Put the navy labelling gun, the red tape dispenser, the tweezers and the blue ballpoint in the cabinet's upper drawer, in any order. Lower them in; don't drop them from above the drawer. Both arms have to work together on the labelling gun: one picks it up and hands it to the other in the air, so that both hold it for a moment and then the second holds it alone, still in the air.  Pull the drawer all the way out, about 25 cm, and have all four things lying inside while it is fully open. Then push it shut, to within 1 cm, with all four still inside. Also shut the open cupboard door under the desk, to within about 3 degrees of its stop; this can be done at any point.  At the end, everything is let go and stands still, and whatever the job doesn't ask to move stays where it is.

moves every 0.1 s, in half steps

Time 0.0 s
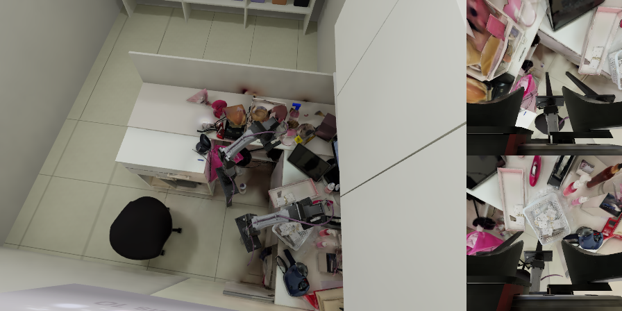C567 R600831303546587519535502406087 L559832411544588518536501407087

R462534520494482499500 L544512496504504497500
R426568540489464499500 L589526494508508493500
R401582546485450495500 L618540481507512490500
R401574537485446489500 L617550467503510493500
R411570533484442486500 L611546457503508493494
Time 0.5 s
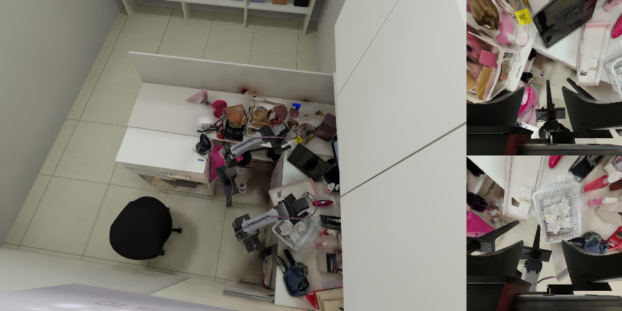C567 R583848311539589525560497420087 L579838407553583518527503404086

R419568535484438488500 L610544455504506491494
R425562537484434486492 L606546449504506491494
R429556537485432484492 L602548444504504491500
R434544537489430481488 L597548435502504490500
R440538538489428481493 L593548429502506490500
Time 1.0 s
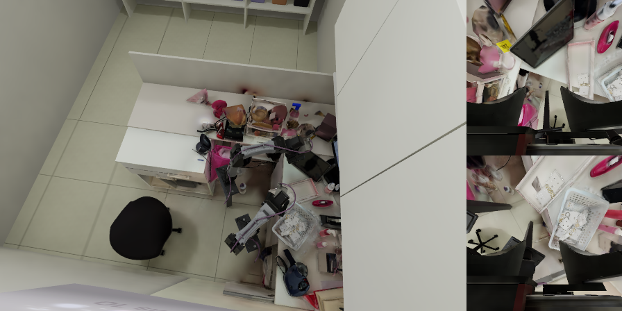C567 R565862319530589535590486459074 L603847395562577516519505402079

R442530539492424480489 L586550421501506489500
R442526539492422479492 L581552417501506489500
R441524536495420478488 L574554409500506491494
R440524533497418479493 L570554405498504490494
R437524530500418478489 L563556399498504490495
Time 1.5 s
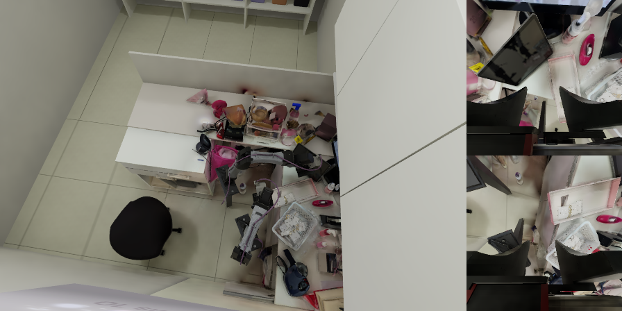C567 R551869327517588545596475514056 L620857375570570510511504401074

R436524527500418478492 L555556398496504489500
R431524525501418479488 L548556394496504489500
R430524522503418479493 L542558392496506489500
R421526522505418480489 L538556396496504489500
R416528524504418482492 L535556402497504492500
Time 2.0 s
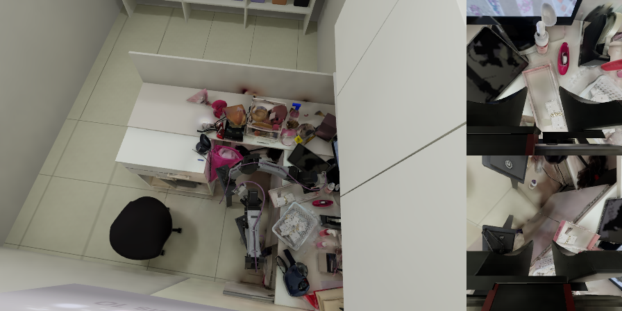C567 R534875331497586551568464564038 L631867351578563503503501400072

R405528523504420482492 L538552416496502494494
R401530522503424484500 L542546425496502494494
R390536517502426486500 L550532437495500491500
R387540510502428487500 L558514443494500488500
R379544503501430489500 L563500457494500488500
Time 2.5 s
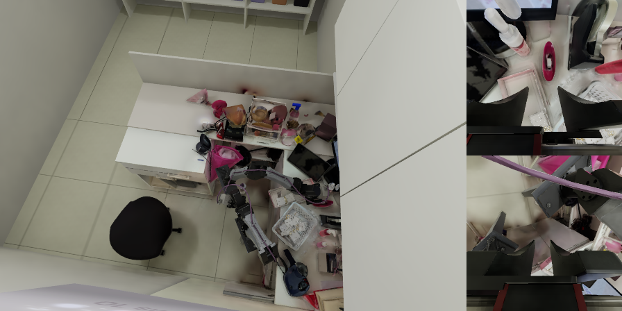C567 R510883335476586545519459589033 L638879337578562499499500400067

R375546498501432489500 L565498465494500488500
R372544495502438492500 L566500478496498489500
R370542494503442493500 L565502484497498492500
R372534495504450495500 L562500492498498495500
R372528499506456496500 L557500496
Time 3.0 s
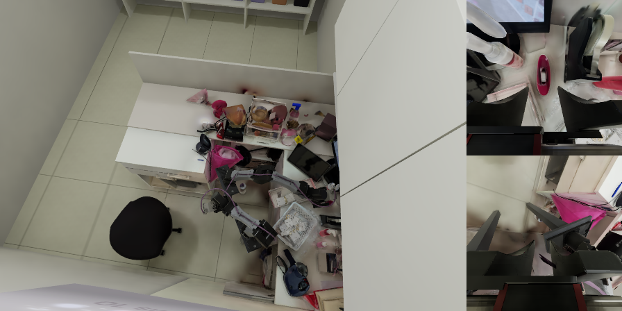C567 R483894334465588531477460589033 L649882333580560499499499400067

R372514513510466502500 L555498497498500495500
R363496528516472508500 L552500498498500495500
R365488542519482511500 L550502502
R367488552519488511500 L547504504
R373488566521496512500 L534500503
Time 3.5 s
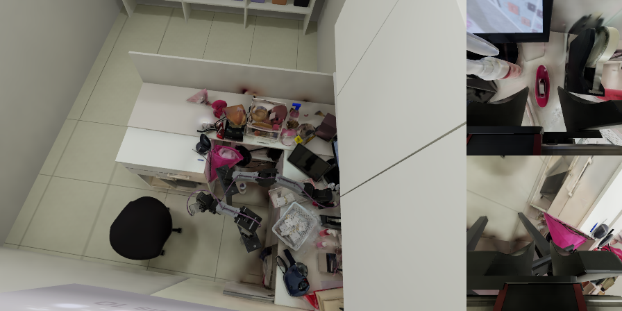C567 R457899340457585531465453581033 L657885332580560500500499400067

R373488577522500515500 L521494501
R373494581524504516500 L513488502
R374500580524504516500 L513486502498502495500
R377512577522506515500 L511488501
R380520576522506515500 L513488502
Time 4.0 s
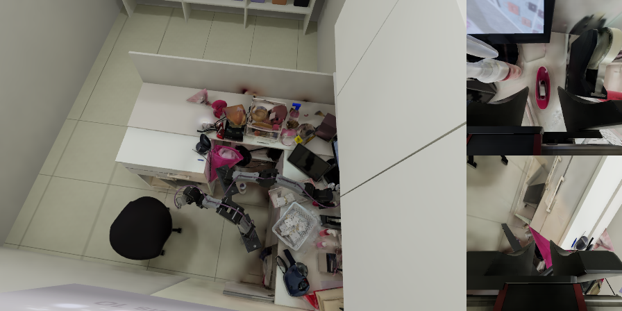C567 R432904357450575542471439574033 L658885332580560500501499400067

R383530573523508517500 L511488501
R387538570523508517500 L508492502
R396552566521510517500
R399560563521510517500
R409572556523510517500
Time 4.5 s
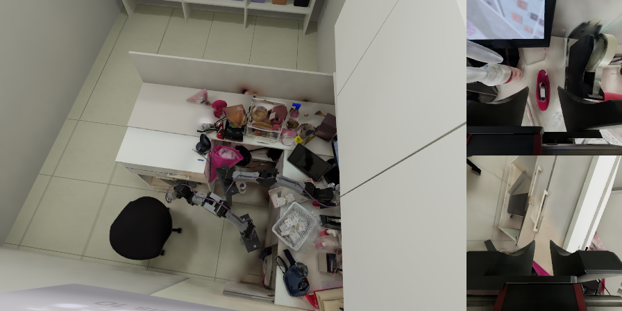C567 R411917372444562554483427566033 L659883333581558499500498400067

R416580551522512519500
R423590545520512518500
R427596543520512518500
R442604534522514519500
R456612528521514521500
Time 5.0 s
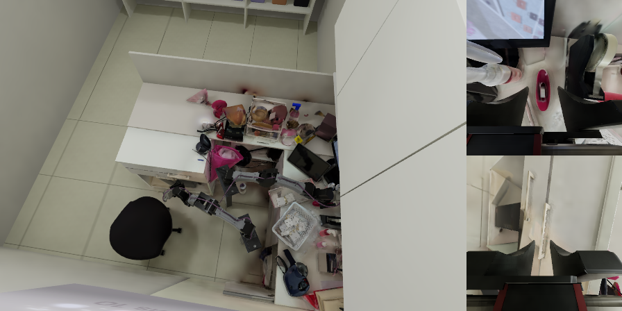C567 R397940382440546566498417555033 L660883333581558499500498400067

R476574513514510513500
R489532504508506506500
R484482506507504508500
R472458509507504512500
R476466504506502510500
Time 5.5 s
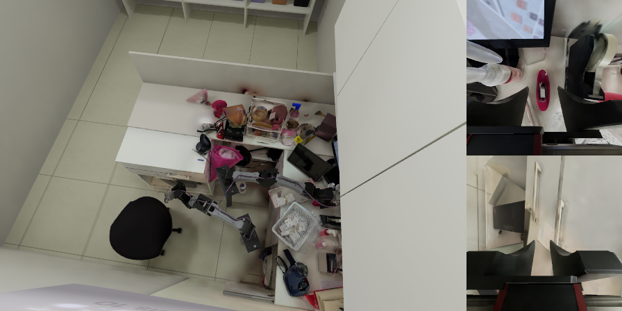C567 R397950383442543569500415553033 L660883333581558499500498400067

R479472501506502507500
R485480499504502506500
R489488499
R496494500
hold
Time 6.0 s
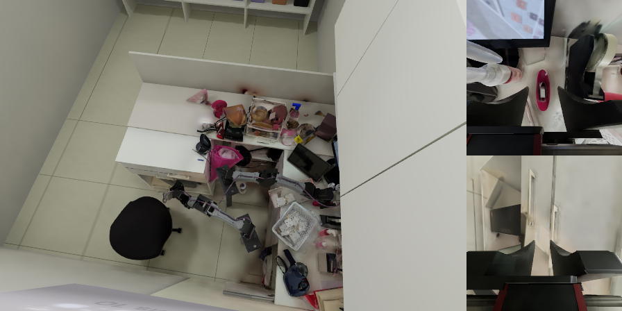C567 R394947383441540570503414551033 L660883333581558499500498400067

hold
hold
R511498519501504503500 L496536498501500507500
R521494534502506505500 L494572499503500512500
R531494548502510505500 L491588500503498517500
R537498553501510503500 L489584499501498516500
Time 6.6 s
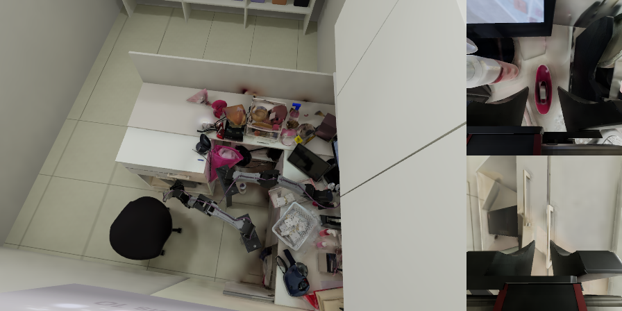C567 R395945385441537572506413549033 L659894333577563500500500400067

R541502553500512500500 L491556500499498511500
R539504547498510499500 L494532499499498506500
R530510534496508498500 L496512498
R526512525495506496500 L496510498
R520512518495504496500 L496506498
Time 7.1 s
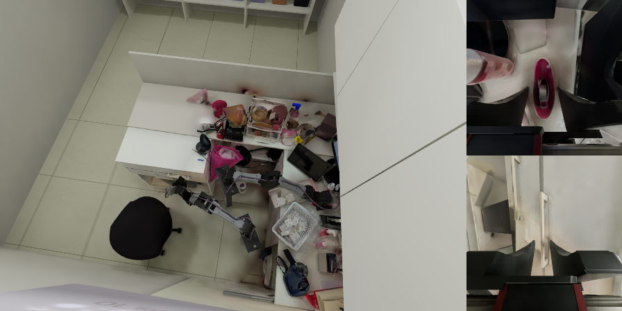C567 R400945391444537574508413549033 L658900333575566501500501400067

R518512513 L497502496
R516508514
R516510512 L497502496
R516510512
R516510514
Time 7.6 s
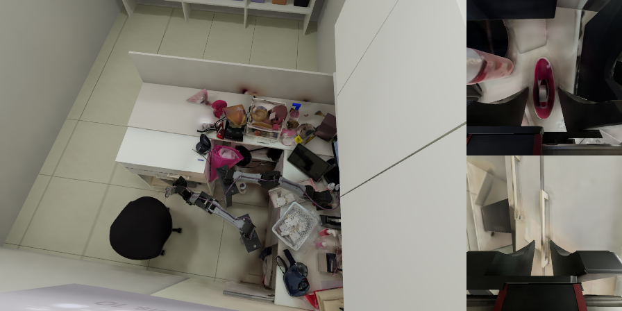C567 R400945392445538575508414550033 L658900333575566501500501400067

R513508510
R508506506
hold
R499504497
R497502496
R497502496
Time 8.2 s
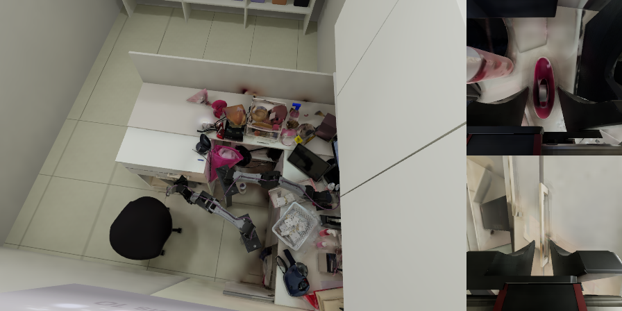C567 R402946393447539575508414550033 L658901333575567501501500400067

R497502496
hold
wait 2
R499502497500498500467 L500502500500500500492
R501502498500500500467 L500506500499500502492
R501502498500500500487 L499506502499500502488
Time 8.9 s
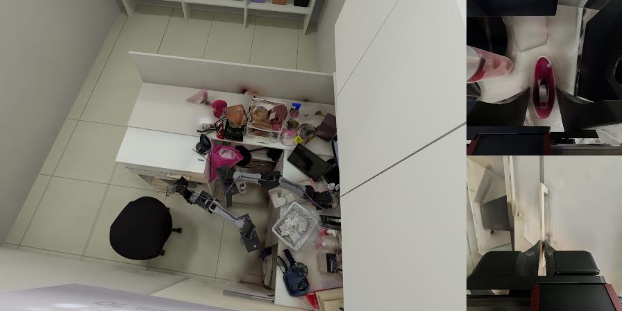C567 R402946393447539575508414550009 L657901333574567501501500400058

R500500500500500500493 L500504500500500500492
R500500500500500500492 L503496499499500497488
R500500500500500500492 L503496499499500497492
R498502481 L503496499498500499488
R497502465 L500498500500500500492
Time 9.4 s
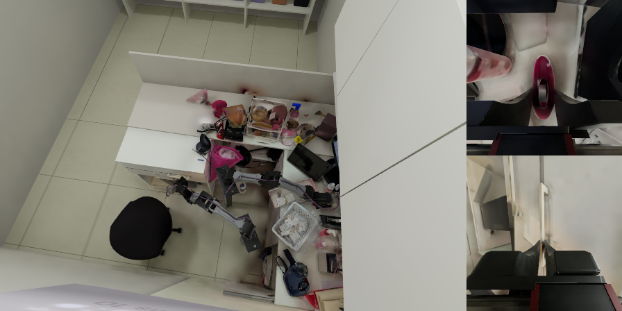C567 R402946393446539575508414550009 L657902333574567501501500400042

R495504440 L501498498500500500460
R490504413 L500498500500500500460
R487504388 L502496501500500500460
R486504371
R485504364 L503476499500500496490
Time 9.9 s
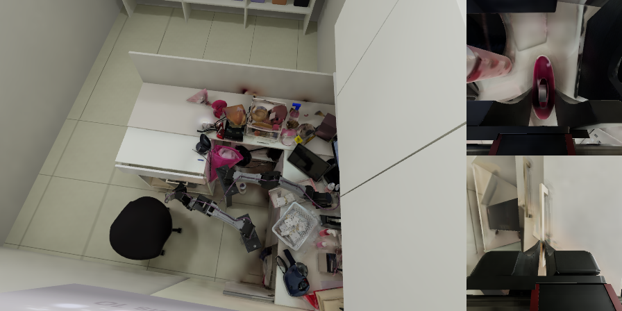C567 R400946379445537575507413549009 L657902333574568501501500400042

R484506362 L505456498497500492490
R484506362 L508434497497500488490
R485504363 L510410498496500485490
R485504363495502502492 L511382496494500480490
R485504363495500502492 L513354495492500474490
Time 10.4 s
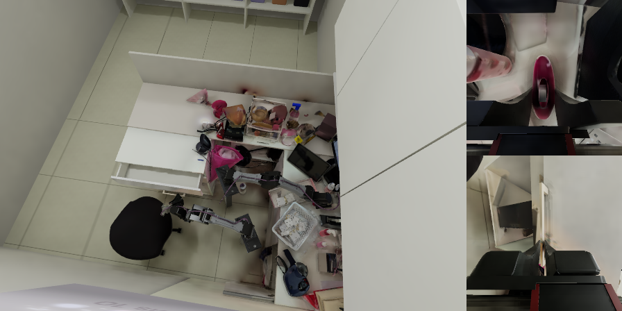C567 R397946357447537577507412547009 L657901333574567500501500400042

R486504367493500501493 L513356495491500476490
R487504370492500503492 L511370496493500477490
R488502381492498503493 L508394497495500482490
R489502393494498504493 L507410499494500484490
R490502409494498504493 L507414499496500485490
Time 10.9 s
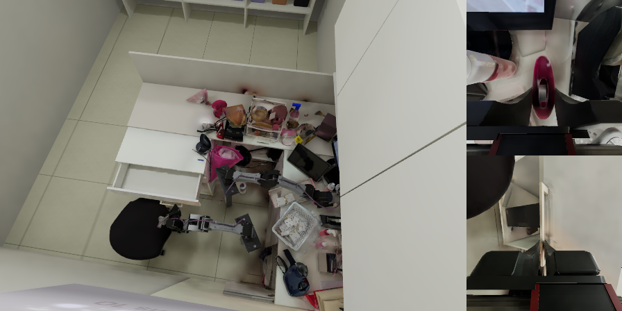C567 R394946338448537577507412547009 L658894332576565499500499400042

R493502421494498504492 L508414497496500485490
R496502443494498504493 L507418499496500485490
R498502462494498504492 L507430499497500488490
R498502471492498503492 L504454500497500492490
R499504475493498501492 L503486499
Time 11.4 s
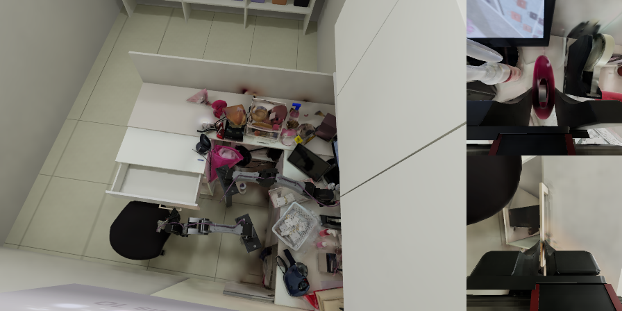C567 R393946332447537577507412547009 L659883332581559498500496400042

R498502477492498503492 L500508500
R498502477494498504492 L500510500
R498504477495498502492 L500512500
R498502477 L500510500
R499502479 L500510500
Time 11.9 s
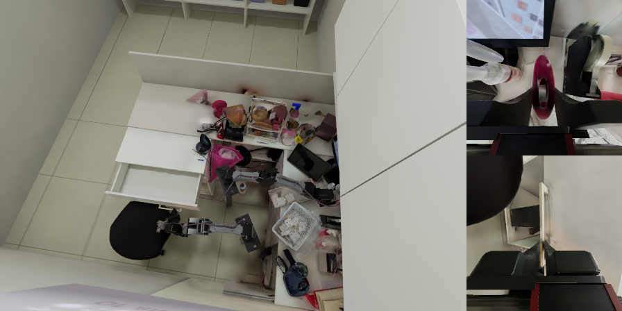C567 R393946332447538576508413549009 L659882332581559498500496400042

R499502484 L500510500
R500502487 L500510500
R500502487 L500510500
R500502487 L500510500
R500502487 L500510500
R500502487 L500510500
R500502487 L500510500
R500502487 L500510500
R500502487 L500508500
R500502487 L500510500
R500502487 L500508500
R500502487497498501522 L495482502499500497490
R502502487497498501522 L490456502499500493490
R501500489500498500517 L475454506500502496490
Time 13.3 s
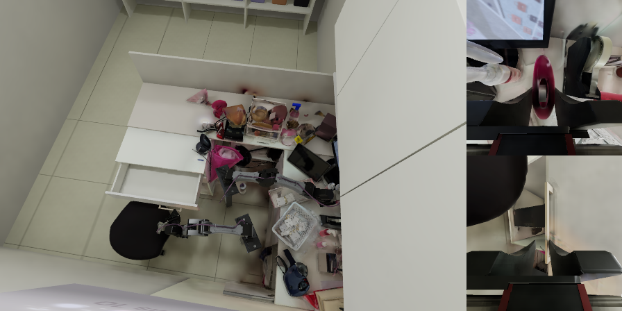C567 R394948329447540575508414551030 L659883332581559498500496400042

R497490505 L461450508
R511478485 L449432509499504497490
R525466461 L439424511500506496490
R533432458497490492500 L432424521501506498490
R534402465490484489500 L428432530503508499490
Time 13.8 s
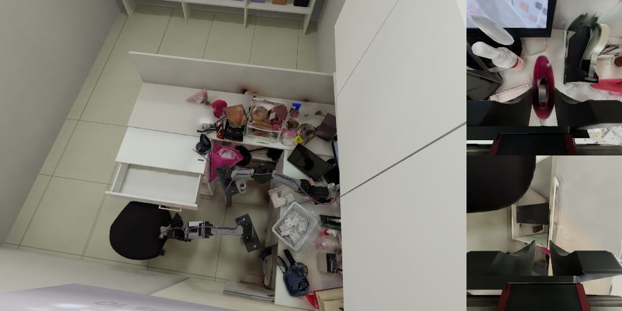C567 R401946320446545571498415553031 L648878335579561497499496400042

R534372489487484490500 L422440538504508500490
R529358496483482494500 L418448547505508503490
R546370497480478491500 L413456552505510503490
R562386496476474484500 L409464552506510505490
R578398499471470482500 L402472558506510507490
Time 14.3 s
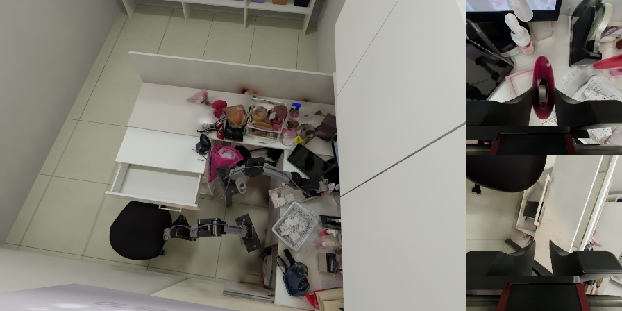C567 R415922313444563554479426564031 L632873344576564495496497400042

R586400501469468481500 L398478560507510508490
R597410497467468485500 L389484576506508512490
R603422489468466487500 L386486587507504512490
R609438494472472489500 L384482600505500513490
R610448501474480490500 L387478603505496513490
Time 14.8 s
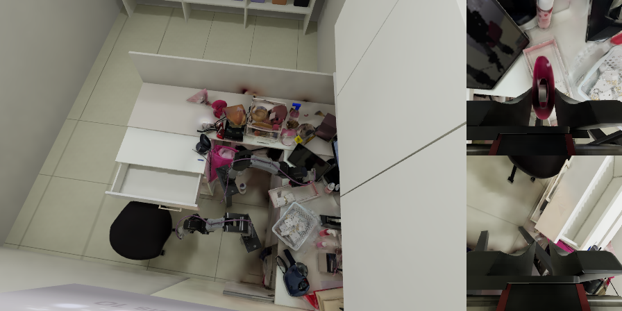C567 R441906310448581528459447575031 L611871361569572498498499400042

R610456519478492494500 L388478606503488512490
R610458530481500498500 L388482606502484514490
R611462546487512500500 L386484610500478518490
R611464555490520502500 L387486612500472520490
R614464567496532505506 L381484607500468520490
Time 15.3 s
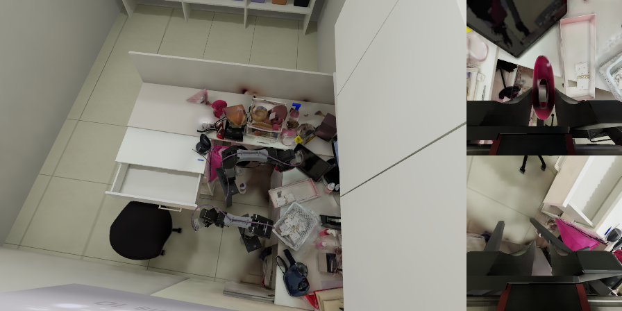C567 R468898315453586522467460585032 L589867386558580510519499402042

R617464575500540504506 L375486600498466519490
R623464576505550504507 L365486589495464520490
R629466572505554503500 L359486582495462520490
R636472558506560501505 L356490571493458519490
R640474546506564501500 L355490568492454516490
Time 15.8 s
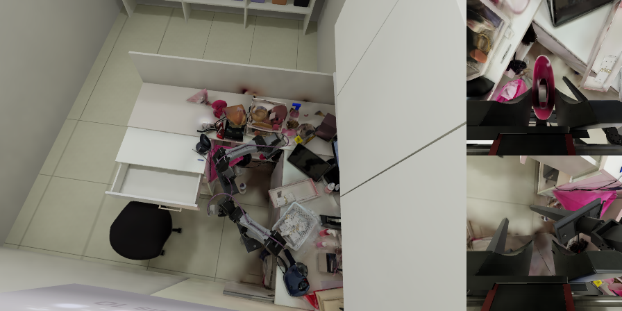C567 R496892327463585538505461592042 L561862407541588523550499414042

R638478532504568502506 L351494562493448514490
R637480525504572502500 L349496557492444512490
R631482513501574503500 L346498549493440510490
R624482504498576504500 L343498543493436510490
R613482496497576505500 L345502533494434508490
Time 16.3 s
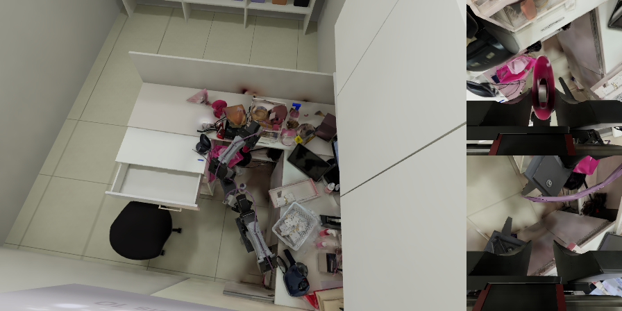C567 R524889328487585551554463576046 L529858422522591535585500447042

R602476495498576508500 L346502527495430506490
R591468494499576511500 L346504511496428505490
R584460496501578512500 L349506497494428504490
R578458495502578514500 L353508479494428504490
R577462492499580515500 L355512469495428502490
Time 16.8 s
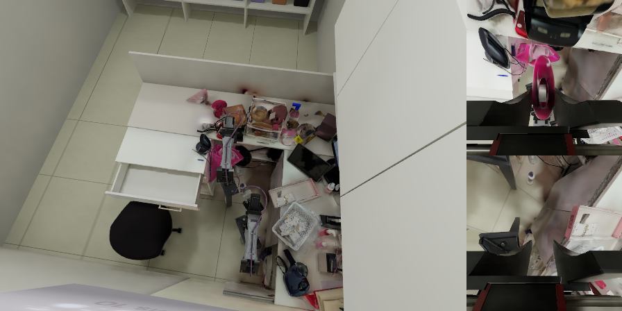C567 R541887324509587548589472535046 L495856427498591541600500505042

R574462484499582515500 L358518455496428503490
R573462481502582514500 L362524446496428503490
R571462476505584513500 L368530437500430504490
R571460472505584513500 L372534435502430505490
R567462465505584513500 L380542421502432505490
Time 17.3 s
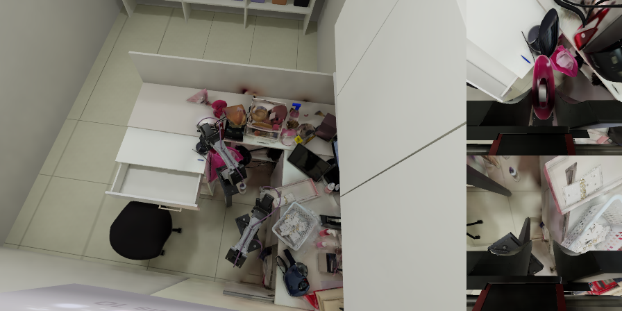C567 R554883318523590536596484478046 L462859418471589535579501562042

R568462464506584512500 L385548415502434505490
R564464459506582510500 L394554406502436505490
R562464454506582510500 L402558403504438506490
R560464449507584508500 L408566404504444506490
R561464447507584508500 L414572406504450506490
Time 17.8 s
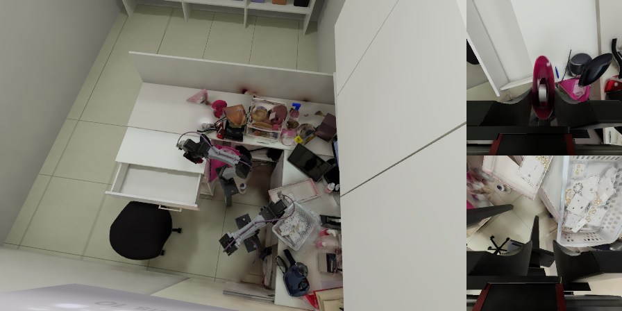C567 R564880307531593521568494427046 L434867399446582520536501593042

R559466442508584506500 L418584412502460505490
R560468440508584506500 L424594418501466503490
R560472433509584504500 L430606427501474503490
R562474430508584502500 L434614433500480504490
R560478424508584502500 L443626447500490504490
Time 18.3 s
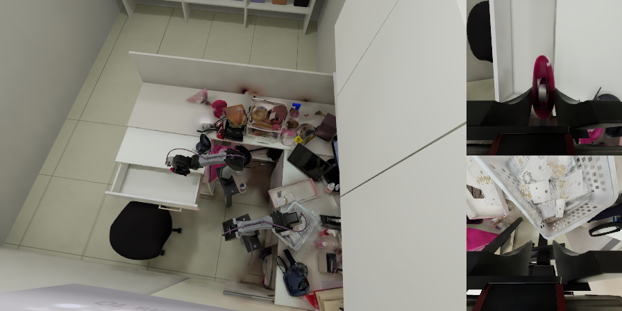C567 R573878295529595506514502401046 L411883382431572507510500600042

R563478419507584499500 L452636457501496503490
R566482412506586496500 L467648471500502500490
R568486404506586496500 L477652478498506499490
R561490394504586495500 L494652484499508497490
R558494388504586495500 L502648486497508496490
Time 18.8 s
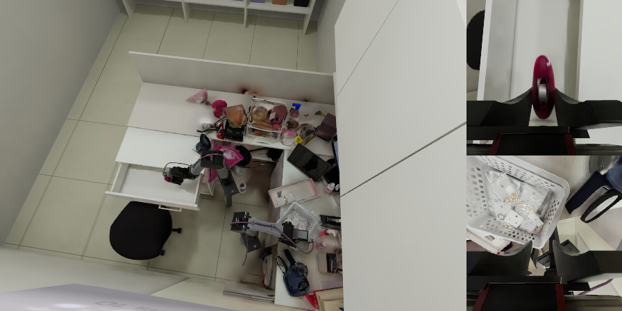C567 R583879279526596496455509411046 L396908376423563505506500600042

R549502386503580495500 L517636488498508495490
R546508385500576496500 L524628491497506492490
R538512378499576497500 L531616495498506490490
R532514371499576497500 L532610498498506490490
R525534386495560497500 L533588500499506488490
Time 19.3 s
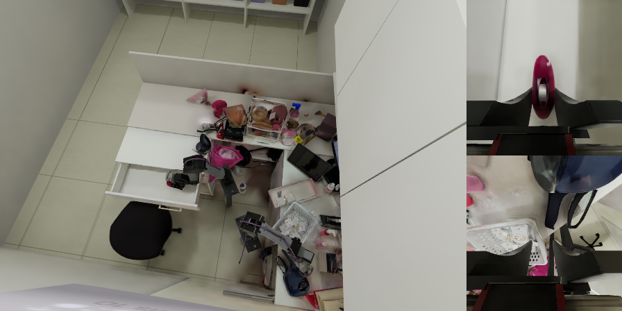C567 R591884259522597489417513446046 L396931374422562506507500600042

R522554406493542497500 L530568501498506490490
R509540438493524501500 L517536501498504495490
R489530462497514507500 L511518501
R488512470495506506500 L509508500497504496514
R490510469493504506500 L507506499498504499514
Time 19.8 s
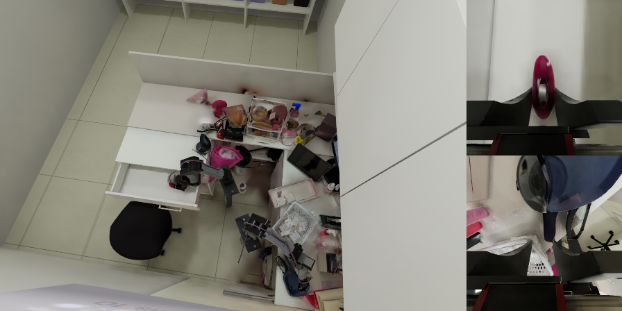C567 R594889253523596486411515458047 L398936374423564506508499600048

R490510469493502506500 L509506500497504496512
R490510469493502506500 L513510500498504495500
R490510475495500506500 L513510500498504495500
R492506483495498506500 L511508501
R498498490 L511508501
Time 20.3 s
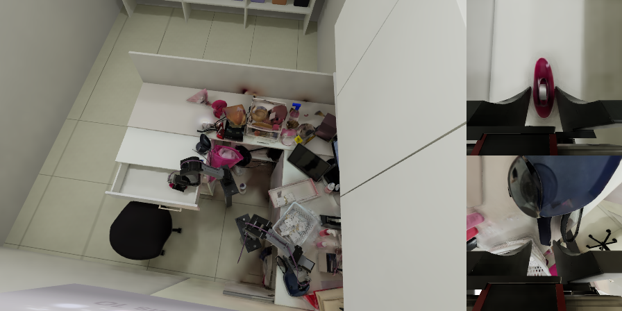C567 R592891250520597484410512459047 L398936374423564507509500600055

R500496496 L511508501
R504496497 L511508501
R503496499 L509506500
R504496500 L509506500
R504496500 L507504499
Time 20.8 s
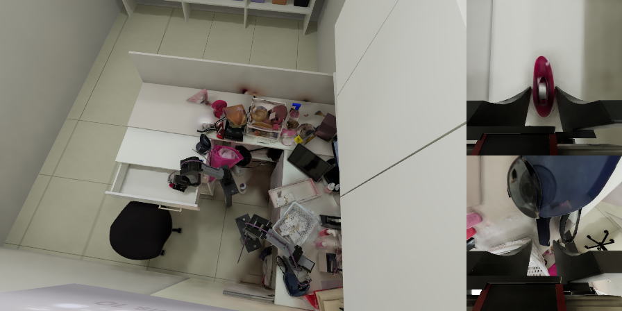C567 R592891249519597483410511458047 L398937374424565507510500600055

R503496499 L504502500
R503496499
R503496499
R503496499
R503496499
R503496499
R503496499
R503496499 L509470500
R503496499 L519440498
R503496499 L517394501499502502500
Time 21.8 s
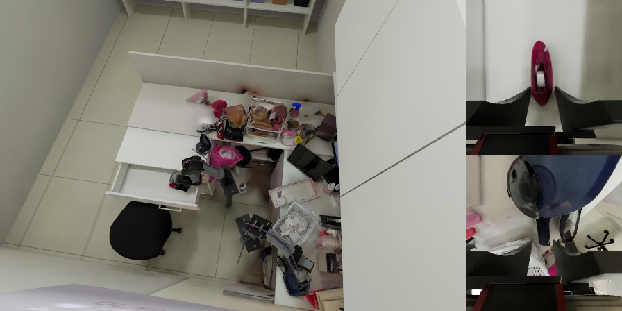C567 R592891249519597483410511458047 L405936374430571508509499600055

R503496499 L500356504496504509500
R504496500 L506348510493506506500
R502496501 L519356516492510498500
R502498501 L534364521490514493500
L534360523486516493500
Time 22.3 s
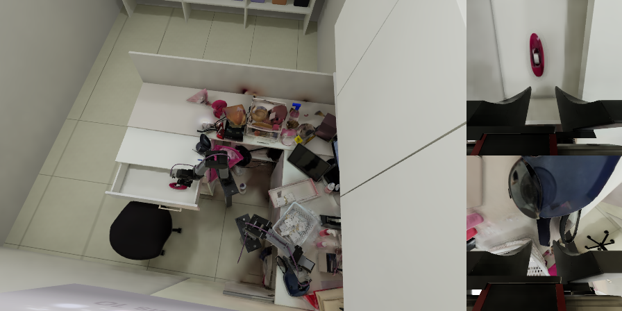C567 R592890249520597483410511458047 L418913377443581510515498599055

L529356527482520496500
L535362530480526495500
L543378536478534494500
L547392540477540493500
L547406545478548496500
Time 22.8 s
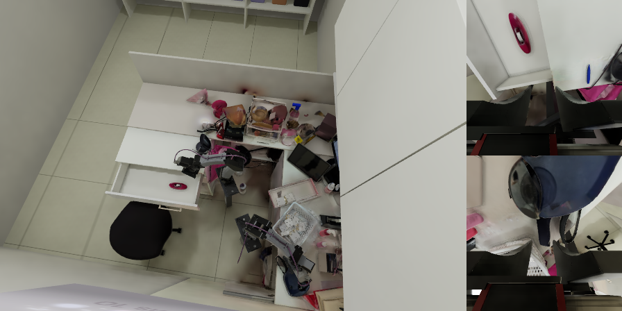C567 R592890249520597483410511458047 L436893386463592512538503592055

L547416545479552499500
L547426546480560504491
L543434549483566508491
L539442554486574511489
L537450557488578512494
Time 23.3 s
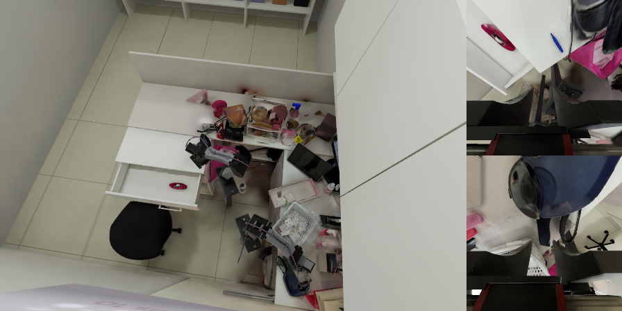C567 R592890249520597483410511458047 L452884397478596515576508565043

L538454556490582511491
L541454553490584511494
L543454549492586512492
L544454547494586513495
L547458545496586514491
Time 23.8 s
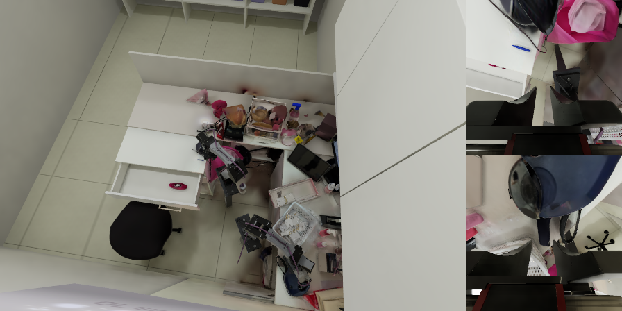C567 R592890249520597483410511458047 L466879406489598516599509510030

L551460546498586513494
L556464549500586513493
L560464551501586512500
L567468550504584511500
L571472551505584509500
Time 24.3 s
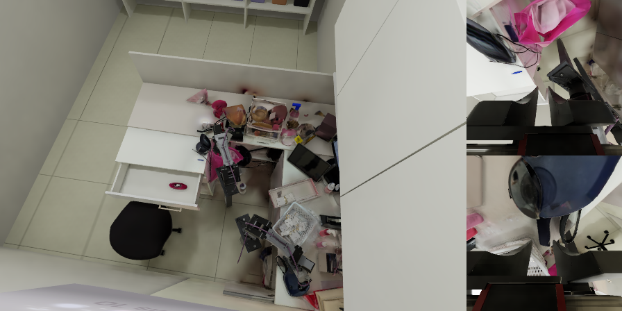C567 R592890249520597483410511458047 L482876414498599516586510450022

L581478549505584509500
L587480550506584507500
L596482550509578504500
L600484554513576502500
L611486555514570498500
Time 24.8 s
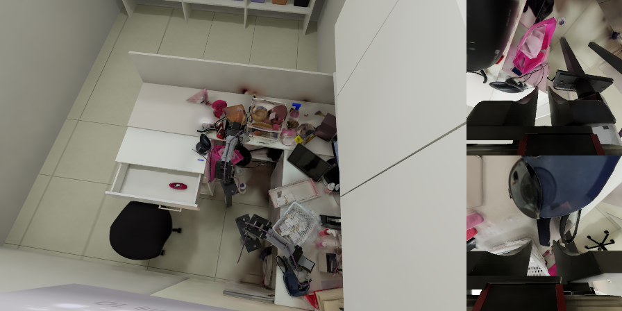C567 R592890249520597483410511458047 L502876421505599515544511411022

L621486553514566493500
L631488546515560487500
L639490544515556483500
L643492539514548480500
L644494537513544477500
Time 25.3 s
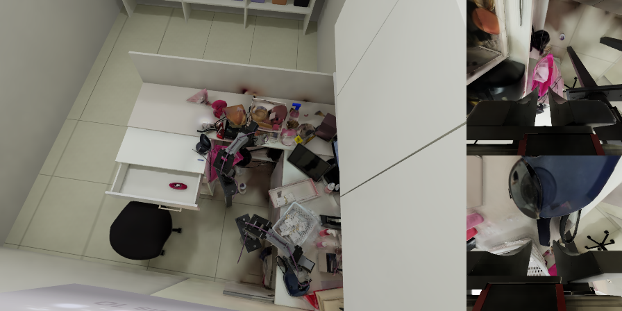C567 R592890249520597483410511458047 L529879429519597517506516402022

L638500536511536477500
L629504537510532478500
L615512537509526482500
L605516534507522486500
L590520534508516488500
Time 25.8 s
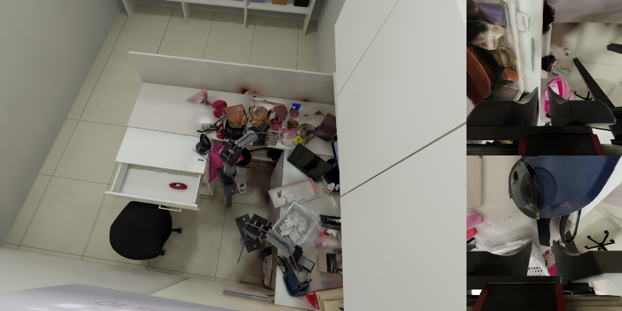C567 R592890249520597483410511458047 L551885436531594517490521403022

L579522533509514491500
L562526536509508495500
L551532542509506500500
L537530538510502502500
L528524535510502502500
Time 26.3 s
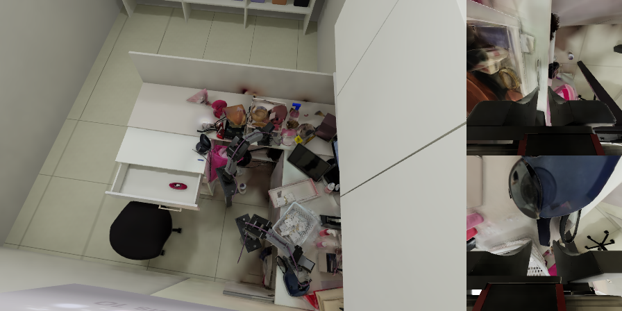C567 R592890249520597483410511458047 L559896442531594517486522403022

L523504526511502501500
L519492520509502500500
L518482518510500498500
L519480516508502497500
L519480516508502497500
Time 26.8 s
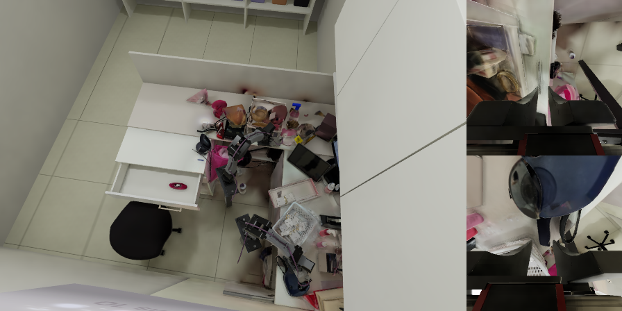C567 R592890249520597483410511458047 L559898443530594518486523404022

L519480516508502497500
L515486511505500498500
L506494505
hold
hold
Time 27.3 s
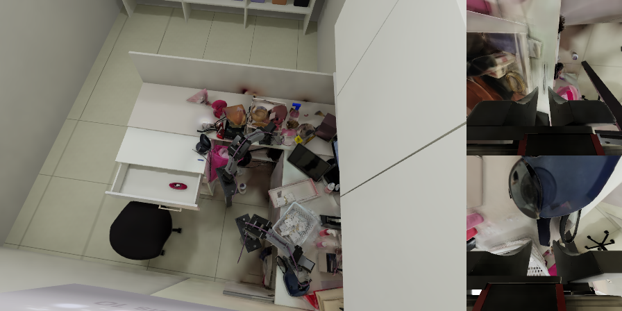C567 R592890249520597483410511458047 L561896445531593520485526404022

hold
L503514499497500501500
L502528496495500502500
L502528496
L502520496
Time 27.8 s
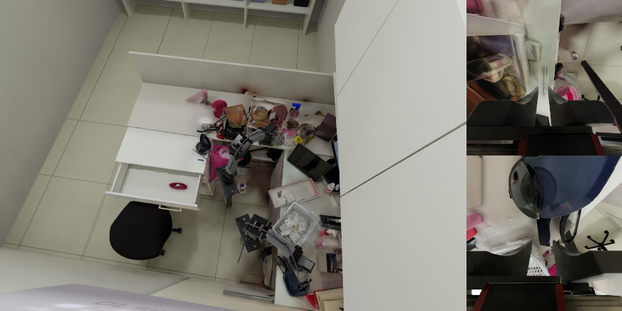C567 R592890249520597483410511458047 L562899445530594519485524404022

L502518496
L500520496495500502500
L499518493
L497516492495500502500
L494516488495500502500
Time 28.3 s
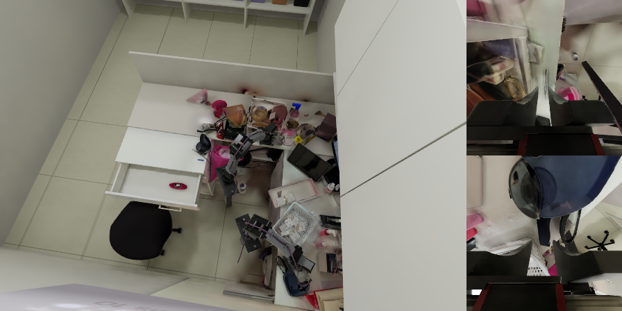C567 R592890249520597483410511458047 L563900446530593520485525404022

L494516488495500502500
L494516488495500502500
L494518488495500502500
L494516488495500502500
L494516488495500502500
L494516488495500502500
L494516488495500502500
L494516488495500502500
L494516488495500502500
L494516488495500502500
L493518488494500504494
L493518488494500504494
L492518489494500504490
L492518489494500504493
L491518491494500504494
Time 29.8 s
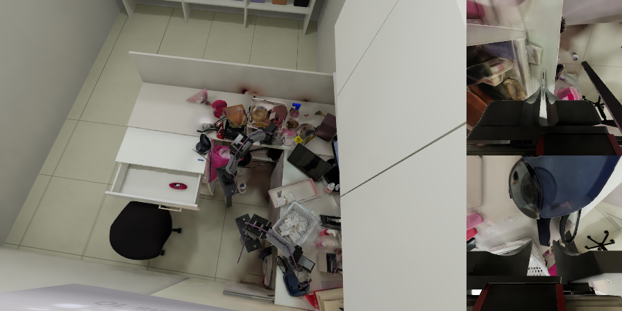C567 R592890249520597483410511458047 L563900446530593519485525404007

L491518491494498504500
L490518493494498504494
L490516493494498504495
L490516493494498504500
L490516493494498504500
L490516493494498504500
L494492495499498497496
L496468498503498493496
L495458497505500494496
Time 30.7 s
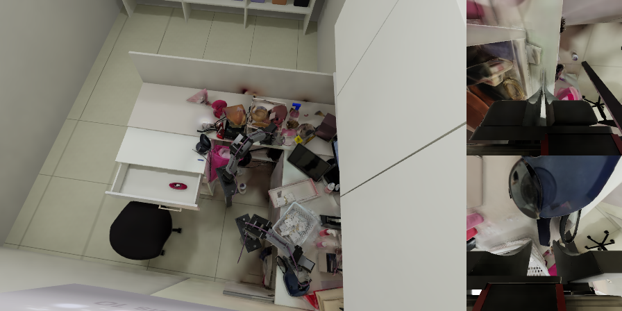C567 R592890249520597483410511458047 L563900446530593519484525404005

L493450497506500492496
L495440497509500491496
L499432502510500487496
L500440504510500489496
L500452504509500491496
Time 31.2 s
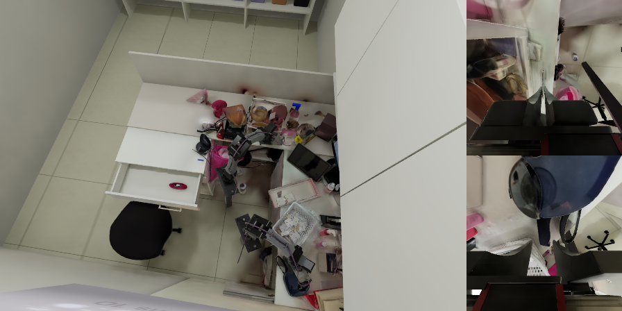C567 R592890249520597483410511458047 L562896445532593520485526405005

L498460504506500492496
L498462504506500492496
L498462504508500493496
L500460504508500493496
L500466504507500494496
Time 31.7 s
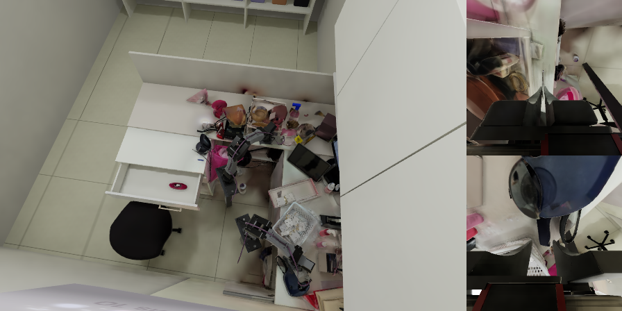C567 R592890249520597483410511458047 L563893444534591522485528405005

L500480504
L501492503
L501496503
L501496503
L501496503
L501496503
L501496503
L501496503
L501496503
L501496503
L501496503
L501498503
L500478478
L497460454
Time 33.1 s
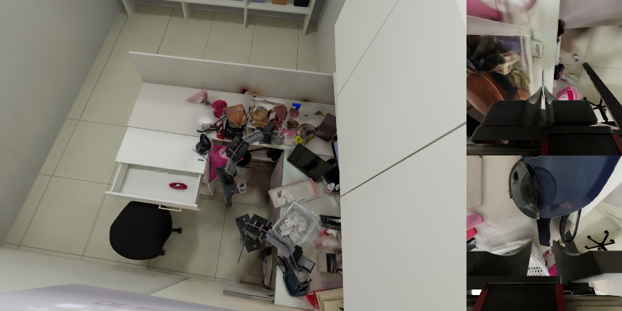C567 R592890249520597483410511458047 L562890443534591522484529406005

L464450450499490502496
L431458454493480506496
L402476456490472513496
L393486456487468514496
L383490458486464516496
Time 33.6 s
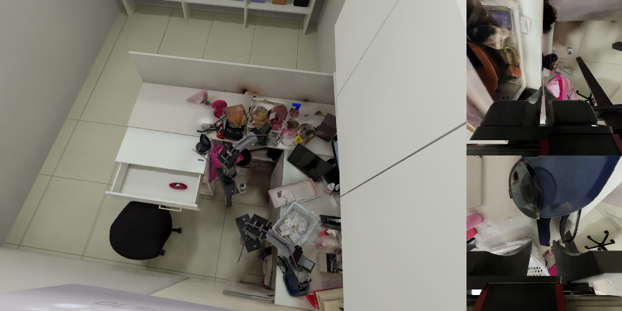C567 R592890249520597483410511458047 L547878432528594522492525404005

L375490461486460516496
L368496466487452514496
L363500471485446513496
L365506472486440511496
L370510471485436508496
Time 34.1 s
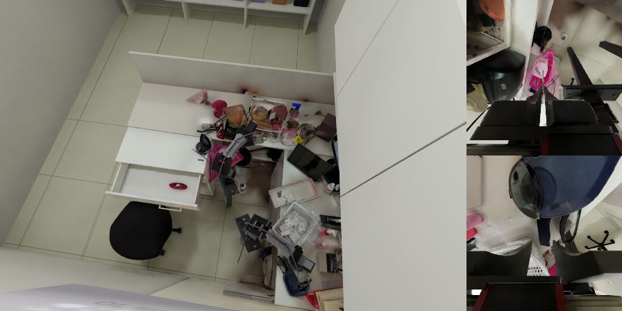C567 R592890249520597483410511458047 L520873427514597521523518404005

L379512471486432507496
L384514469487428505496
L392518471488422501496
L398520472489416499496
L404522470490414498496
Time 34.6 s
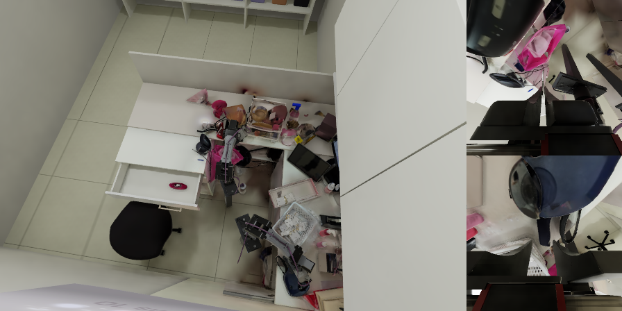C567 R592890249520597483410511458047 L496873424503597523567515427005

L408524465489412495496
L414524457492412494496
L421524452492410494496
L429522444493410492496
L433522441493410492496
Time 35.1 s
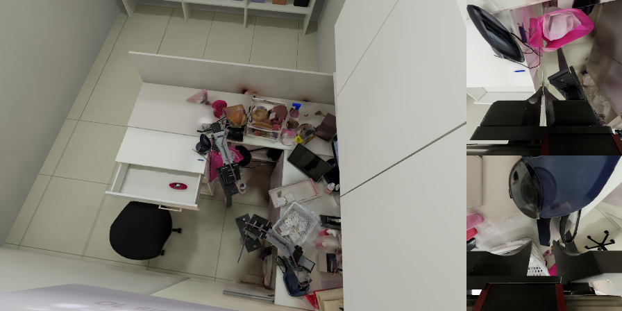C567 R592890249520597483410511458047 L476874417492597521597512479005

L438522435494410490496
L444522431495410491496
L443524433495412491496
L441524437498414490496
L433528441498418490496
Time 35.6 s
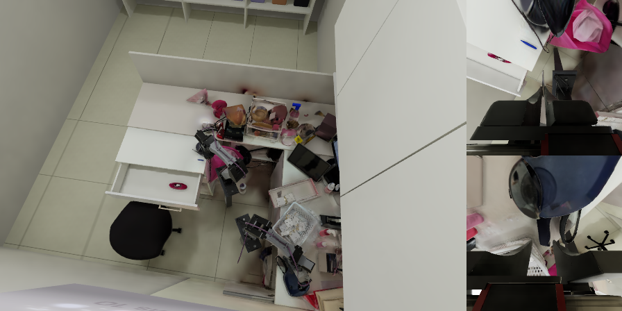C567 R592890249520597483410511458047 L461874404483597516592510538005

L425532449500420491496
L416536453501426489496
L408536456504428491496
L394536458505434494496
L383538462508436497496
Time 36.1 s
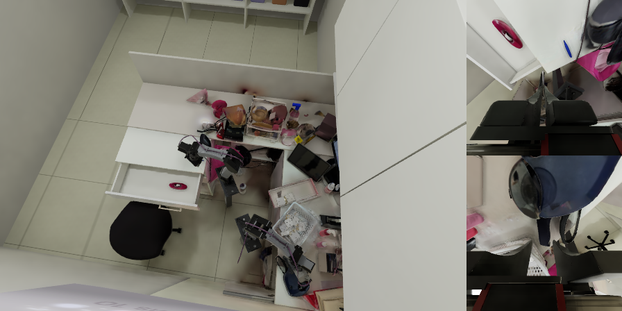C567 R592890249520597483410511458047 L439880393478597508562508578005

L377546457508440497496
L375554452508442497496
L380562441508446497496
L386568433510448498496
L398576425510450498496
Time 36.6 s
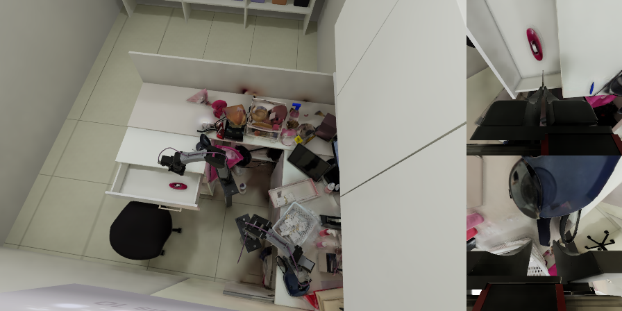C567 R592890249520597483410511458047 L412890379473596502530506595005

L408584423510454498496
L425594429508460497496
L436600434508464497496
L451608444507468494496
L461614451507472494496
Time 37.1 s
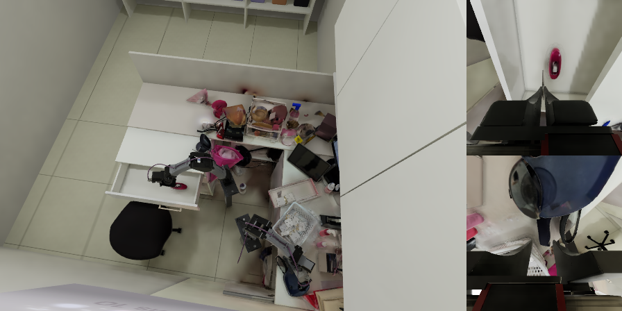C567 R592890249520597483410511458047 L396907364470595498506504600005

L476616462507478494496
L485616471507482494496
L497612483507486494496
L507614494506490492496
L517616501507492490496
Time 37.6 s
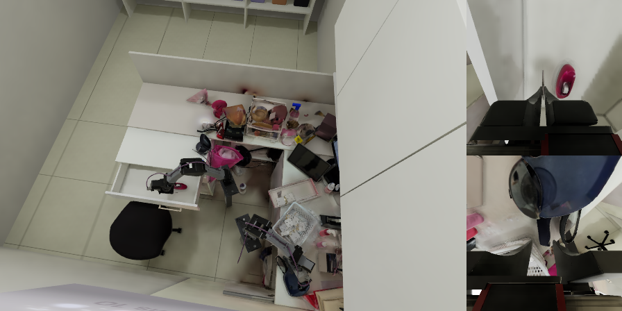C567 R592890249520597483410511458047 L389925358467594496498504600005

L528620507506494487496
L534606507507494486496
L539592507507494486496
L535566506506494487496
L535550506505494489496
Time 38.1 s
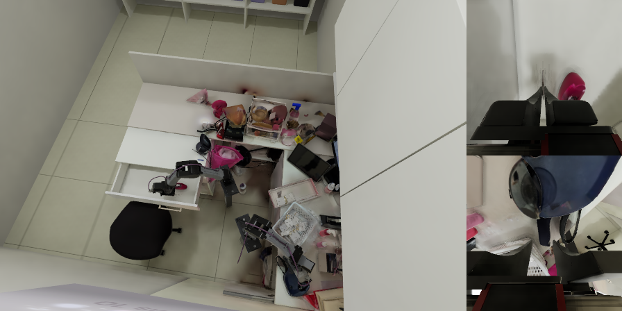C567 R592890249520597483410511458047 L389936358468595496498503600005

L534542507505494489516
L534542507505494489516
L533540505505496489513
L533540505505496489500
L531534506505496489500
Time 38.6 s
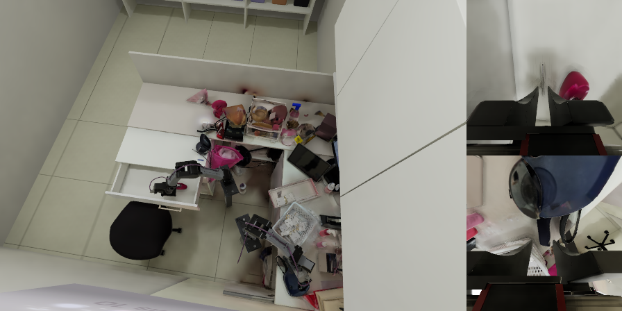C567 R592890249520597483410511458047 L392939358471596497497502600020

L518522504503496493500
L506508501
hold
hold
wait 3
L502470501
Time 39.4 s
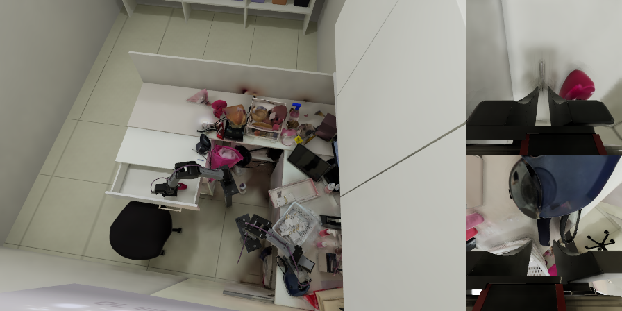C567 R592890249520597483410511458047 L393941358473596498496501600020

L506438501
L503394499
L486352496498500513500
L475334501498502519500
L480340510499502517500
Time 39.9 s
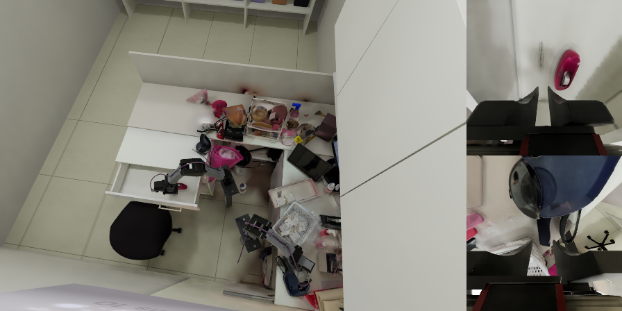C567 R592890249520597483410511458047 L399924359479598499496500600020

L488356530498504513500
L488360545498504513500
L493368570500506513500
L502374585499506515500
L518390602501506512500
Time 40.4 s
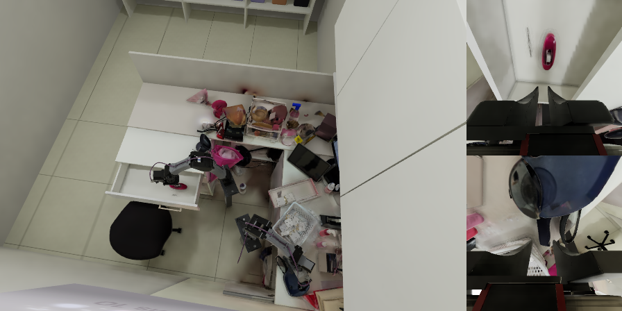C567 R592890249520597483410511458047 L405903371482598502500498600020

L533402613500506509500
L552418620499506506500
L569430621498504504500
L587444610499502502500
L594450600498502499500
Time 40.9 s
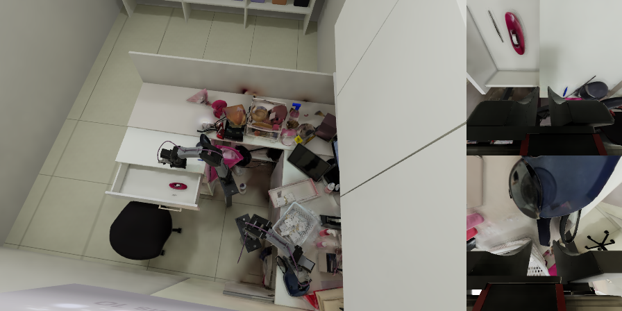C567 R592890249520597483410511458047 L420891397486599505509496600020

L591464583497500501500
L583478573498500504500
L574498555
L564508542497498505500
L546524529498498508500
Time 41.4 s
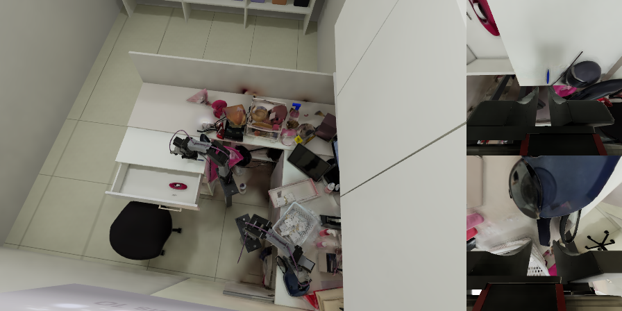C567 R592890249520597483410511458047 L437893411489599505513496599020

L532536522500498509500
L515542510497498505500
L506542501495498502500
L498526499495498502500
L500514496493500501500
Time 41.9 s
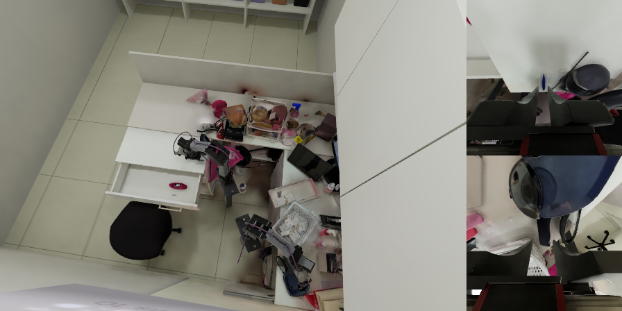C567 R592890249520597483410511458047 L440901414490599505511496599020

L497500496496500505500
L496498498496502505500
L496498498496502505500
L496498498496502505500
L496498498497502505500
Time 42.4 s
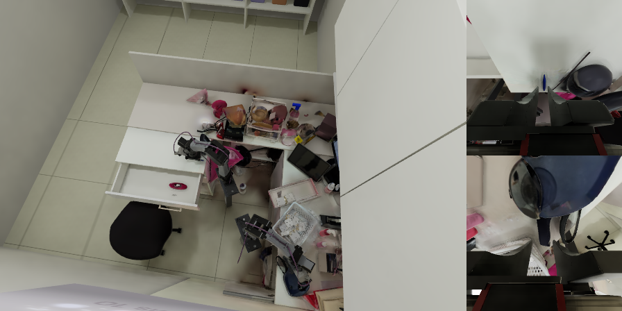C567 R592890249520597483410511458047 L440901413489599503511498599020

L496498498
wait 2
L500496500
L499496502
L499496502
R503526495502502505500 L503504504501502498500
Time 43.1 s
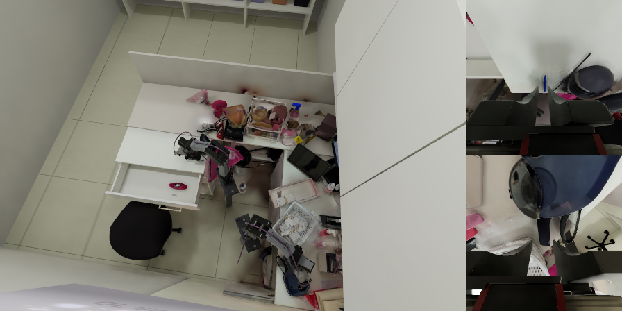C567 R593890249520596483410511458047 L440902413488599502512499599020

R504550491505502513500 L506510505501504494500
R502568490508502517500 L506512505501502494500
R500574491508502520500 L507516503502502492500
R499562493504502515500 L507522503500502491500
R496556494504502515500 L508526502498502490500
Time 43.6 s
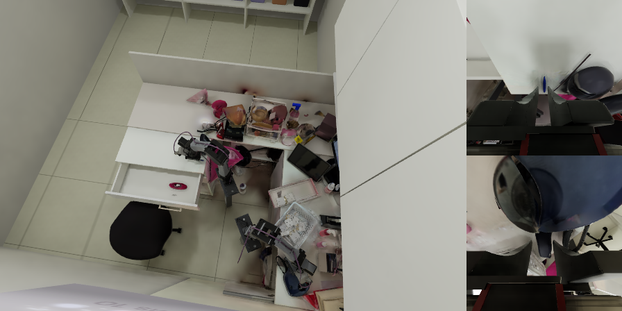C567 R594901248513598488409507459047 L440903413488599502512499599020

R495542491501502512500 L506528501496502489500
R495534491500502509500 L505526503498502490500
R495522491497502507500 L505520503500502491500
R494518493497500507500 L505514504501502494500
R492516494498502508500 L505512503501502494500
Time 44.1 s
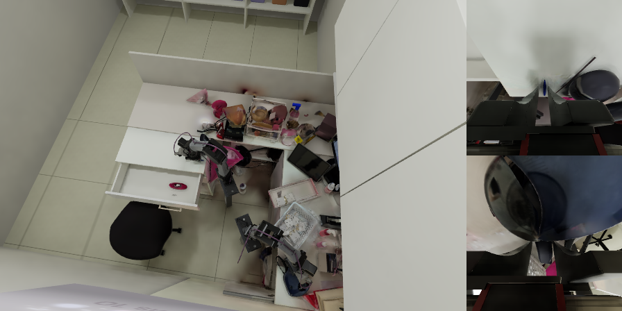C567 R595904247512599488409506459047 L440905413490600501512500599020

R492516494498502508500 L505512503501502494500
R492514494499502506500 L506512501499502493500
R492514494497502505500 L506512501499502493500
R494510495 L505508503
R495508497 L504506502
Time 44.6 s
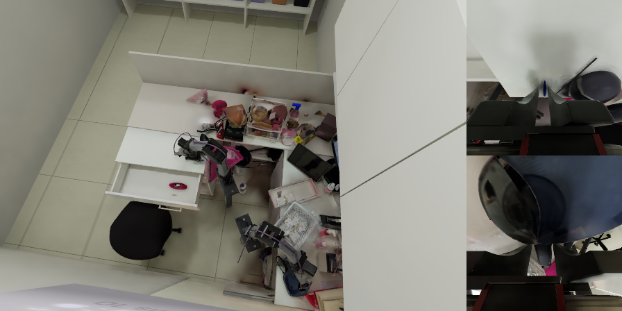C567 R594905247510599488409504459047 L440906413491600501512500599020

R494506499 L504506502
R496506500 L505506503
R496504503 L505506503
R496504503 L504506502
R496504505 L504506502
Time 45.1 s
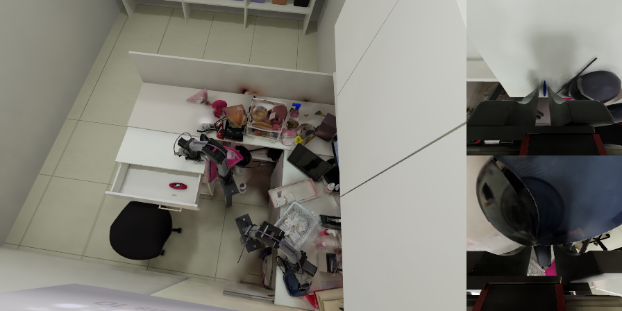C567 R594905246509599487409503459047 L440906413491600501512500599020

R496504505 L504506502
R496502503 L504506502
L504506502
L504506502
L504506502
L504508502500500496496
R499500502 L505508503
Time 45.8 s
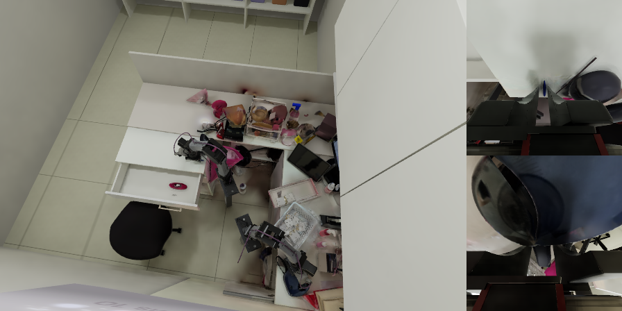C567 R594906247509599487409503459047 L440906414491600501513500599018

R499500502502498501490 L506508501500500496490
R499500502502498501490 L505508498498500495492
R499500502502500501488 L504508497497500496493
R499502502502498501493 L504510495
R500502500500500500466 L504508495497500496494
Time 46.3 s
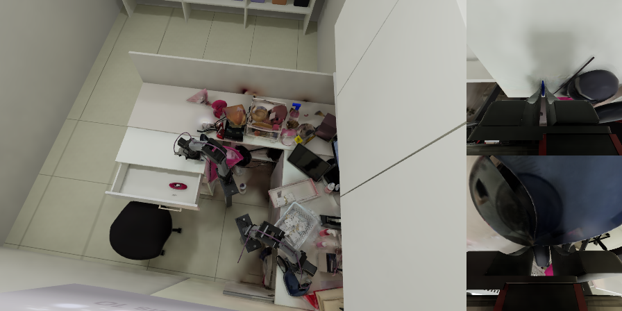C567 R594906247509599487409503459033 L440906414493600502513499599007

R500500500500500500468 L504508495497500496494
R500500500500498500469 L504508495497500496495
R500500500500498500469 L504508495
L504508495
R498488499507500503490 L499490497502500505495
R496474498513500506490 L496470500506500512495
R498456495520500509490 L498460499507500512495
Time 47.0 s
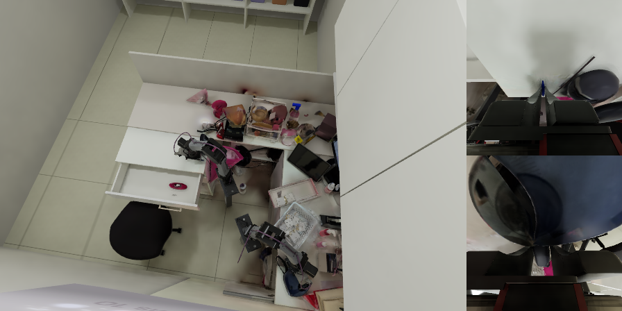C567 R593904247505599491409501459033 L440905414493600502513499599006

R499448493524500509490 L498450499508500515495
R500436496531502510490 L496444500508500515495
R499428502534502512490 L496444498508500515495
R498422514537502511490 L496456500507500512495
R498422523538502509490 L492466503507500512495
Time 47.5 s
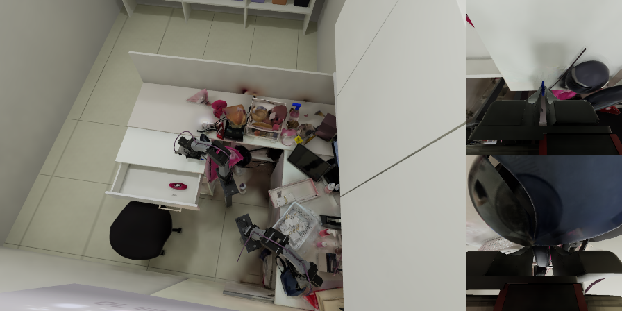C567 R588891249488598516409495459033 L441899414488599505513496599006

R496420536539502507490 L495474502505500509495
R496422542537502506490 L495476502505500509495
R506446525522502500490 L495476502505500509495
R517468506509502491490 L495476502505500509495
R520482494499502488490 L496482500504500506495
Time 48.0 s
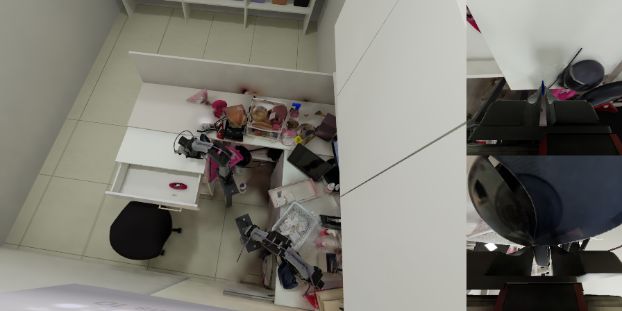C567 R584882256479591535409495459033 L440897414486599507513495599006

R515482496498500490490 L498490499
R513482495498502490490 L498496499
R513482495498502490490
R511484496497502492490
R504488495
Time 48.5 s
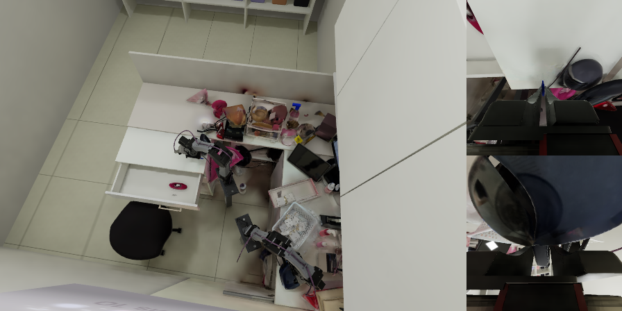C567 R586881256483592536409499459033 L440897414485599507513495599006

R501490498
R501492498
R501494498
R501494498
R500494500
R500494500
R500494500
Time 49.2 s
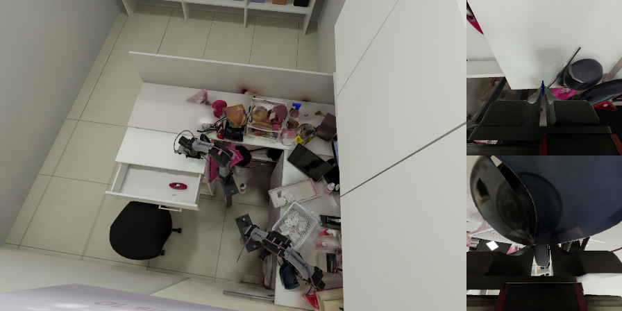C567 R586880255483592535409499459032 L440897414485599507513495599006

R500496500
hold
hold
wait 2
R513470533501514494490 L481482469499498502495
R528438567501530485490 L467464440497496501495
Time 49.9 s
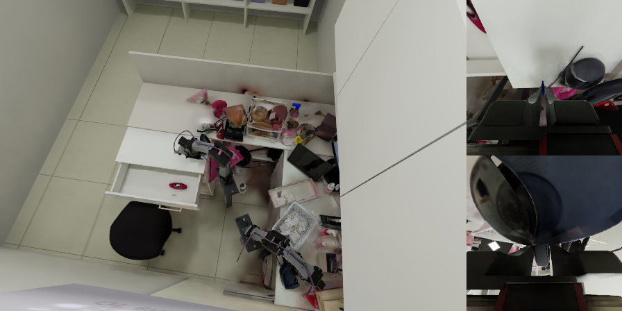C567 R587877256487593534407501463033 L440895411486599506512496599006

R532412597506540478490 L437478408497490501495
R530406618515544478490 L419502395497490501495
R526418627526540483490 L423524382495492496495
R526430627531536486490 L431538379494494493495
R527436630535528488490 L438550378495496491495
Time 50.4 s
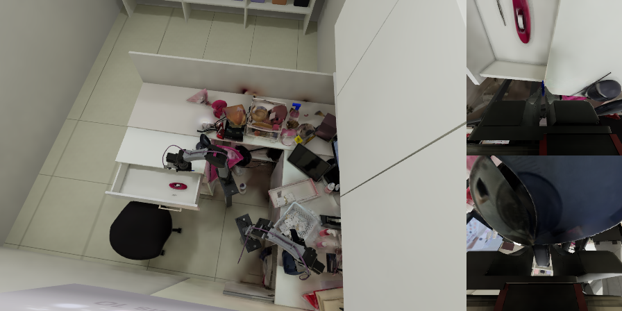C567 R593857276512592537403519485033 L425895386486599500498499600006

R525436634536522488490 L440558379497494492495
R520436636538514489490 L452572387499496493495
R515438636539510492490 L462580393500496491495
R513444637540502495490 L476588411500498491495
R510448638542494496490 L481594424502498492495
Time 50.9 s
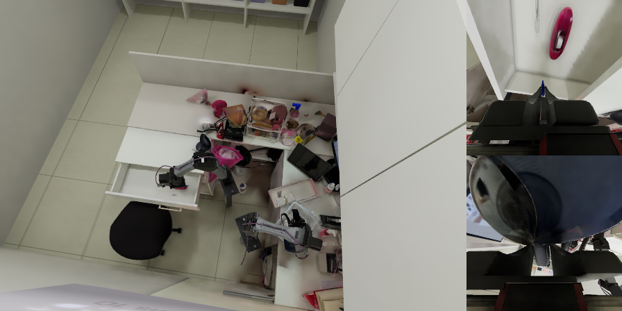C567 R595842302524583550406532493033 L415909363488599497490502599006

R507458639544486501490 L492600443502500492495
R506464642543480503490 L497604454503500493495
R499474643545476508490 L503606475503500493495
R491482644546472511490 L512606488504500491495
R479492643546468515490 L521608501505500489495
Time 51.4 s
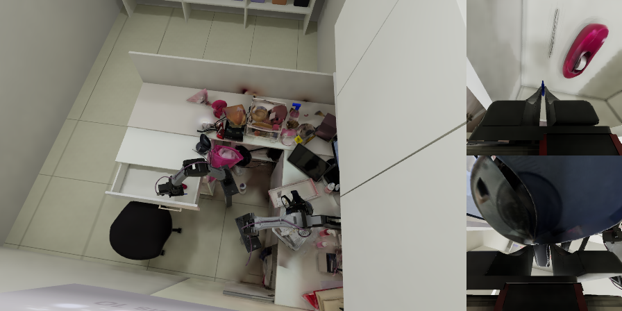C567 R595834330519570569409540485033 L410927354487599496489503599006

R473498642544466519490 L531612506505500489495
R461510639544462523490 L536598508506500487495
R456520634542460529490 L540580508506500487495
R449536631539456534490 L534554507505500489495
R445546629537454538490 L532538506505498489495
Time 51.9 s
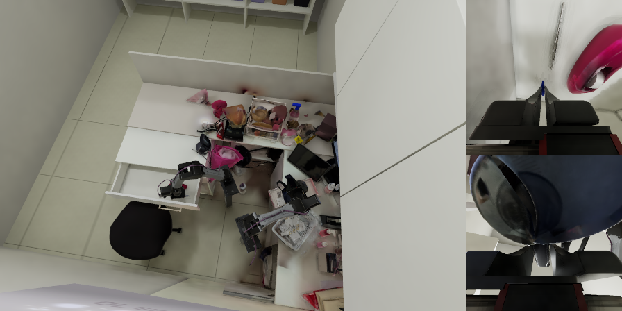C567 R589836357499552585414543473033 L411938354488599496490503599006

R433554623535452539490 L530530507505498489515
R422556618533450542490 L530528507504498491515
R400556603530446545490 L528528507504498491512
R382556590524444547490 L530528507504498491500
R407540551516458541490 L526524506506498492500
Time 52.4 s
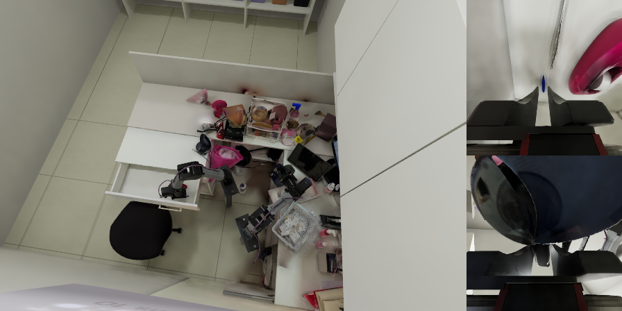C567 R574845380467534588419538455033 L413941355491600497489502599020

R442524519509472533490 L518514504504498495500
R471512502505484522490 L505506503
R483510499507486514490
R485512499505488513490
R485512499506488512490
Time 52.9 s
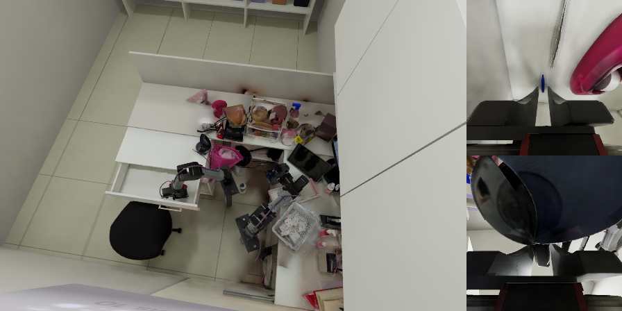C567 R570846381460530587419532452033 L415942355492600498489501599020

R487512498504490511490
R488508497503492508490
R492502498504494506490
R494498499
hold
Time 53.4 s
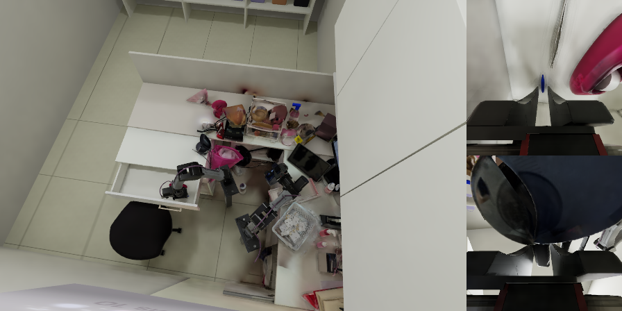C567 R569847381456526586419530449033 L415942355492600498489501599020

hold
hold
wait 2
L502468501
L502436501
L497394501
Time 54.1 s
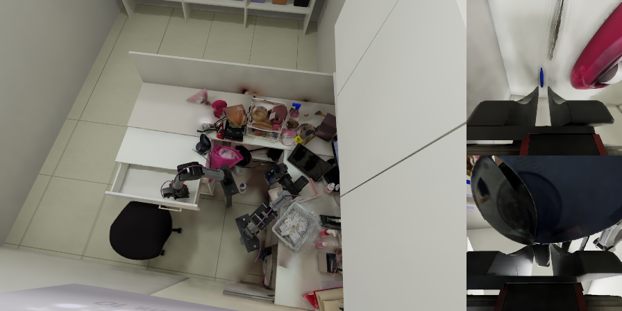C567 R568847381456526586419530449033 L419939356498600500489500599020

L479358499497502512500
L472346507496504518500
L473350516495506520500
L480354533495512520500
L486354544497514521500
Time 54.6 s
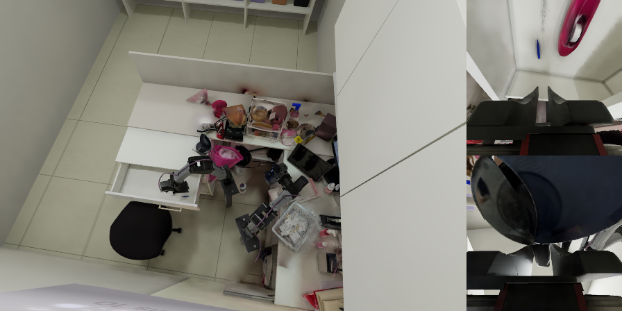C567 R568847381455526586419529449033 L422914360497600500493500600020

L499358557497518521500
L509362566498520523500
L527374579500524524500
L543384587500528524500
L562400594501534521500
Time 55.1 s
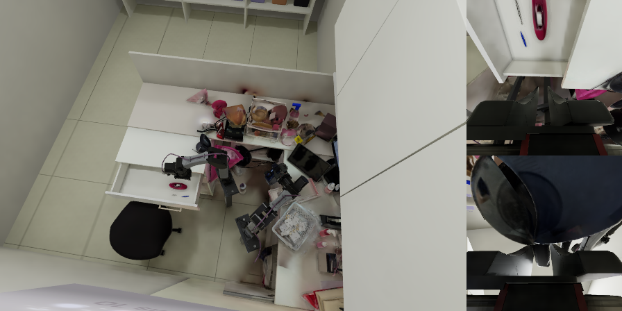C567 R568847381455526586419529449033 L429890376487599501513501599020

L574414595503538517500
L579424590504544515500
L579430586504550515500
L578436583504556515506
L578440579504560515506
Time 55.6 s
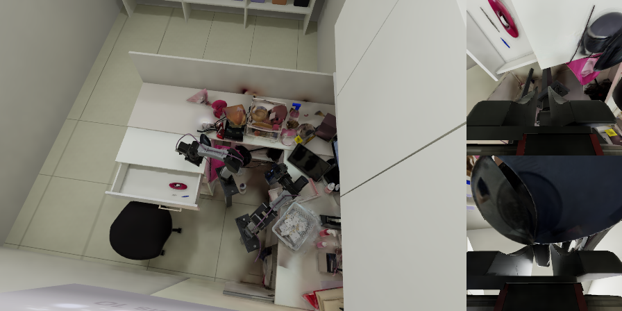C567 R568847381456526586419529449033 L447876396482598508549502587024

L574442573504568515508
L567442569506572516505
L562436565507578519507
L559432563508582520505
L564432557510584520507
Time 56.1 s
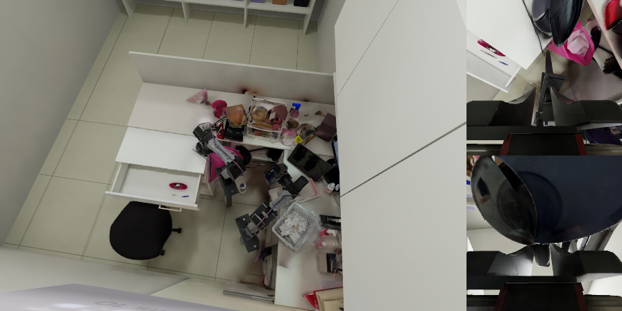C567 R568847381456526586419529449033 L464868411485597518586504550035

L566432551510586520505
L572432541511586519507
L575432533514586518505
L577434523515586516507
L580436518516586517505
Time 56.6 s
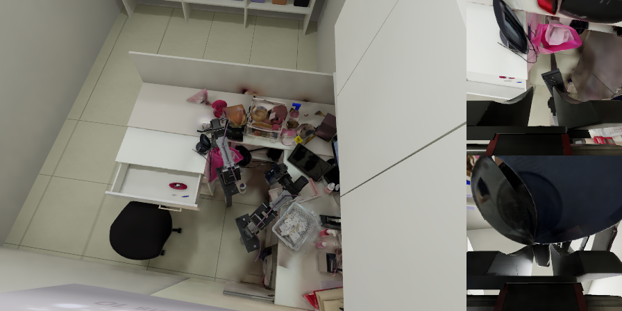C567 R568847381456526586419529449033 L482859419493596528599509492046

L580438514516588512507
L580440509517586510505
L580444505517588506505
L582446499516588503500
L585448494516588499500
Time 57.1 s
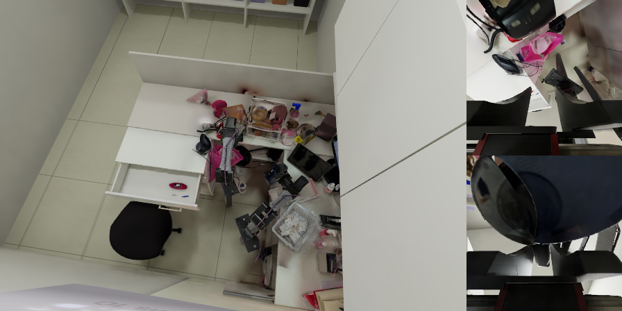C567 R568847381456526586419529449033 L500851419508594532578514439054

L586450492517590497500
L587454488516590494500
L586458486513592491500
L589460480511592490500
L591460477512594488500
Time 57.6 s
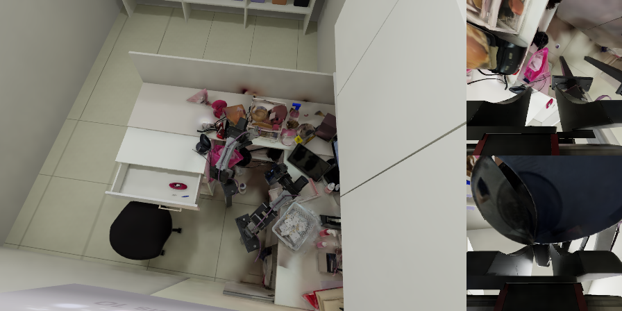C567 R568847381456526586419529449033 L518846416529592525531515406054

L591458468512594484500
L590456461513594482500
L589456452514594480500
L590456445512594479500
L585456436512592479500
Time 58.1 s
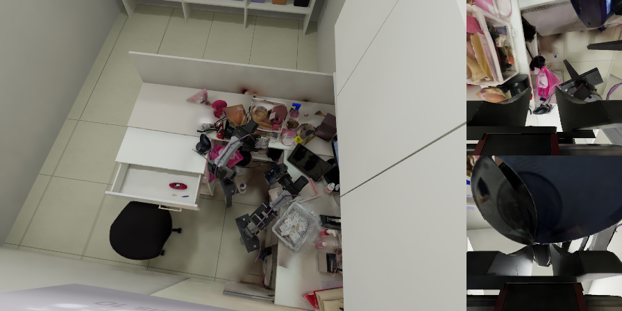C567 R568847381456526586419529449033 L535841408546589505474518405054

L584456431515590478500
L579456427517580477500
L574456424519572478500
L572458423521564479500
L568460422521562479500
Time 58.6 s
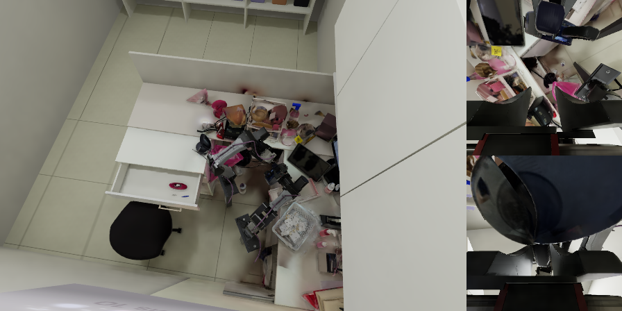C567 R568847381456526586419529449033 L551837392552584485432530433054

L564466426527534480500
L561472432535508481500
L527482462525490490500
L492492498514478498500
L484490519508478497500
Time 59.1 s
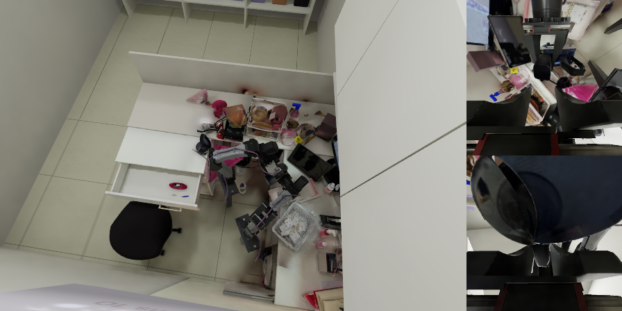C567 R568847381456526586419529449033 L562835381556582491427544448054

L487488514504488495500
L488486506503492495500
L489486504503496495500
L490488502503496495500
L494492499
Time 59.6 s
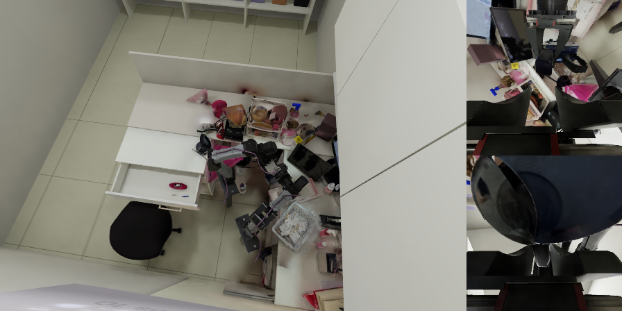C567 R568847381456526586419529449033 L560834382558581495430547446054

L498496499
hold
hold
hold
L521514483489506504500
L540528468480512508500
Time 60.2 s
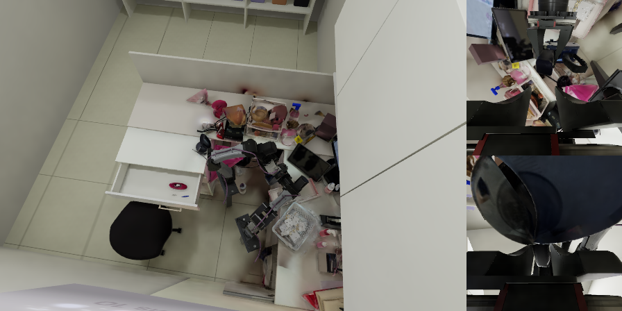C567 R568847381456526586419529449033 L561834381558581494430546445054

L547534456473516510500
L544532450470516508500
L529514452472516502500
L519506456474514499500
L514502467480510500500
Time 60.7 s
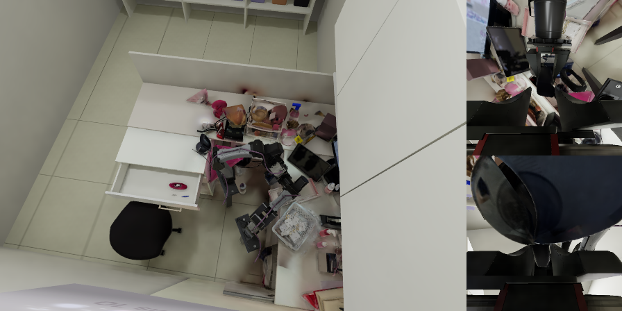C567 R568847381456526586419529449033 L568838375556580479425538445054

L507504477487508500500
L505506485492506503460
L503506488493504501460
L506504492495504502464
L507502494496504500468
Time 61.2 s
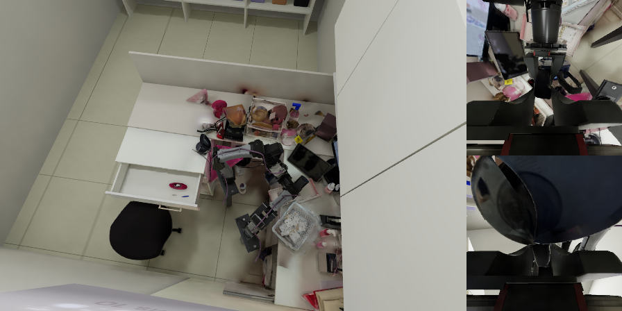C567 R569847381456526586419529449033 L568838373555580476424535445034

L507502494496504500468
L506502492496504500468
L506500492
L505500494
R496496498 L503500493
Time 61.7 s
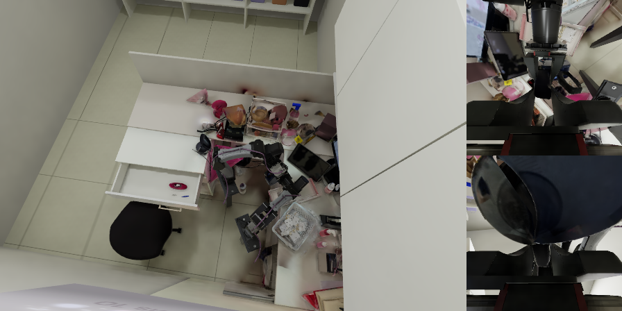C567 R569848381457527586418529450033 L568838373554580475424535445034

R496494500 L503498495
R494494499 L501498494
R494494499 L501498494
R494494499 L501496494
R496494500 L501496494
R496494500 L501498494
R496494500 L501498494
R496494500 L501498494
R496494500 L501498494
R496494498 L501498494
R496494500503498499517 L501498494
R496494500503498499517 L500498496
R496496500501498498515 L500496496
R515508501495506497500 L495490511506496496490
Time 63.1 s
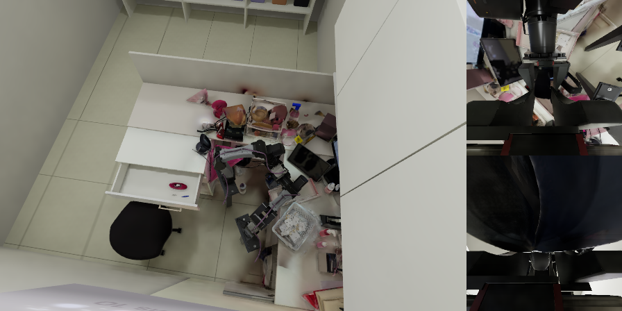C567 R566845381451523584421530447048 L569840370552579468421530447034

R521514503493510497500 L494488522511492496490
R521514503493510497500 L494490522511492496490
R521514503492510498500 L494490522511492496490
R527506486492508498500 L494490517509494495490
R531496466494506499500 L495490511506496496490
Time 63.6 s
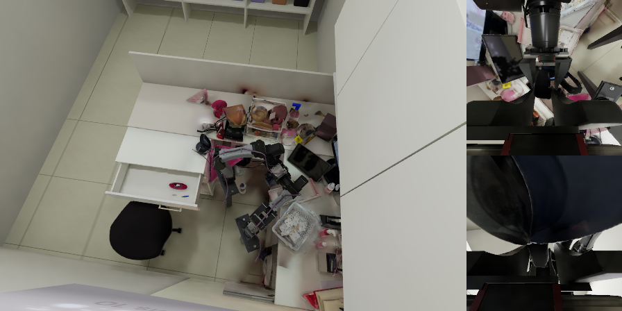C567 R567846380453526585419526447049 L569839372553580473423533446033

R542484445499504493500 L497494505
R543476432506500487500
R540478426508496477500
R535486426510492469500
R529498425506492454500 L480498528496478505490
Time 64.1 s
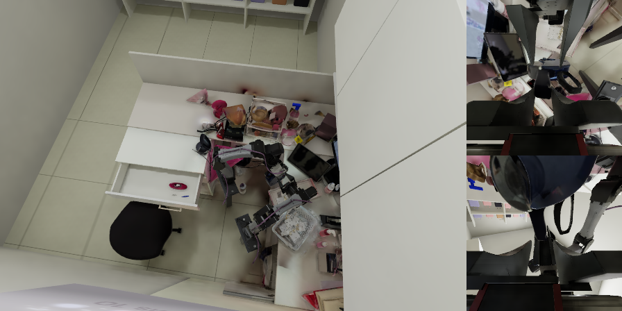C567 R575839364456532584417522449049 L568839373554580474424534445033

R525508423500490445500 L457496557492454512490
R517524422488492437500 L436496574489434515490
R511536421477492432500 L429492575491426514490
R504542418467496429500 L428488572491424509490
R498540415459498428500 L425490570489422510490
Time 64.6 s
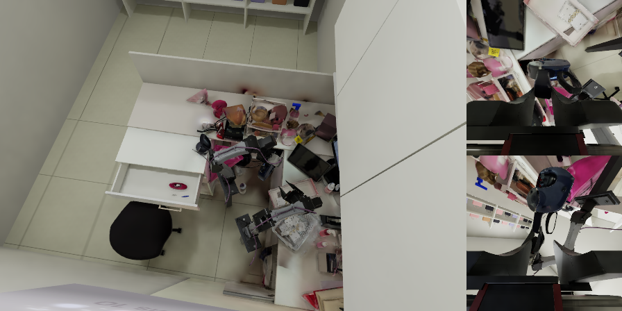C567 R578841349472554579432547444049 L556838387554584492450524417033

R503544410453502431500 L426490573489420508490
R509554407449506438500 L428490572490420506490
R516562397446510446500 L425486569493420506490
R521564390444512451500 L423486565494422504490
R525566381445510456500 L420484562495422502490
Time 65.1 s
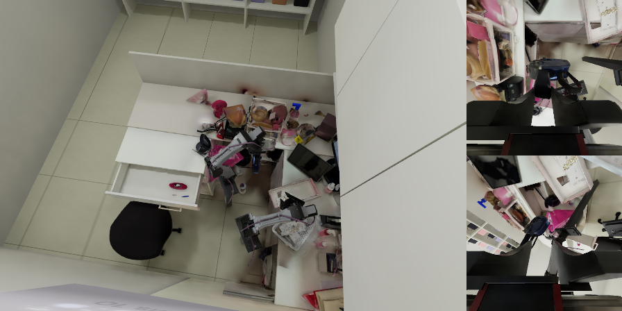C567 R580845331506579561452556433049 L540836401548586515500517402033

R526568375445508461500 L418484561496422500490
R523572367447502468489 L416486555496422498490
R519572363446498474489 L415486553498422499490
R510572358449494482487 L412486545499424497490
R501574357449490487493 L410484539499424497490
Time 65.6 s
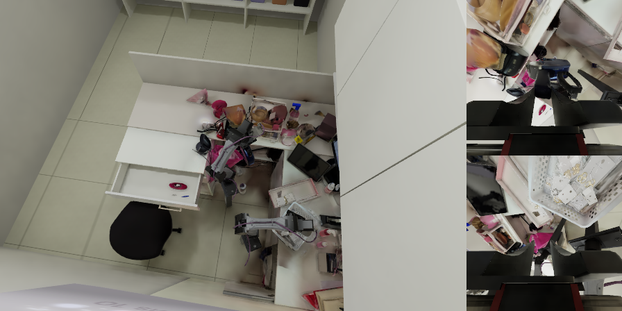C567 R585855305528589535459545420033 L523833413536586537551515415033

R488572357450486494489 L408484530501424498490
R475570357450484498493 L409486523501424498490
R460566359451482506489 L407486514502424496490
R451562361453480511493 L405486508500422496490
R437560366456478514489 L408486498502424496490
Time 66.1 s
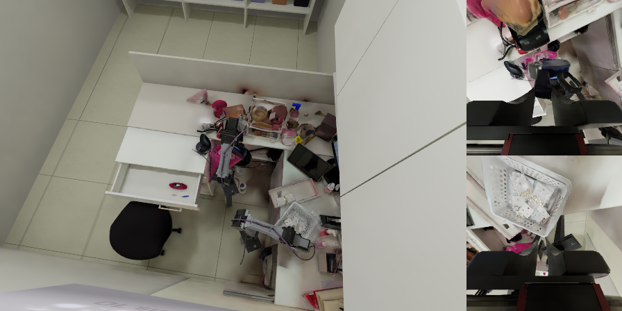C567 R580866278530595511463522410016 L503829417514584552587514454033

R428558371456478519492 L410486493502424496490
R420556378458478522492 L411488487502424496490
R418554384460478523500 L408490483501424498490
R415556389463480522494 L405492481501424498490
R417558394466480521500 L402494478501424498490
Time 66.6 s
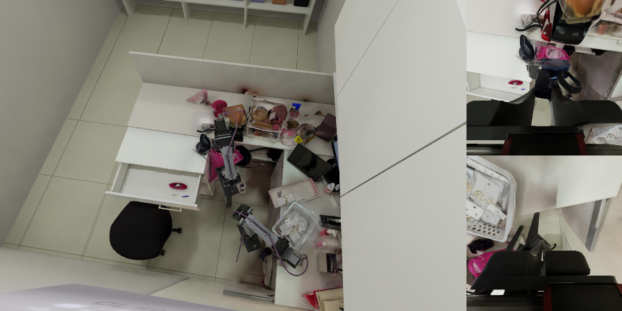C567 R567875252524596487468495405000 L483827414487582555599512506033

R418558402466482519500 L400496473501426498490
R419560409468484520500 L399498470501428498490
R420560418469486519500 L397500469503432499490
R420560422471490519500 L394502467503434499490
R413560432472492522500 L395508461501436498490
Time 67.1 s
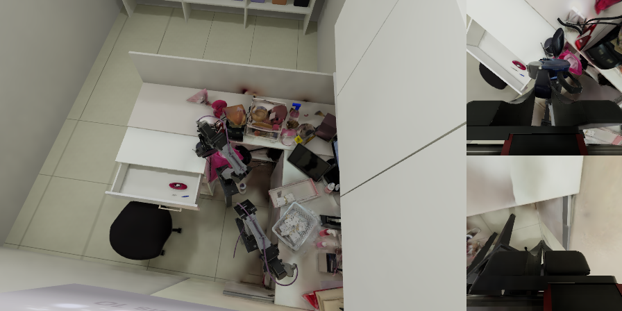C567 R554884230521590462472468409000 L461826406458580543581512558033

R407558440474492523500 L393512454499438497490
R399554452475494526500 L393516445500440496490
R396552457476494528500 L395522437500438496490
R401550466481496531500 L399526428500440496490
R406552473485496531500 L403530421499442493490
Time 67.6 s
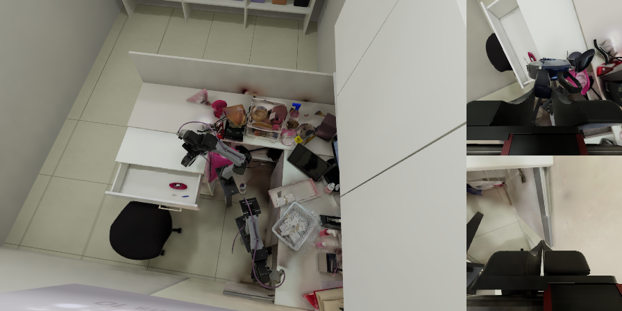C567 R535890216510579440475444421000 L439826392441577522548512587033

R413552479493498530500 L406536413498446490490
R417558483498498528500 L404538413499450493490
R427560485504500524500 L402536418500456496490
R434560489508500521500 L404538423502462496490
R444560491510500520500 L401544433503468495490
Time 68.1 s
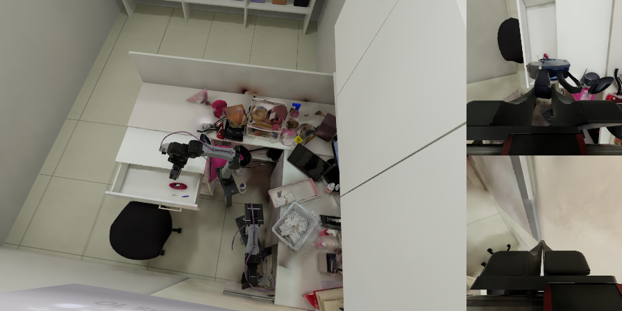C567 R519894206497574433483433428000 L418831375436577503518511598033

R450562494510500516500 L399542439504472497490
R459560498511502514500 L393540449504478500490
R464560501510502511500 L390534457505482504490
R472556502509502509500 L381532470506490507490
R476556504510502507500 L376534481507494508490
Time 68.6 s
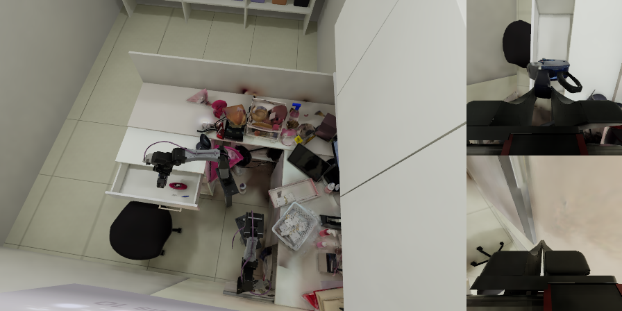C567 R512900200492572431488431429000 L395839366435576497506509599033

R484554506509502504500 L371544492509500509490
R488554506507502503500 L369552500509502509490
R491552505506502501500 L373558506511504510490
R492554507508502502500 L375560507511506510490
R493556510508502502500 L379562511511506510490
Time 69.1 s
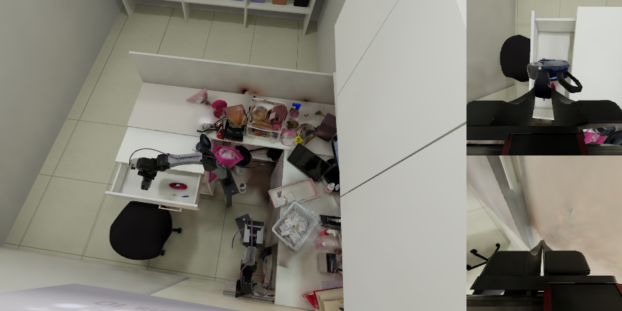C567 R511904195491570429490428431000 L369852365430571502508506600033

R492554507506504501500 L383562513508506511490
R493548514509504500500 L391562515508506511490
R495534515506502501500 L396562515508506511490
R495522515506502501500 L399562516508506511490
R495522515506502501500 L400564519510506511490
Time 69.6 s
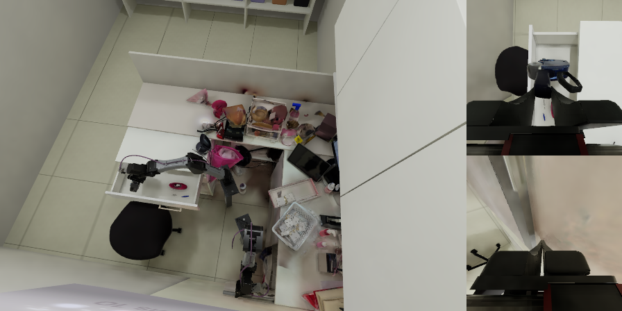C567 R510907195490570429490429431000 L347867365426567505510503599033

R495522515506502501500 L408562521507506512490
R495522515506502501500 L416560524507506512490
R497520516506502501500 L425554527507504512490
R498516514 L431548525507504512490
R498512513 L452526522506502510490
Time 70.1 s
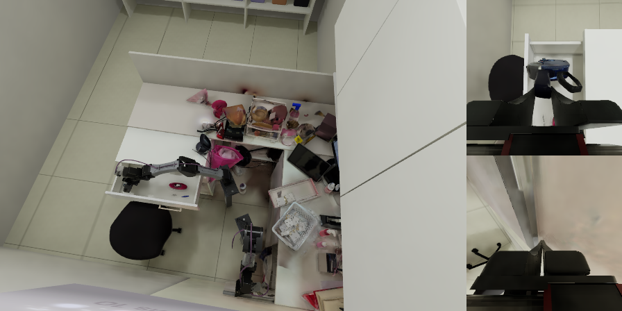C567 R510909196490571431490430430000 L333881367422562508512502599033

R499508506 L473506516506502507490
R500506504 L482490514504502506490
R500504504 L483482512506502507490
L483482512504502506490
L486488511504502506490
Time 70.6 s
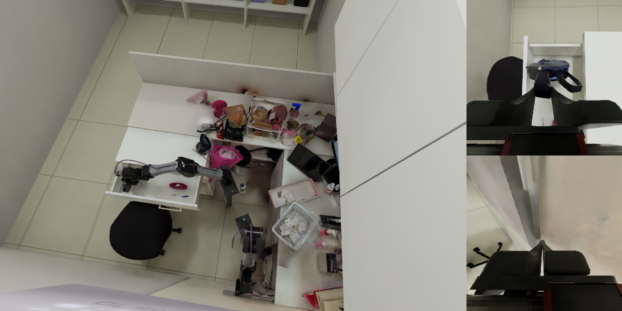C567 R510910197490572431490431429000 L331881367421561508512502599033

L490494511
L496502509
L497504505
L497504501
hold
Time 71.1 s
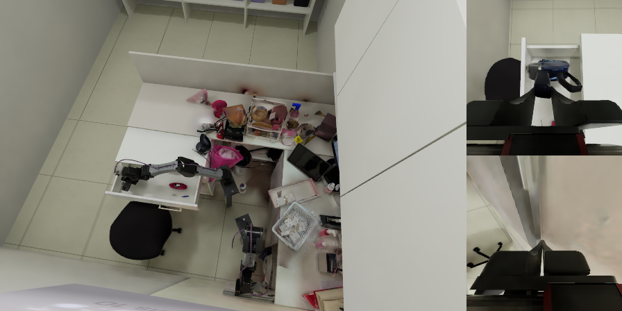C567 R510910197490572431490431429000 L330881369421560510513500599033

L499496497
L499494497
L499496497
L499496497
L499496497
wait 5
R501508498 L501514498
R501520498 L500530500
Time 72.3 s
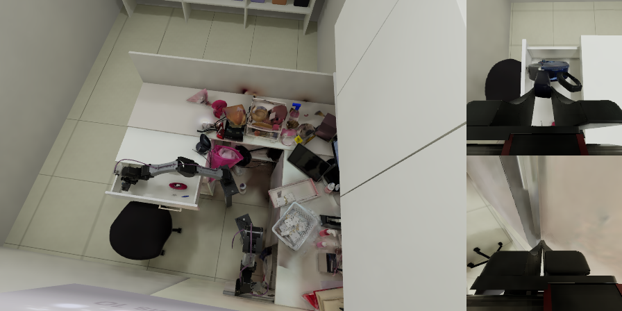C567 R510910197490571431490430429000 L329880369419558510513501599033

R500528500 L503544499
R500538504 L516566499500500491490
R500536504 L534578498501500485490
R502538505 L544574496501500485490
R505542522510504498500 L555560495500500487490
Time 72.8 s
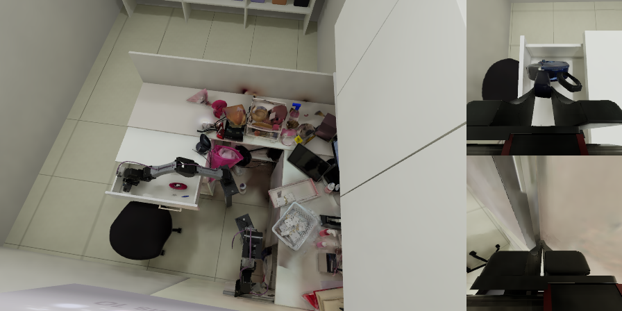C567 R509912195488568428490427432000 L330889369419558510513501599033

R506544534515510496500 L563540494499500488490
R509544551519518493500 L578536495499500488490
R512540563521522492500 L591550490499500484490
R517534572521524492500 L600568485499500479490
R516528574521526492500 L606588482498500477490
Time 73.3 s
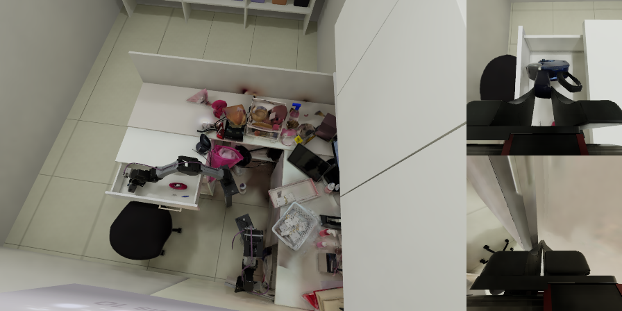C567 R510915202481573434481432429000 L339891369418556510513500599033

R517518566519526493500 L611610482497500474490
R517510557514524493500 L615632481497500470490
R511482534507516494500 L617650482495500464490
R504454511502508496500 L619670483494500462490
R498440477494494499500 L618686485494500457490
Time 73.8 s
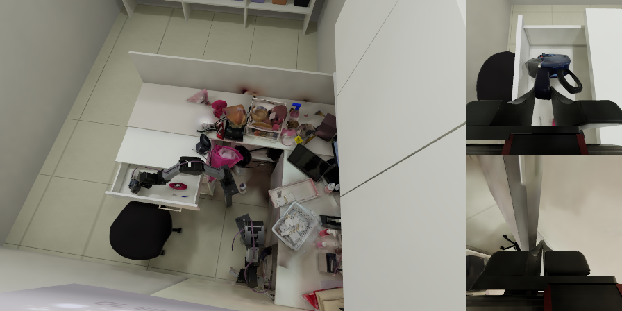C567 R512914214477581447471442424000 L348897367416554511513499599033

R493432444484486501500 L621702487493500455490
R492454423484476501500 L614702488493500455490
R495478422488468501500 L610702488493500455490
R501512436493470501500 L604690490493500455490
R509538453497476501500 L596668488493500459490
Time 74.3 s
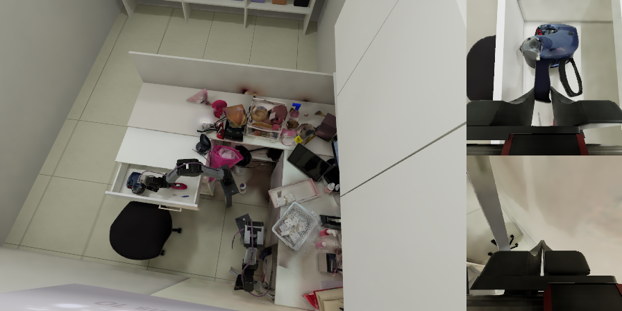C567 R509911204481576438479435427000 L355916366422561511513499599033

R510548474503484499500 L587642490492500465490
R509552491508492497500 L580628489493498468490
R514536518522506491500 L582628490493498468490
R520522538534520485500 L585630489494498466490
R523498544535534481500 L584618491494498466490
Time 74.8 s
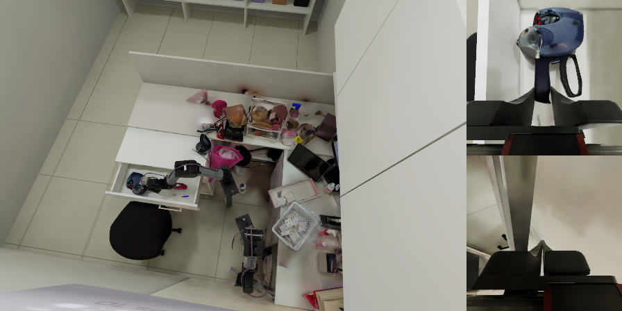C567 R510920211483588456473453416000 L356924366423562511514499599033

R532486544534542479500 L582604490493498468490
R541486553534550474500 L576590489494498471506
R548488554533556472500 L575586491494498471500
R560490555531560466500 L573584490494498471509
R572496558531562462500 L573584490494498471500
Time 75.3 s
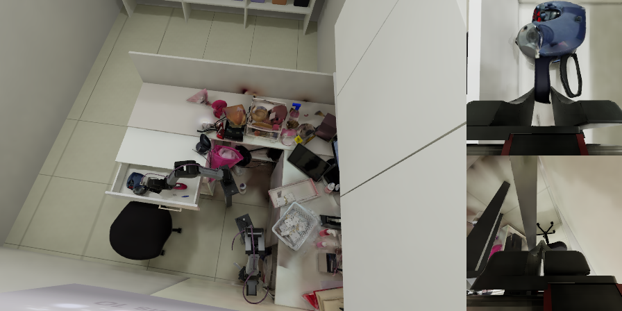C567 R517918228487599492441485420000 L357925366424564511513499599033

R591504561530564455500 L570580491493498472514
R605508568530564450500 L566574491492498474500
R619508565525566448500 L563570492494500475506
R629506563522566449500 L563570492494500475500
R633504565520566452500 L563568494494500475504
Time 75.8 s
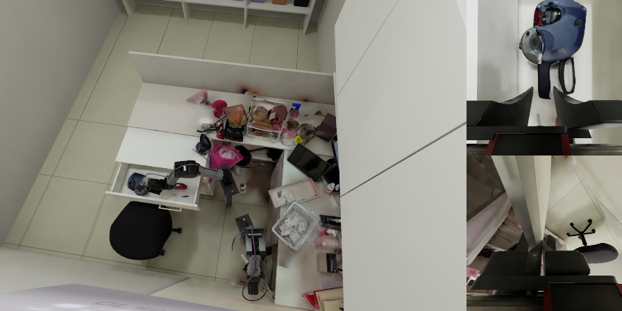C567 R533919242510599510414514450000 L358926365425565510513499599046

R638500563517566455500 L561566493494500475500
R636494549511564459500 L565540493494500475500
R630490535508562464500 L570514491495500478500
R620488526508556469500 L574474484492500474500
R611486522508552473500 L575436478491500472500
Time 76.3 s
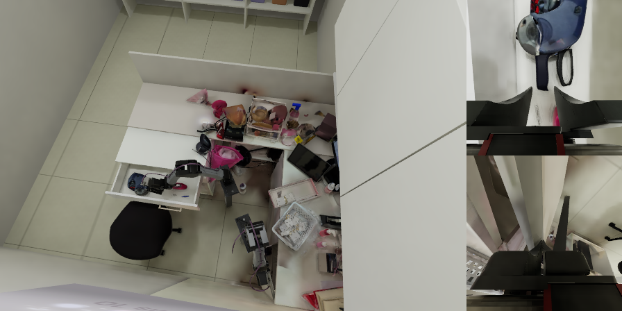C567 R554920250529595505406530482000 L364924366432572511513497599050

R598486518508546477500 L568416468490500469486
R586486514509542482500 L557412459489498468486
R573488510509538486500 L544420445486498469479
R565490508507532490500 L538428434485498466486
R556490504506528492500 L531448422485496466484
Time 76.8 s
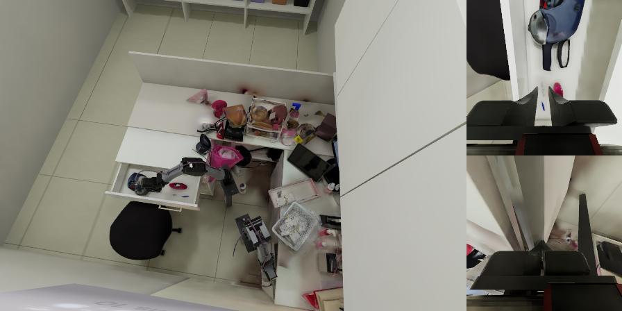C567 R568919252535594499407535504000 L369902359448585509511497599021

R548492501503524493500 L522462411486496469491
R541494497503520495500 L510496400489494468490
R537494497502518496500 L506538394490494464494
R528494498499512497500 L502572388494492462489
R520496496499508497500 L500580387495492464492
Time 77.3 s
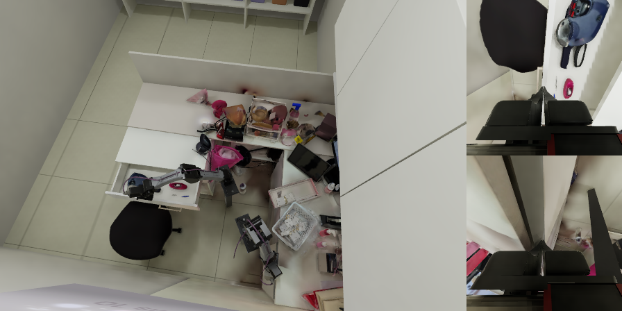C567 R574919252537593497408537516000 L363891339456590502503499600000

R512496494 L507572424495496473500
R509496495 L519564460495500478500
R509496495 L531554490497504479500
R508496497 L530554501499506479500
R506496496 L534560503500506478500
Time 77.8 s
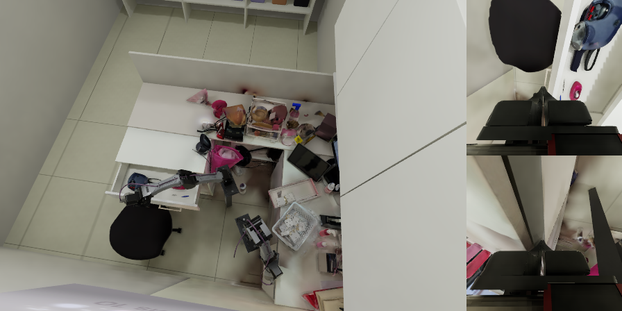C567 R575918252537593496409537517000 L361892330458591499500501600000

R506496496 L536560504500504478500
R506498496 L532558502501504479500
R504498497 L527548504501502483500
R504498497 L516532503501502489500
R504496497 L508510502
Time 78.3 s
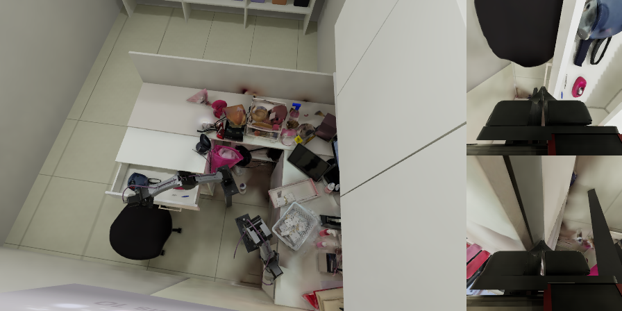C567 R575919252536593496408536517000 L365900330466594500502501600000

R504498497
R504498497
R504498497
R503498499
R503498499
R503498499
R503498499
R503498499
R503498499
R503498499
R487490500 L499530502
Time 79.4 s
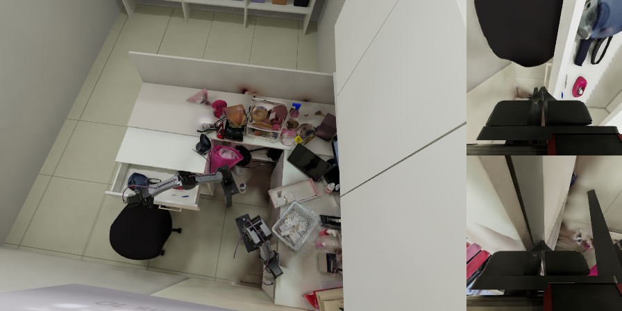C567 R575918252536593495408537516000 L365901330467594500502501600000

R470482503 L499562502
R463458503500500500514 L501576507
R459444507503498504510 L498568508
R464424496500496504524 L498546519
R475406479496496503516 L499532530
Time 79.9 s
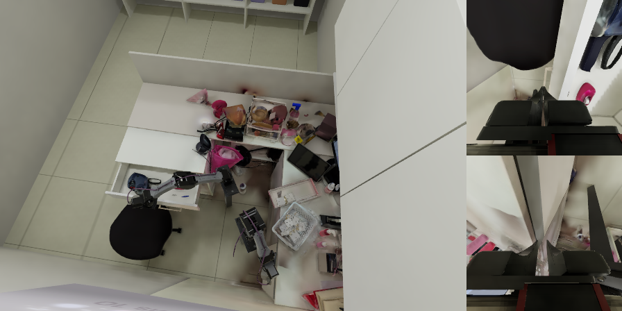C567 R569907252538592496409538519022 L366917333468595501504501600000

R478394476495494502527 L504512553505500503500
R478390476495494502518 L501492567509500504500
R484428483495496502510 L501472591520502505500
R488466488496496503500 L501472624529506505500
R488496503504496506500 L501476651539508505500
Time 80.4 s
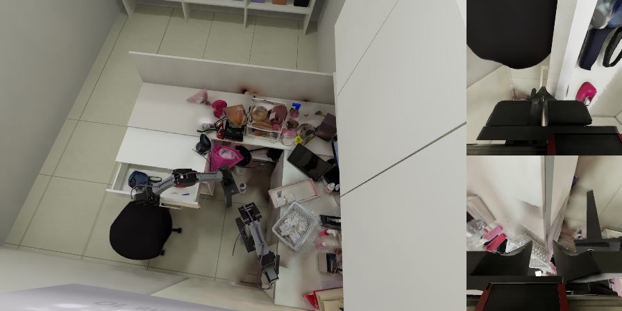C567 R568890248540591493410541516045 L369920341469595502505500600000

R487502505506498507500 L503478672548510505500
R488502501504498506500 L504478683556512504500
R488502501504500506500 L506478684558514503500
R489502499504500506500 L505478682561514502500
R491502500 L505476675563514503500
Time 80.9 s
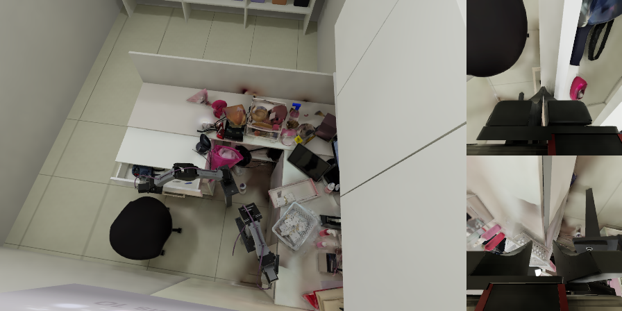C567 R567890249539592495409539516045 L372921367472592526513477596000

R494502499 L507470667563514503500
R495502497 L509466659561514502500
R496502498 L508462641553512501500
L507460630547510503500
L503460610537506502500
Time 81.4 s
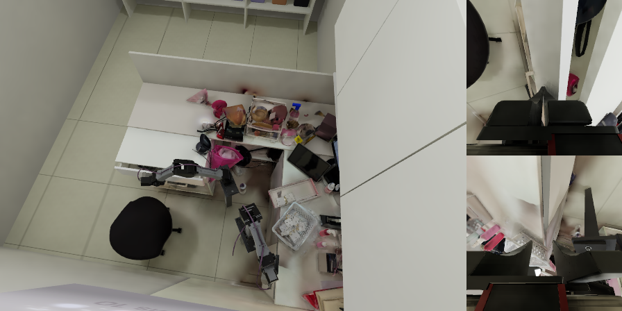C567 R567890249538592495409538516045 L374923387474584547519456588000

L502458594530504501500
L500458580523502502500
L500458571521500503500
L498456556518500504500
L495454544516500503500
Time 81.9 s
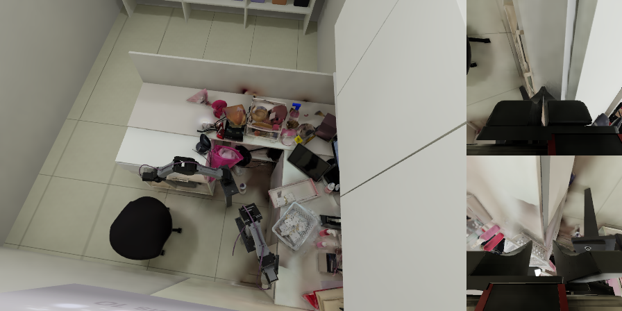C567 R567890249538592495409538516045 L375923396476582552519452586000

L494454535515500505500
L494454532515500505500
L494454531515502505500
L493454530515502505500
L493458530514502504500
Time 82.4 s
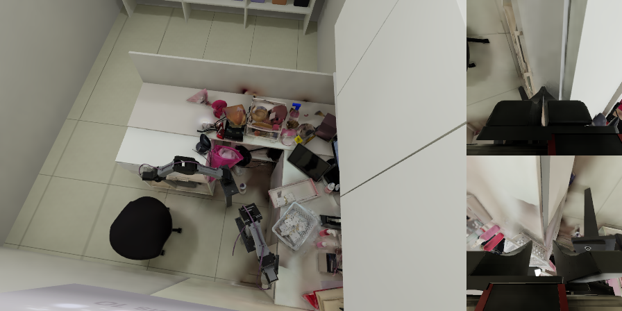C567 R567890249538593495409538516045 L375921397474581553519451585000

L496464527514502504500
L498478523510502502500
L500488518506504501500
L502498510
hold
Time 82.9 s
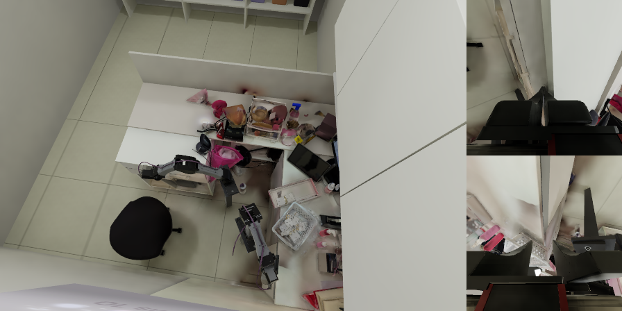C567 R567890249538593495409538516045 L375917401474578557520446582000

L498504495
L498504495
L498504495
L498504495
L498504495
L498504495
L498504495
L498504495
L498502495
L497492479
L495482460
L493458444498498504514
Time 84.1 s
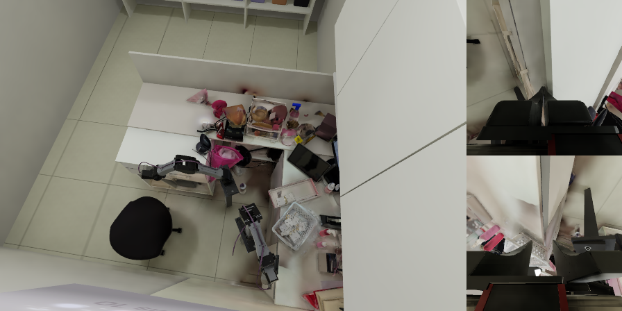C567 R567890249538593495409538516045 L377916400478578558519445581001

L492440432498498508510
L493422421495498511525
L489404422495500515516
L490398418491500518527
L495396418491500518518
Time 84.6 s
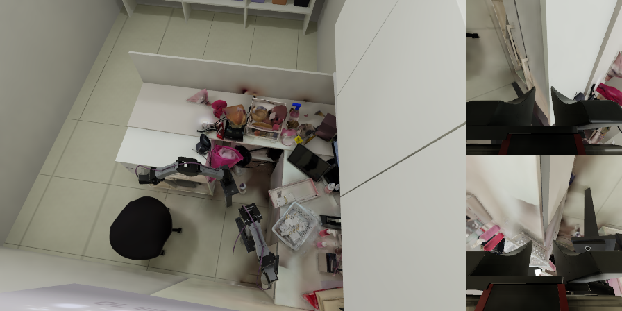C567 R567890249538593495409538516045 L380900390479577561517442580040

L492432432490500515510
L486466449489500515500
L489496466489500508500
L496504471491500505500
L493504472491498505500
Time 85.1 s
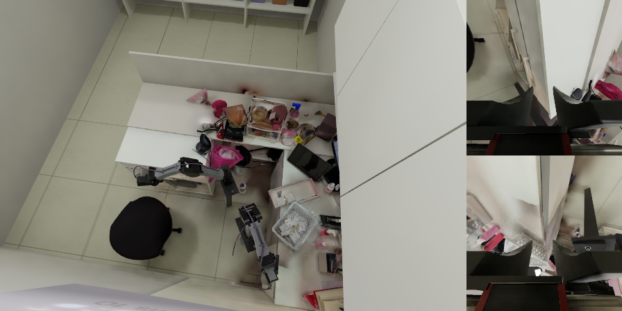C567 R567890249538593495409538516045 L379893386477576561520443579045

L491504472491498505500
L493504472491496505500
L494504475491496505500
L496504485493498501500
L501502494
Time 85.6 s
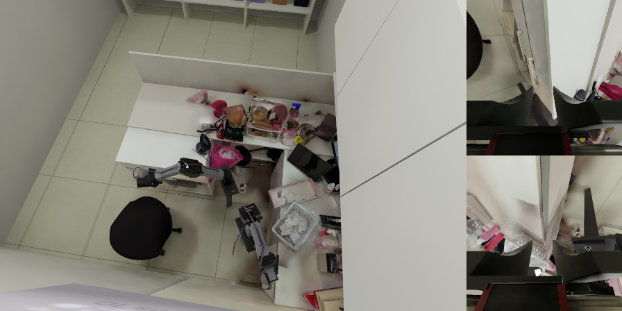C567 R567890249538593495409538516045 L379894383475578558521446582045

hold
hold
hold
hold
hold
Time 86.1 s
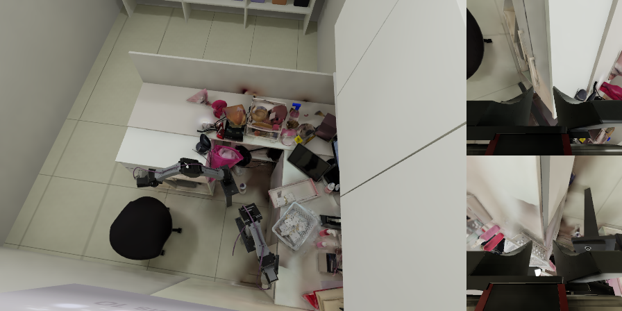C567 R567890249538593495409538516045 L379894383475578557520447582045

hold
hold
hold
hold
hold
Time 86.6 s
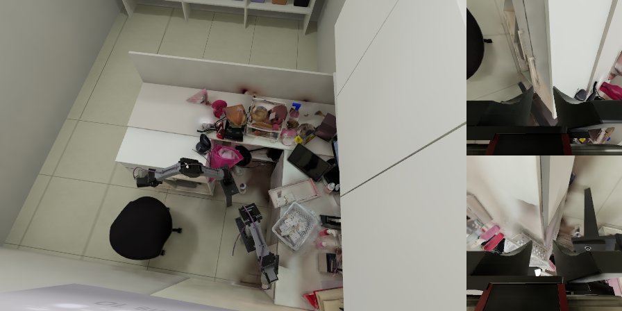C567 R567890249538593495409538516045 L378893383475578557521447582045

hold
hold
hold
hold
hold
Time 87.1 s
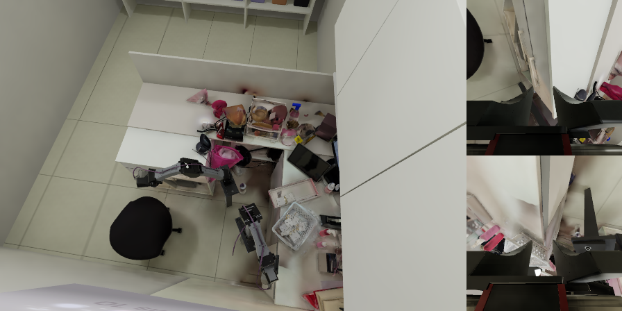C567 R567890249538593495409538516045 L378893383475578557520447582045

hold
hold
hold
hold
hold
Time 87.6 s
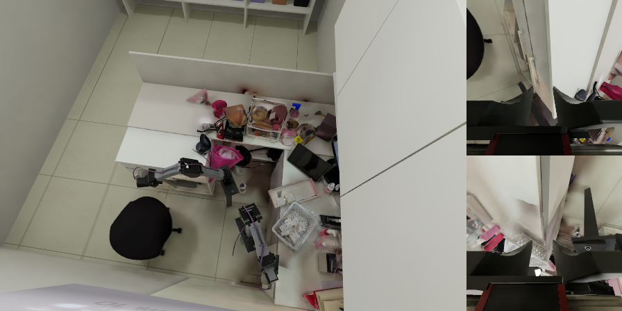C567 R567890249538593495409538516045 L378893383475578557521447582045

done
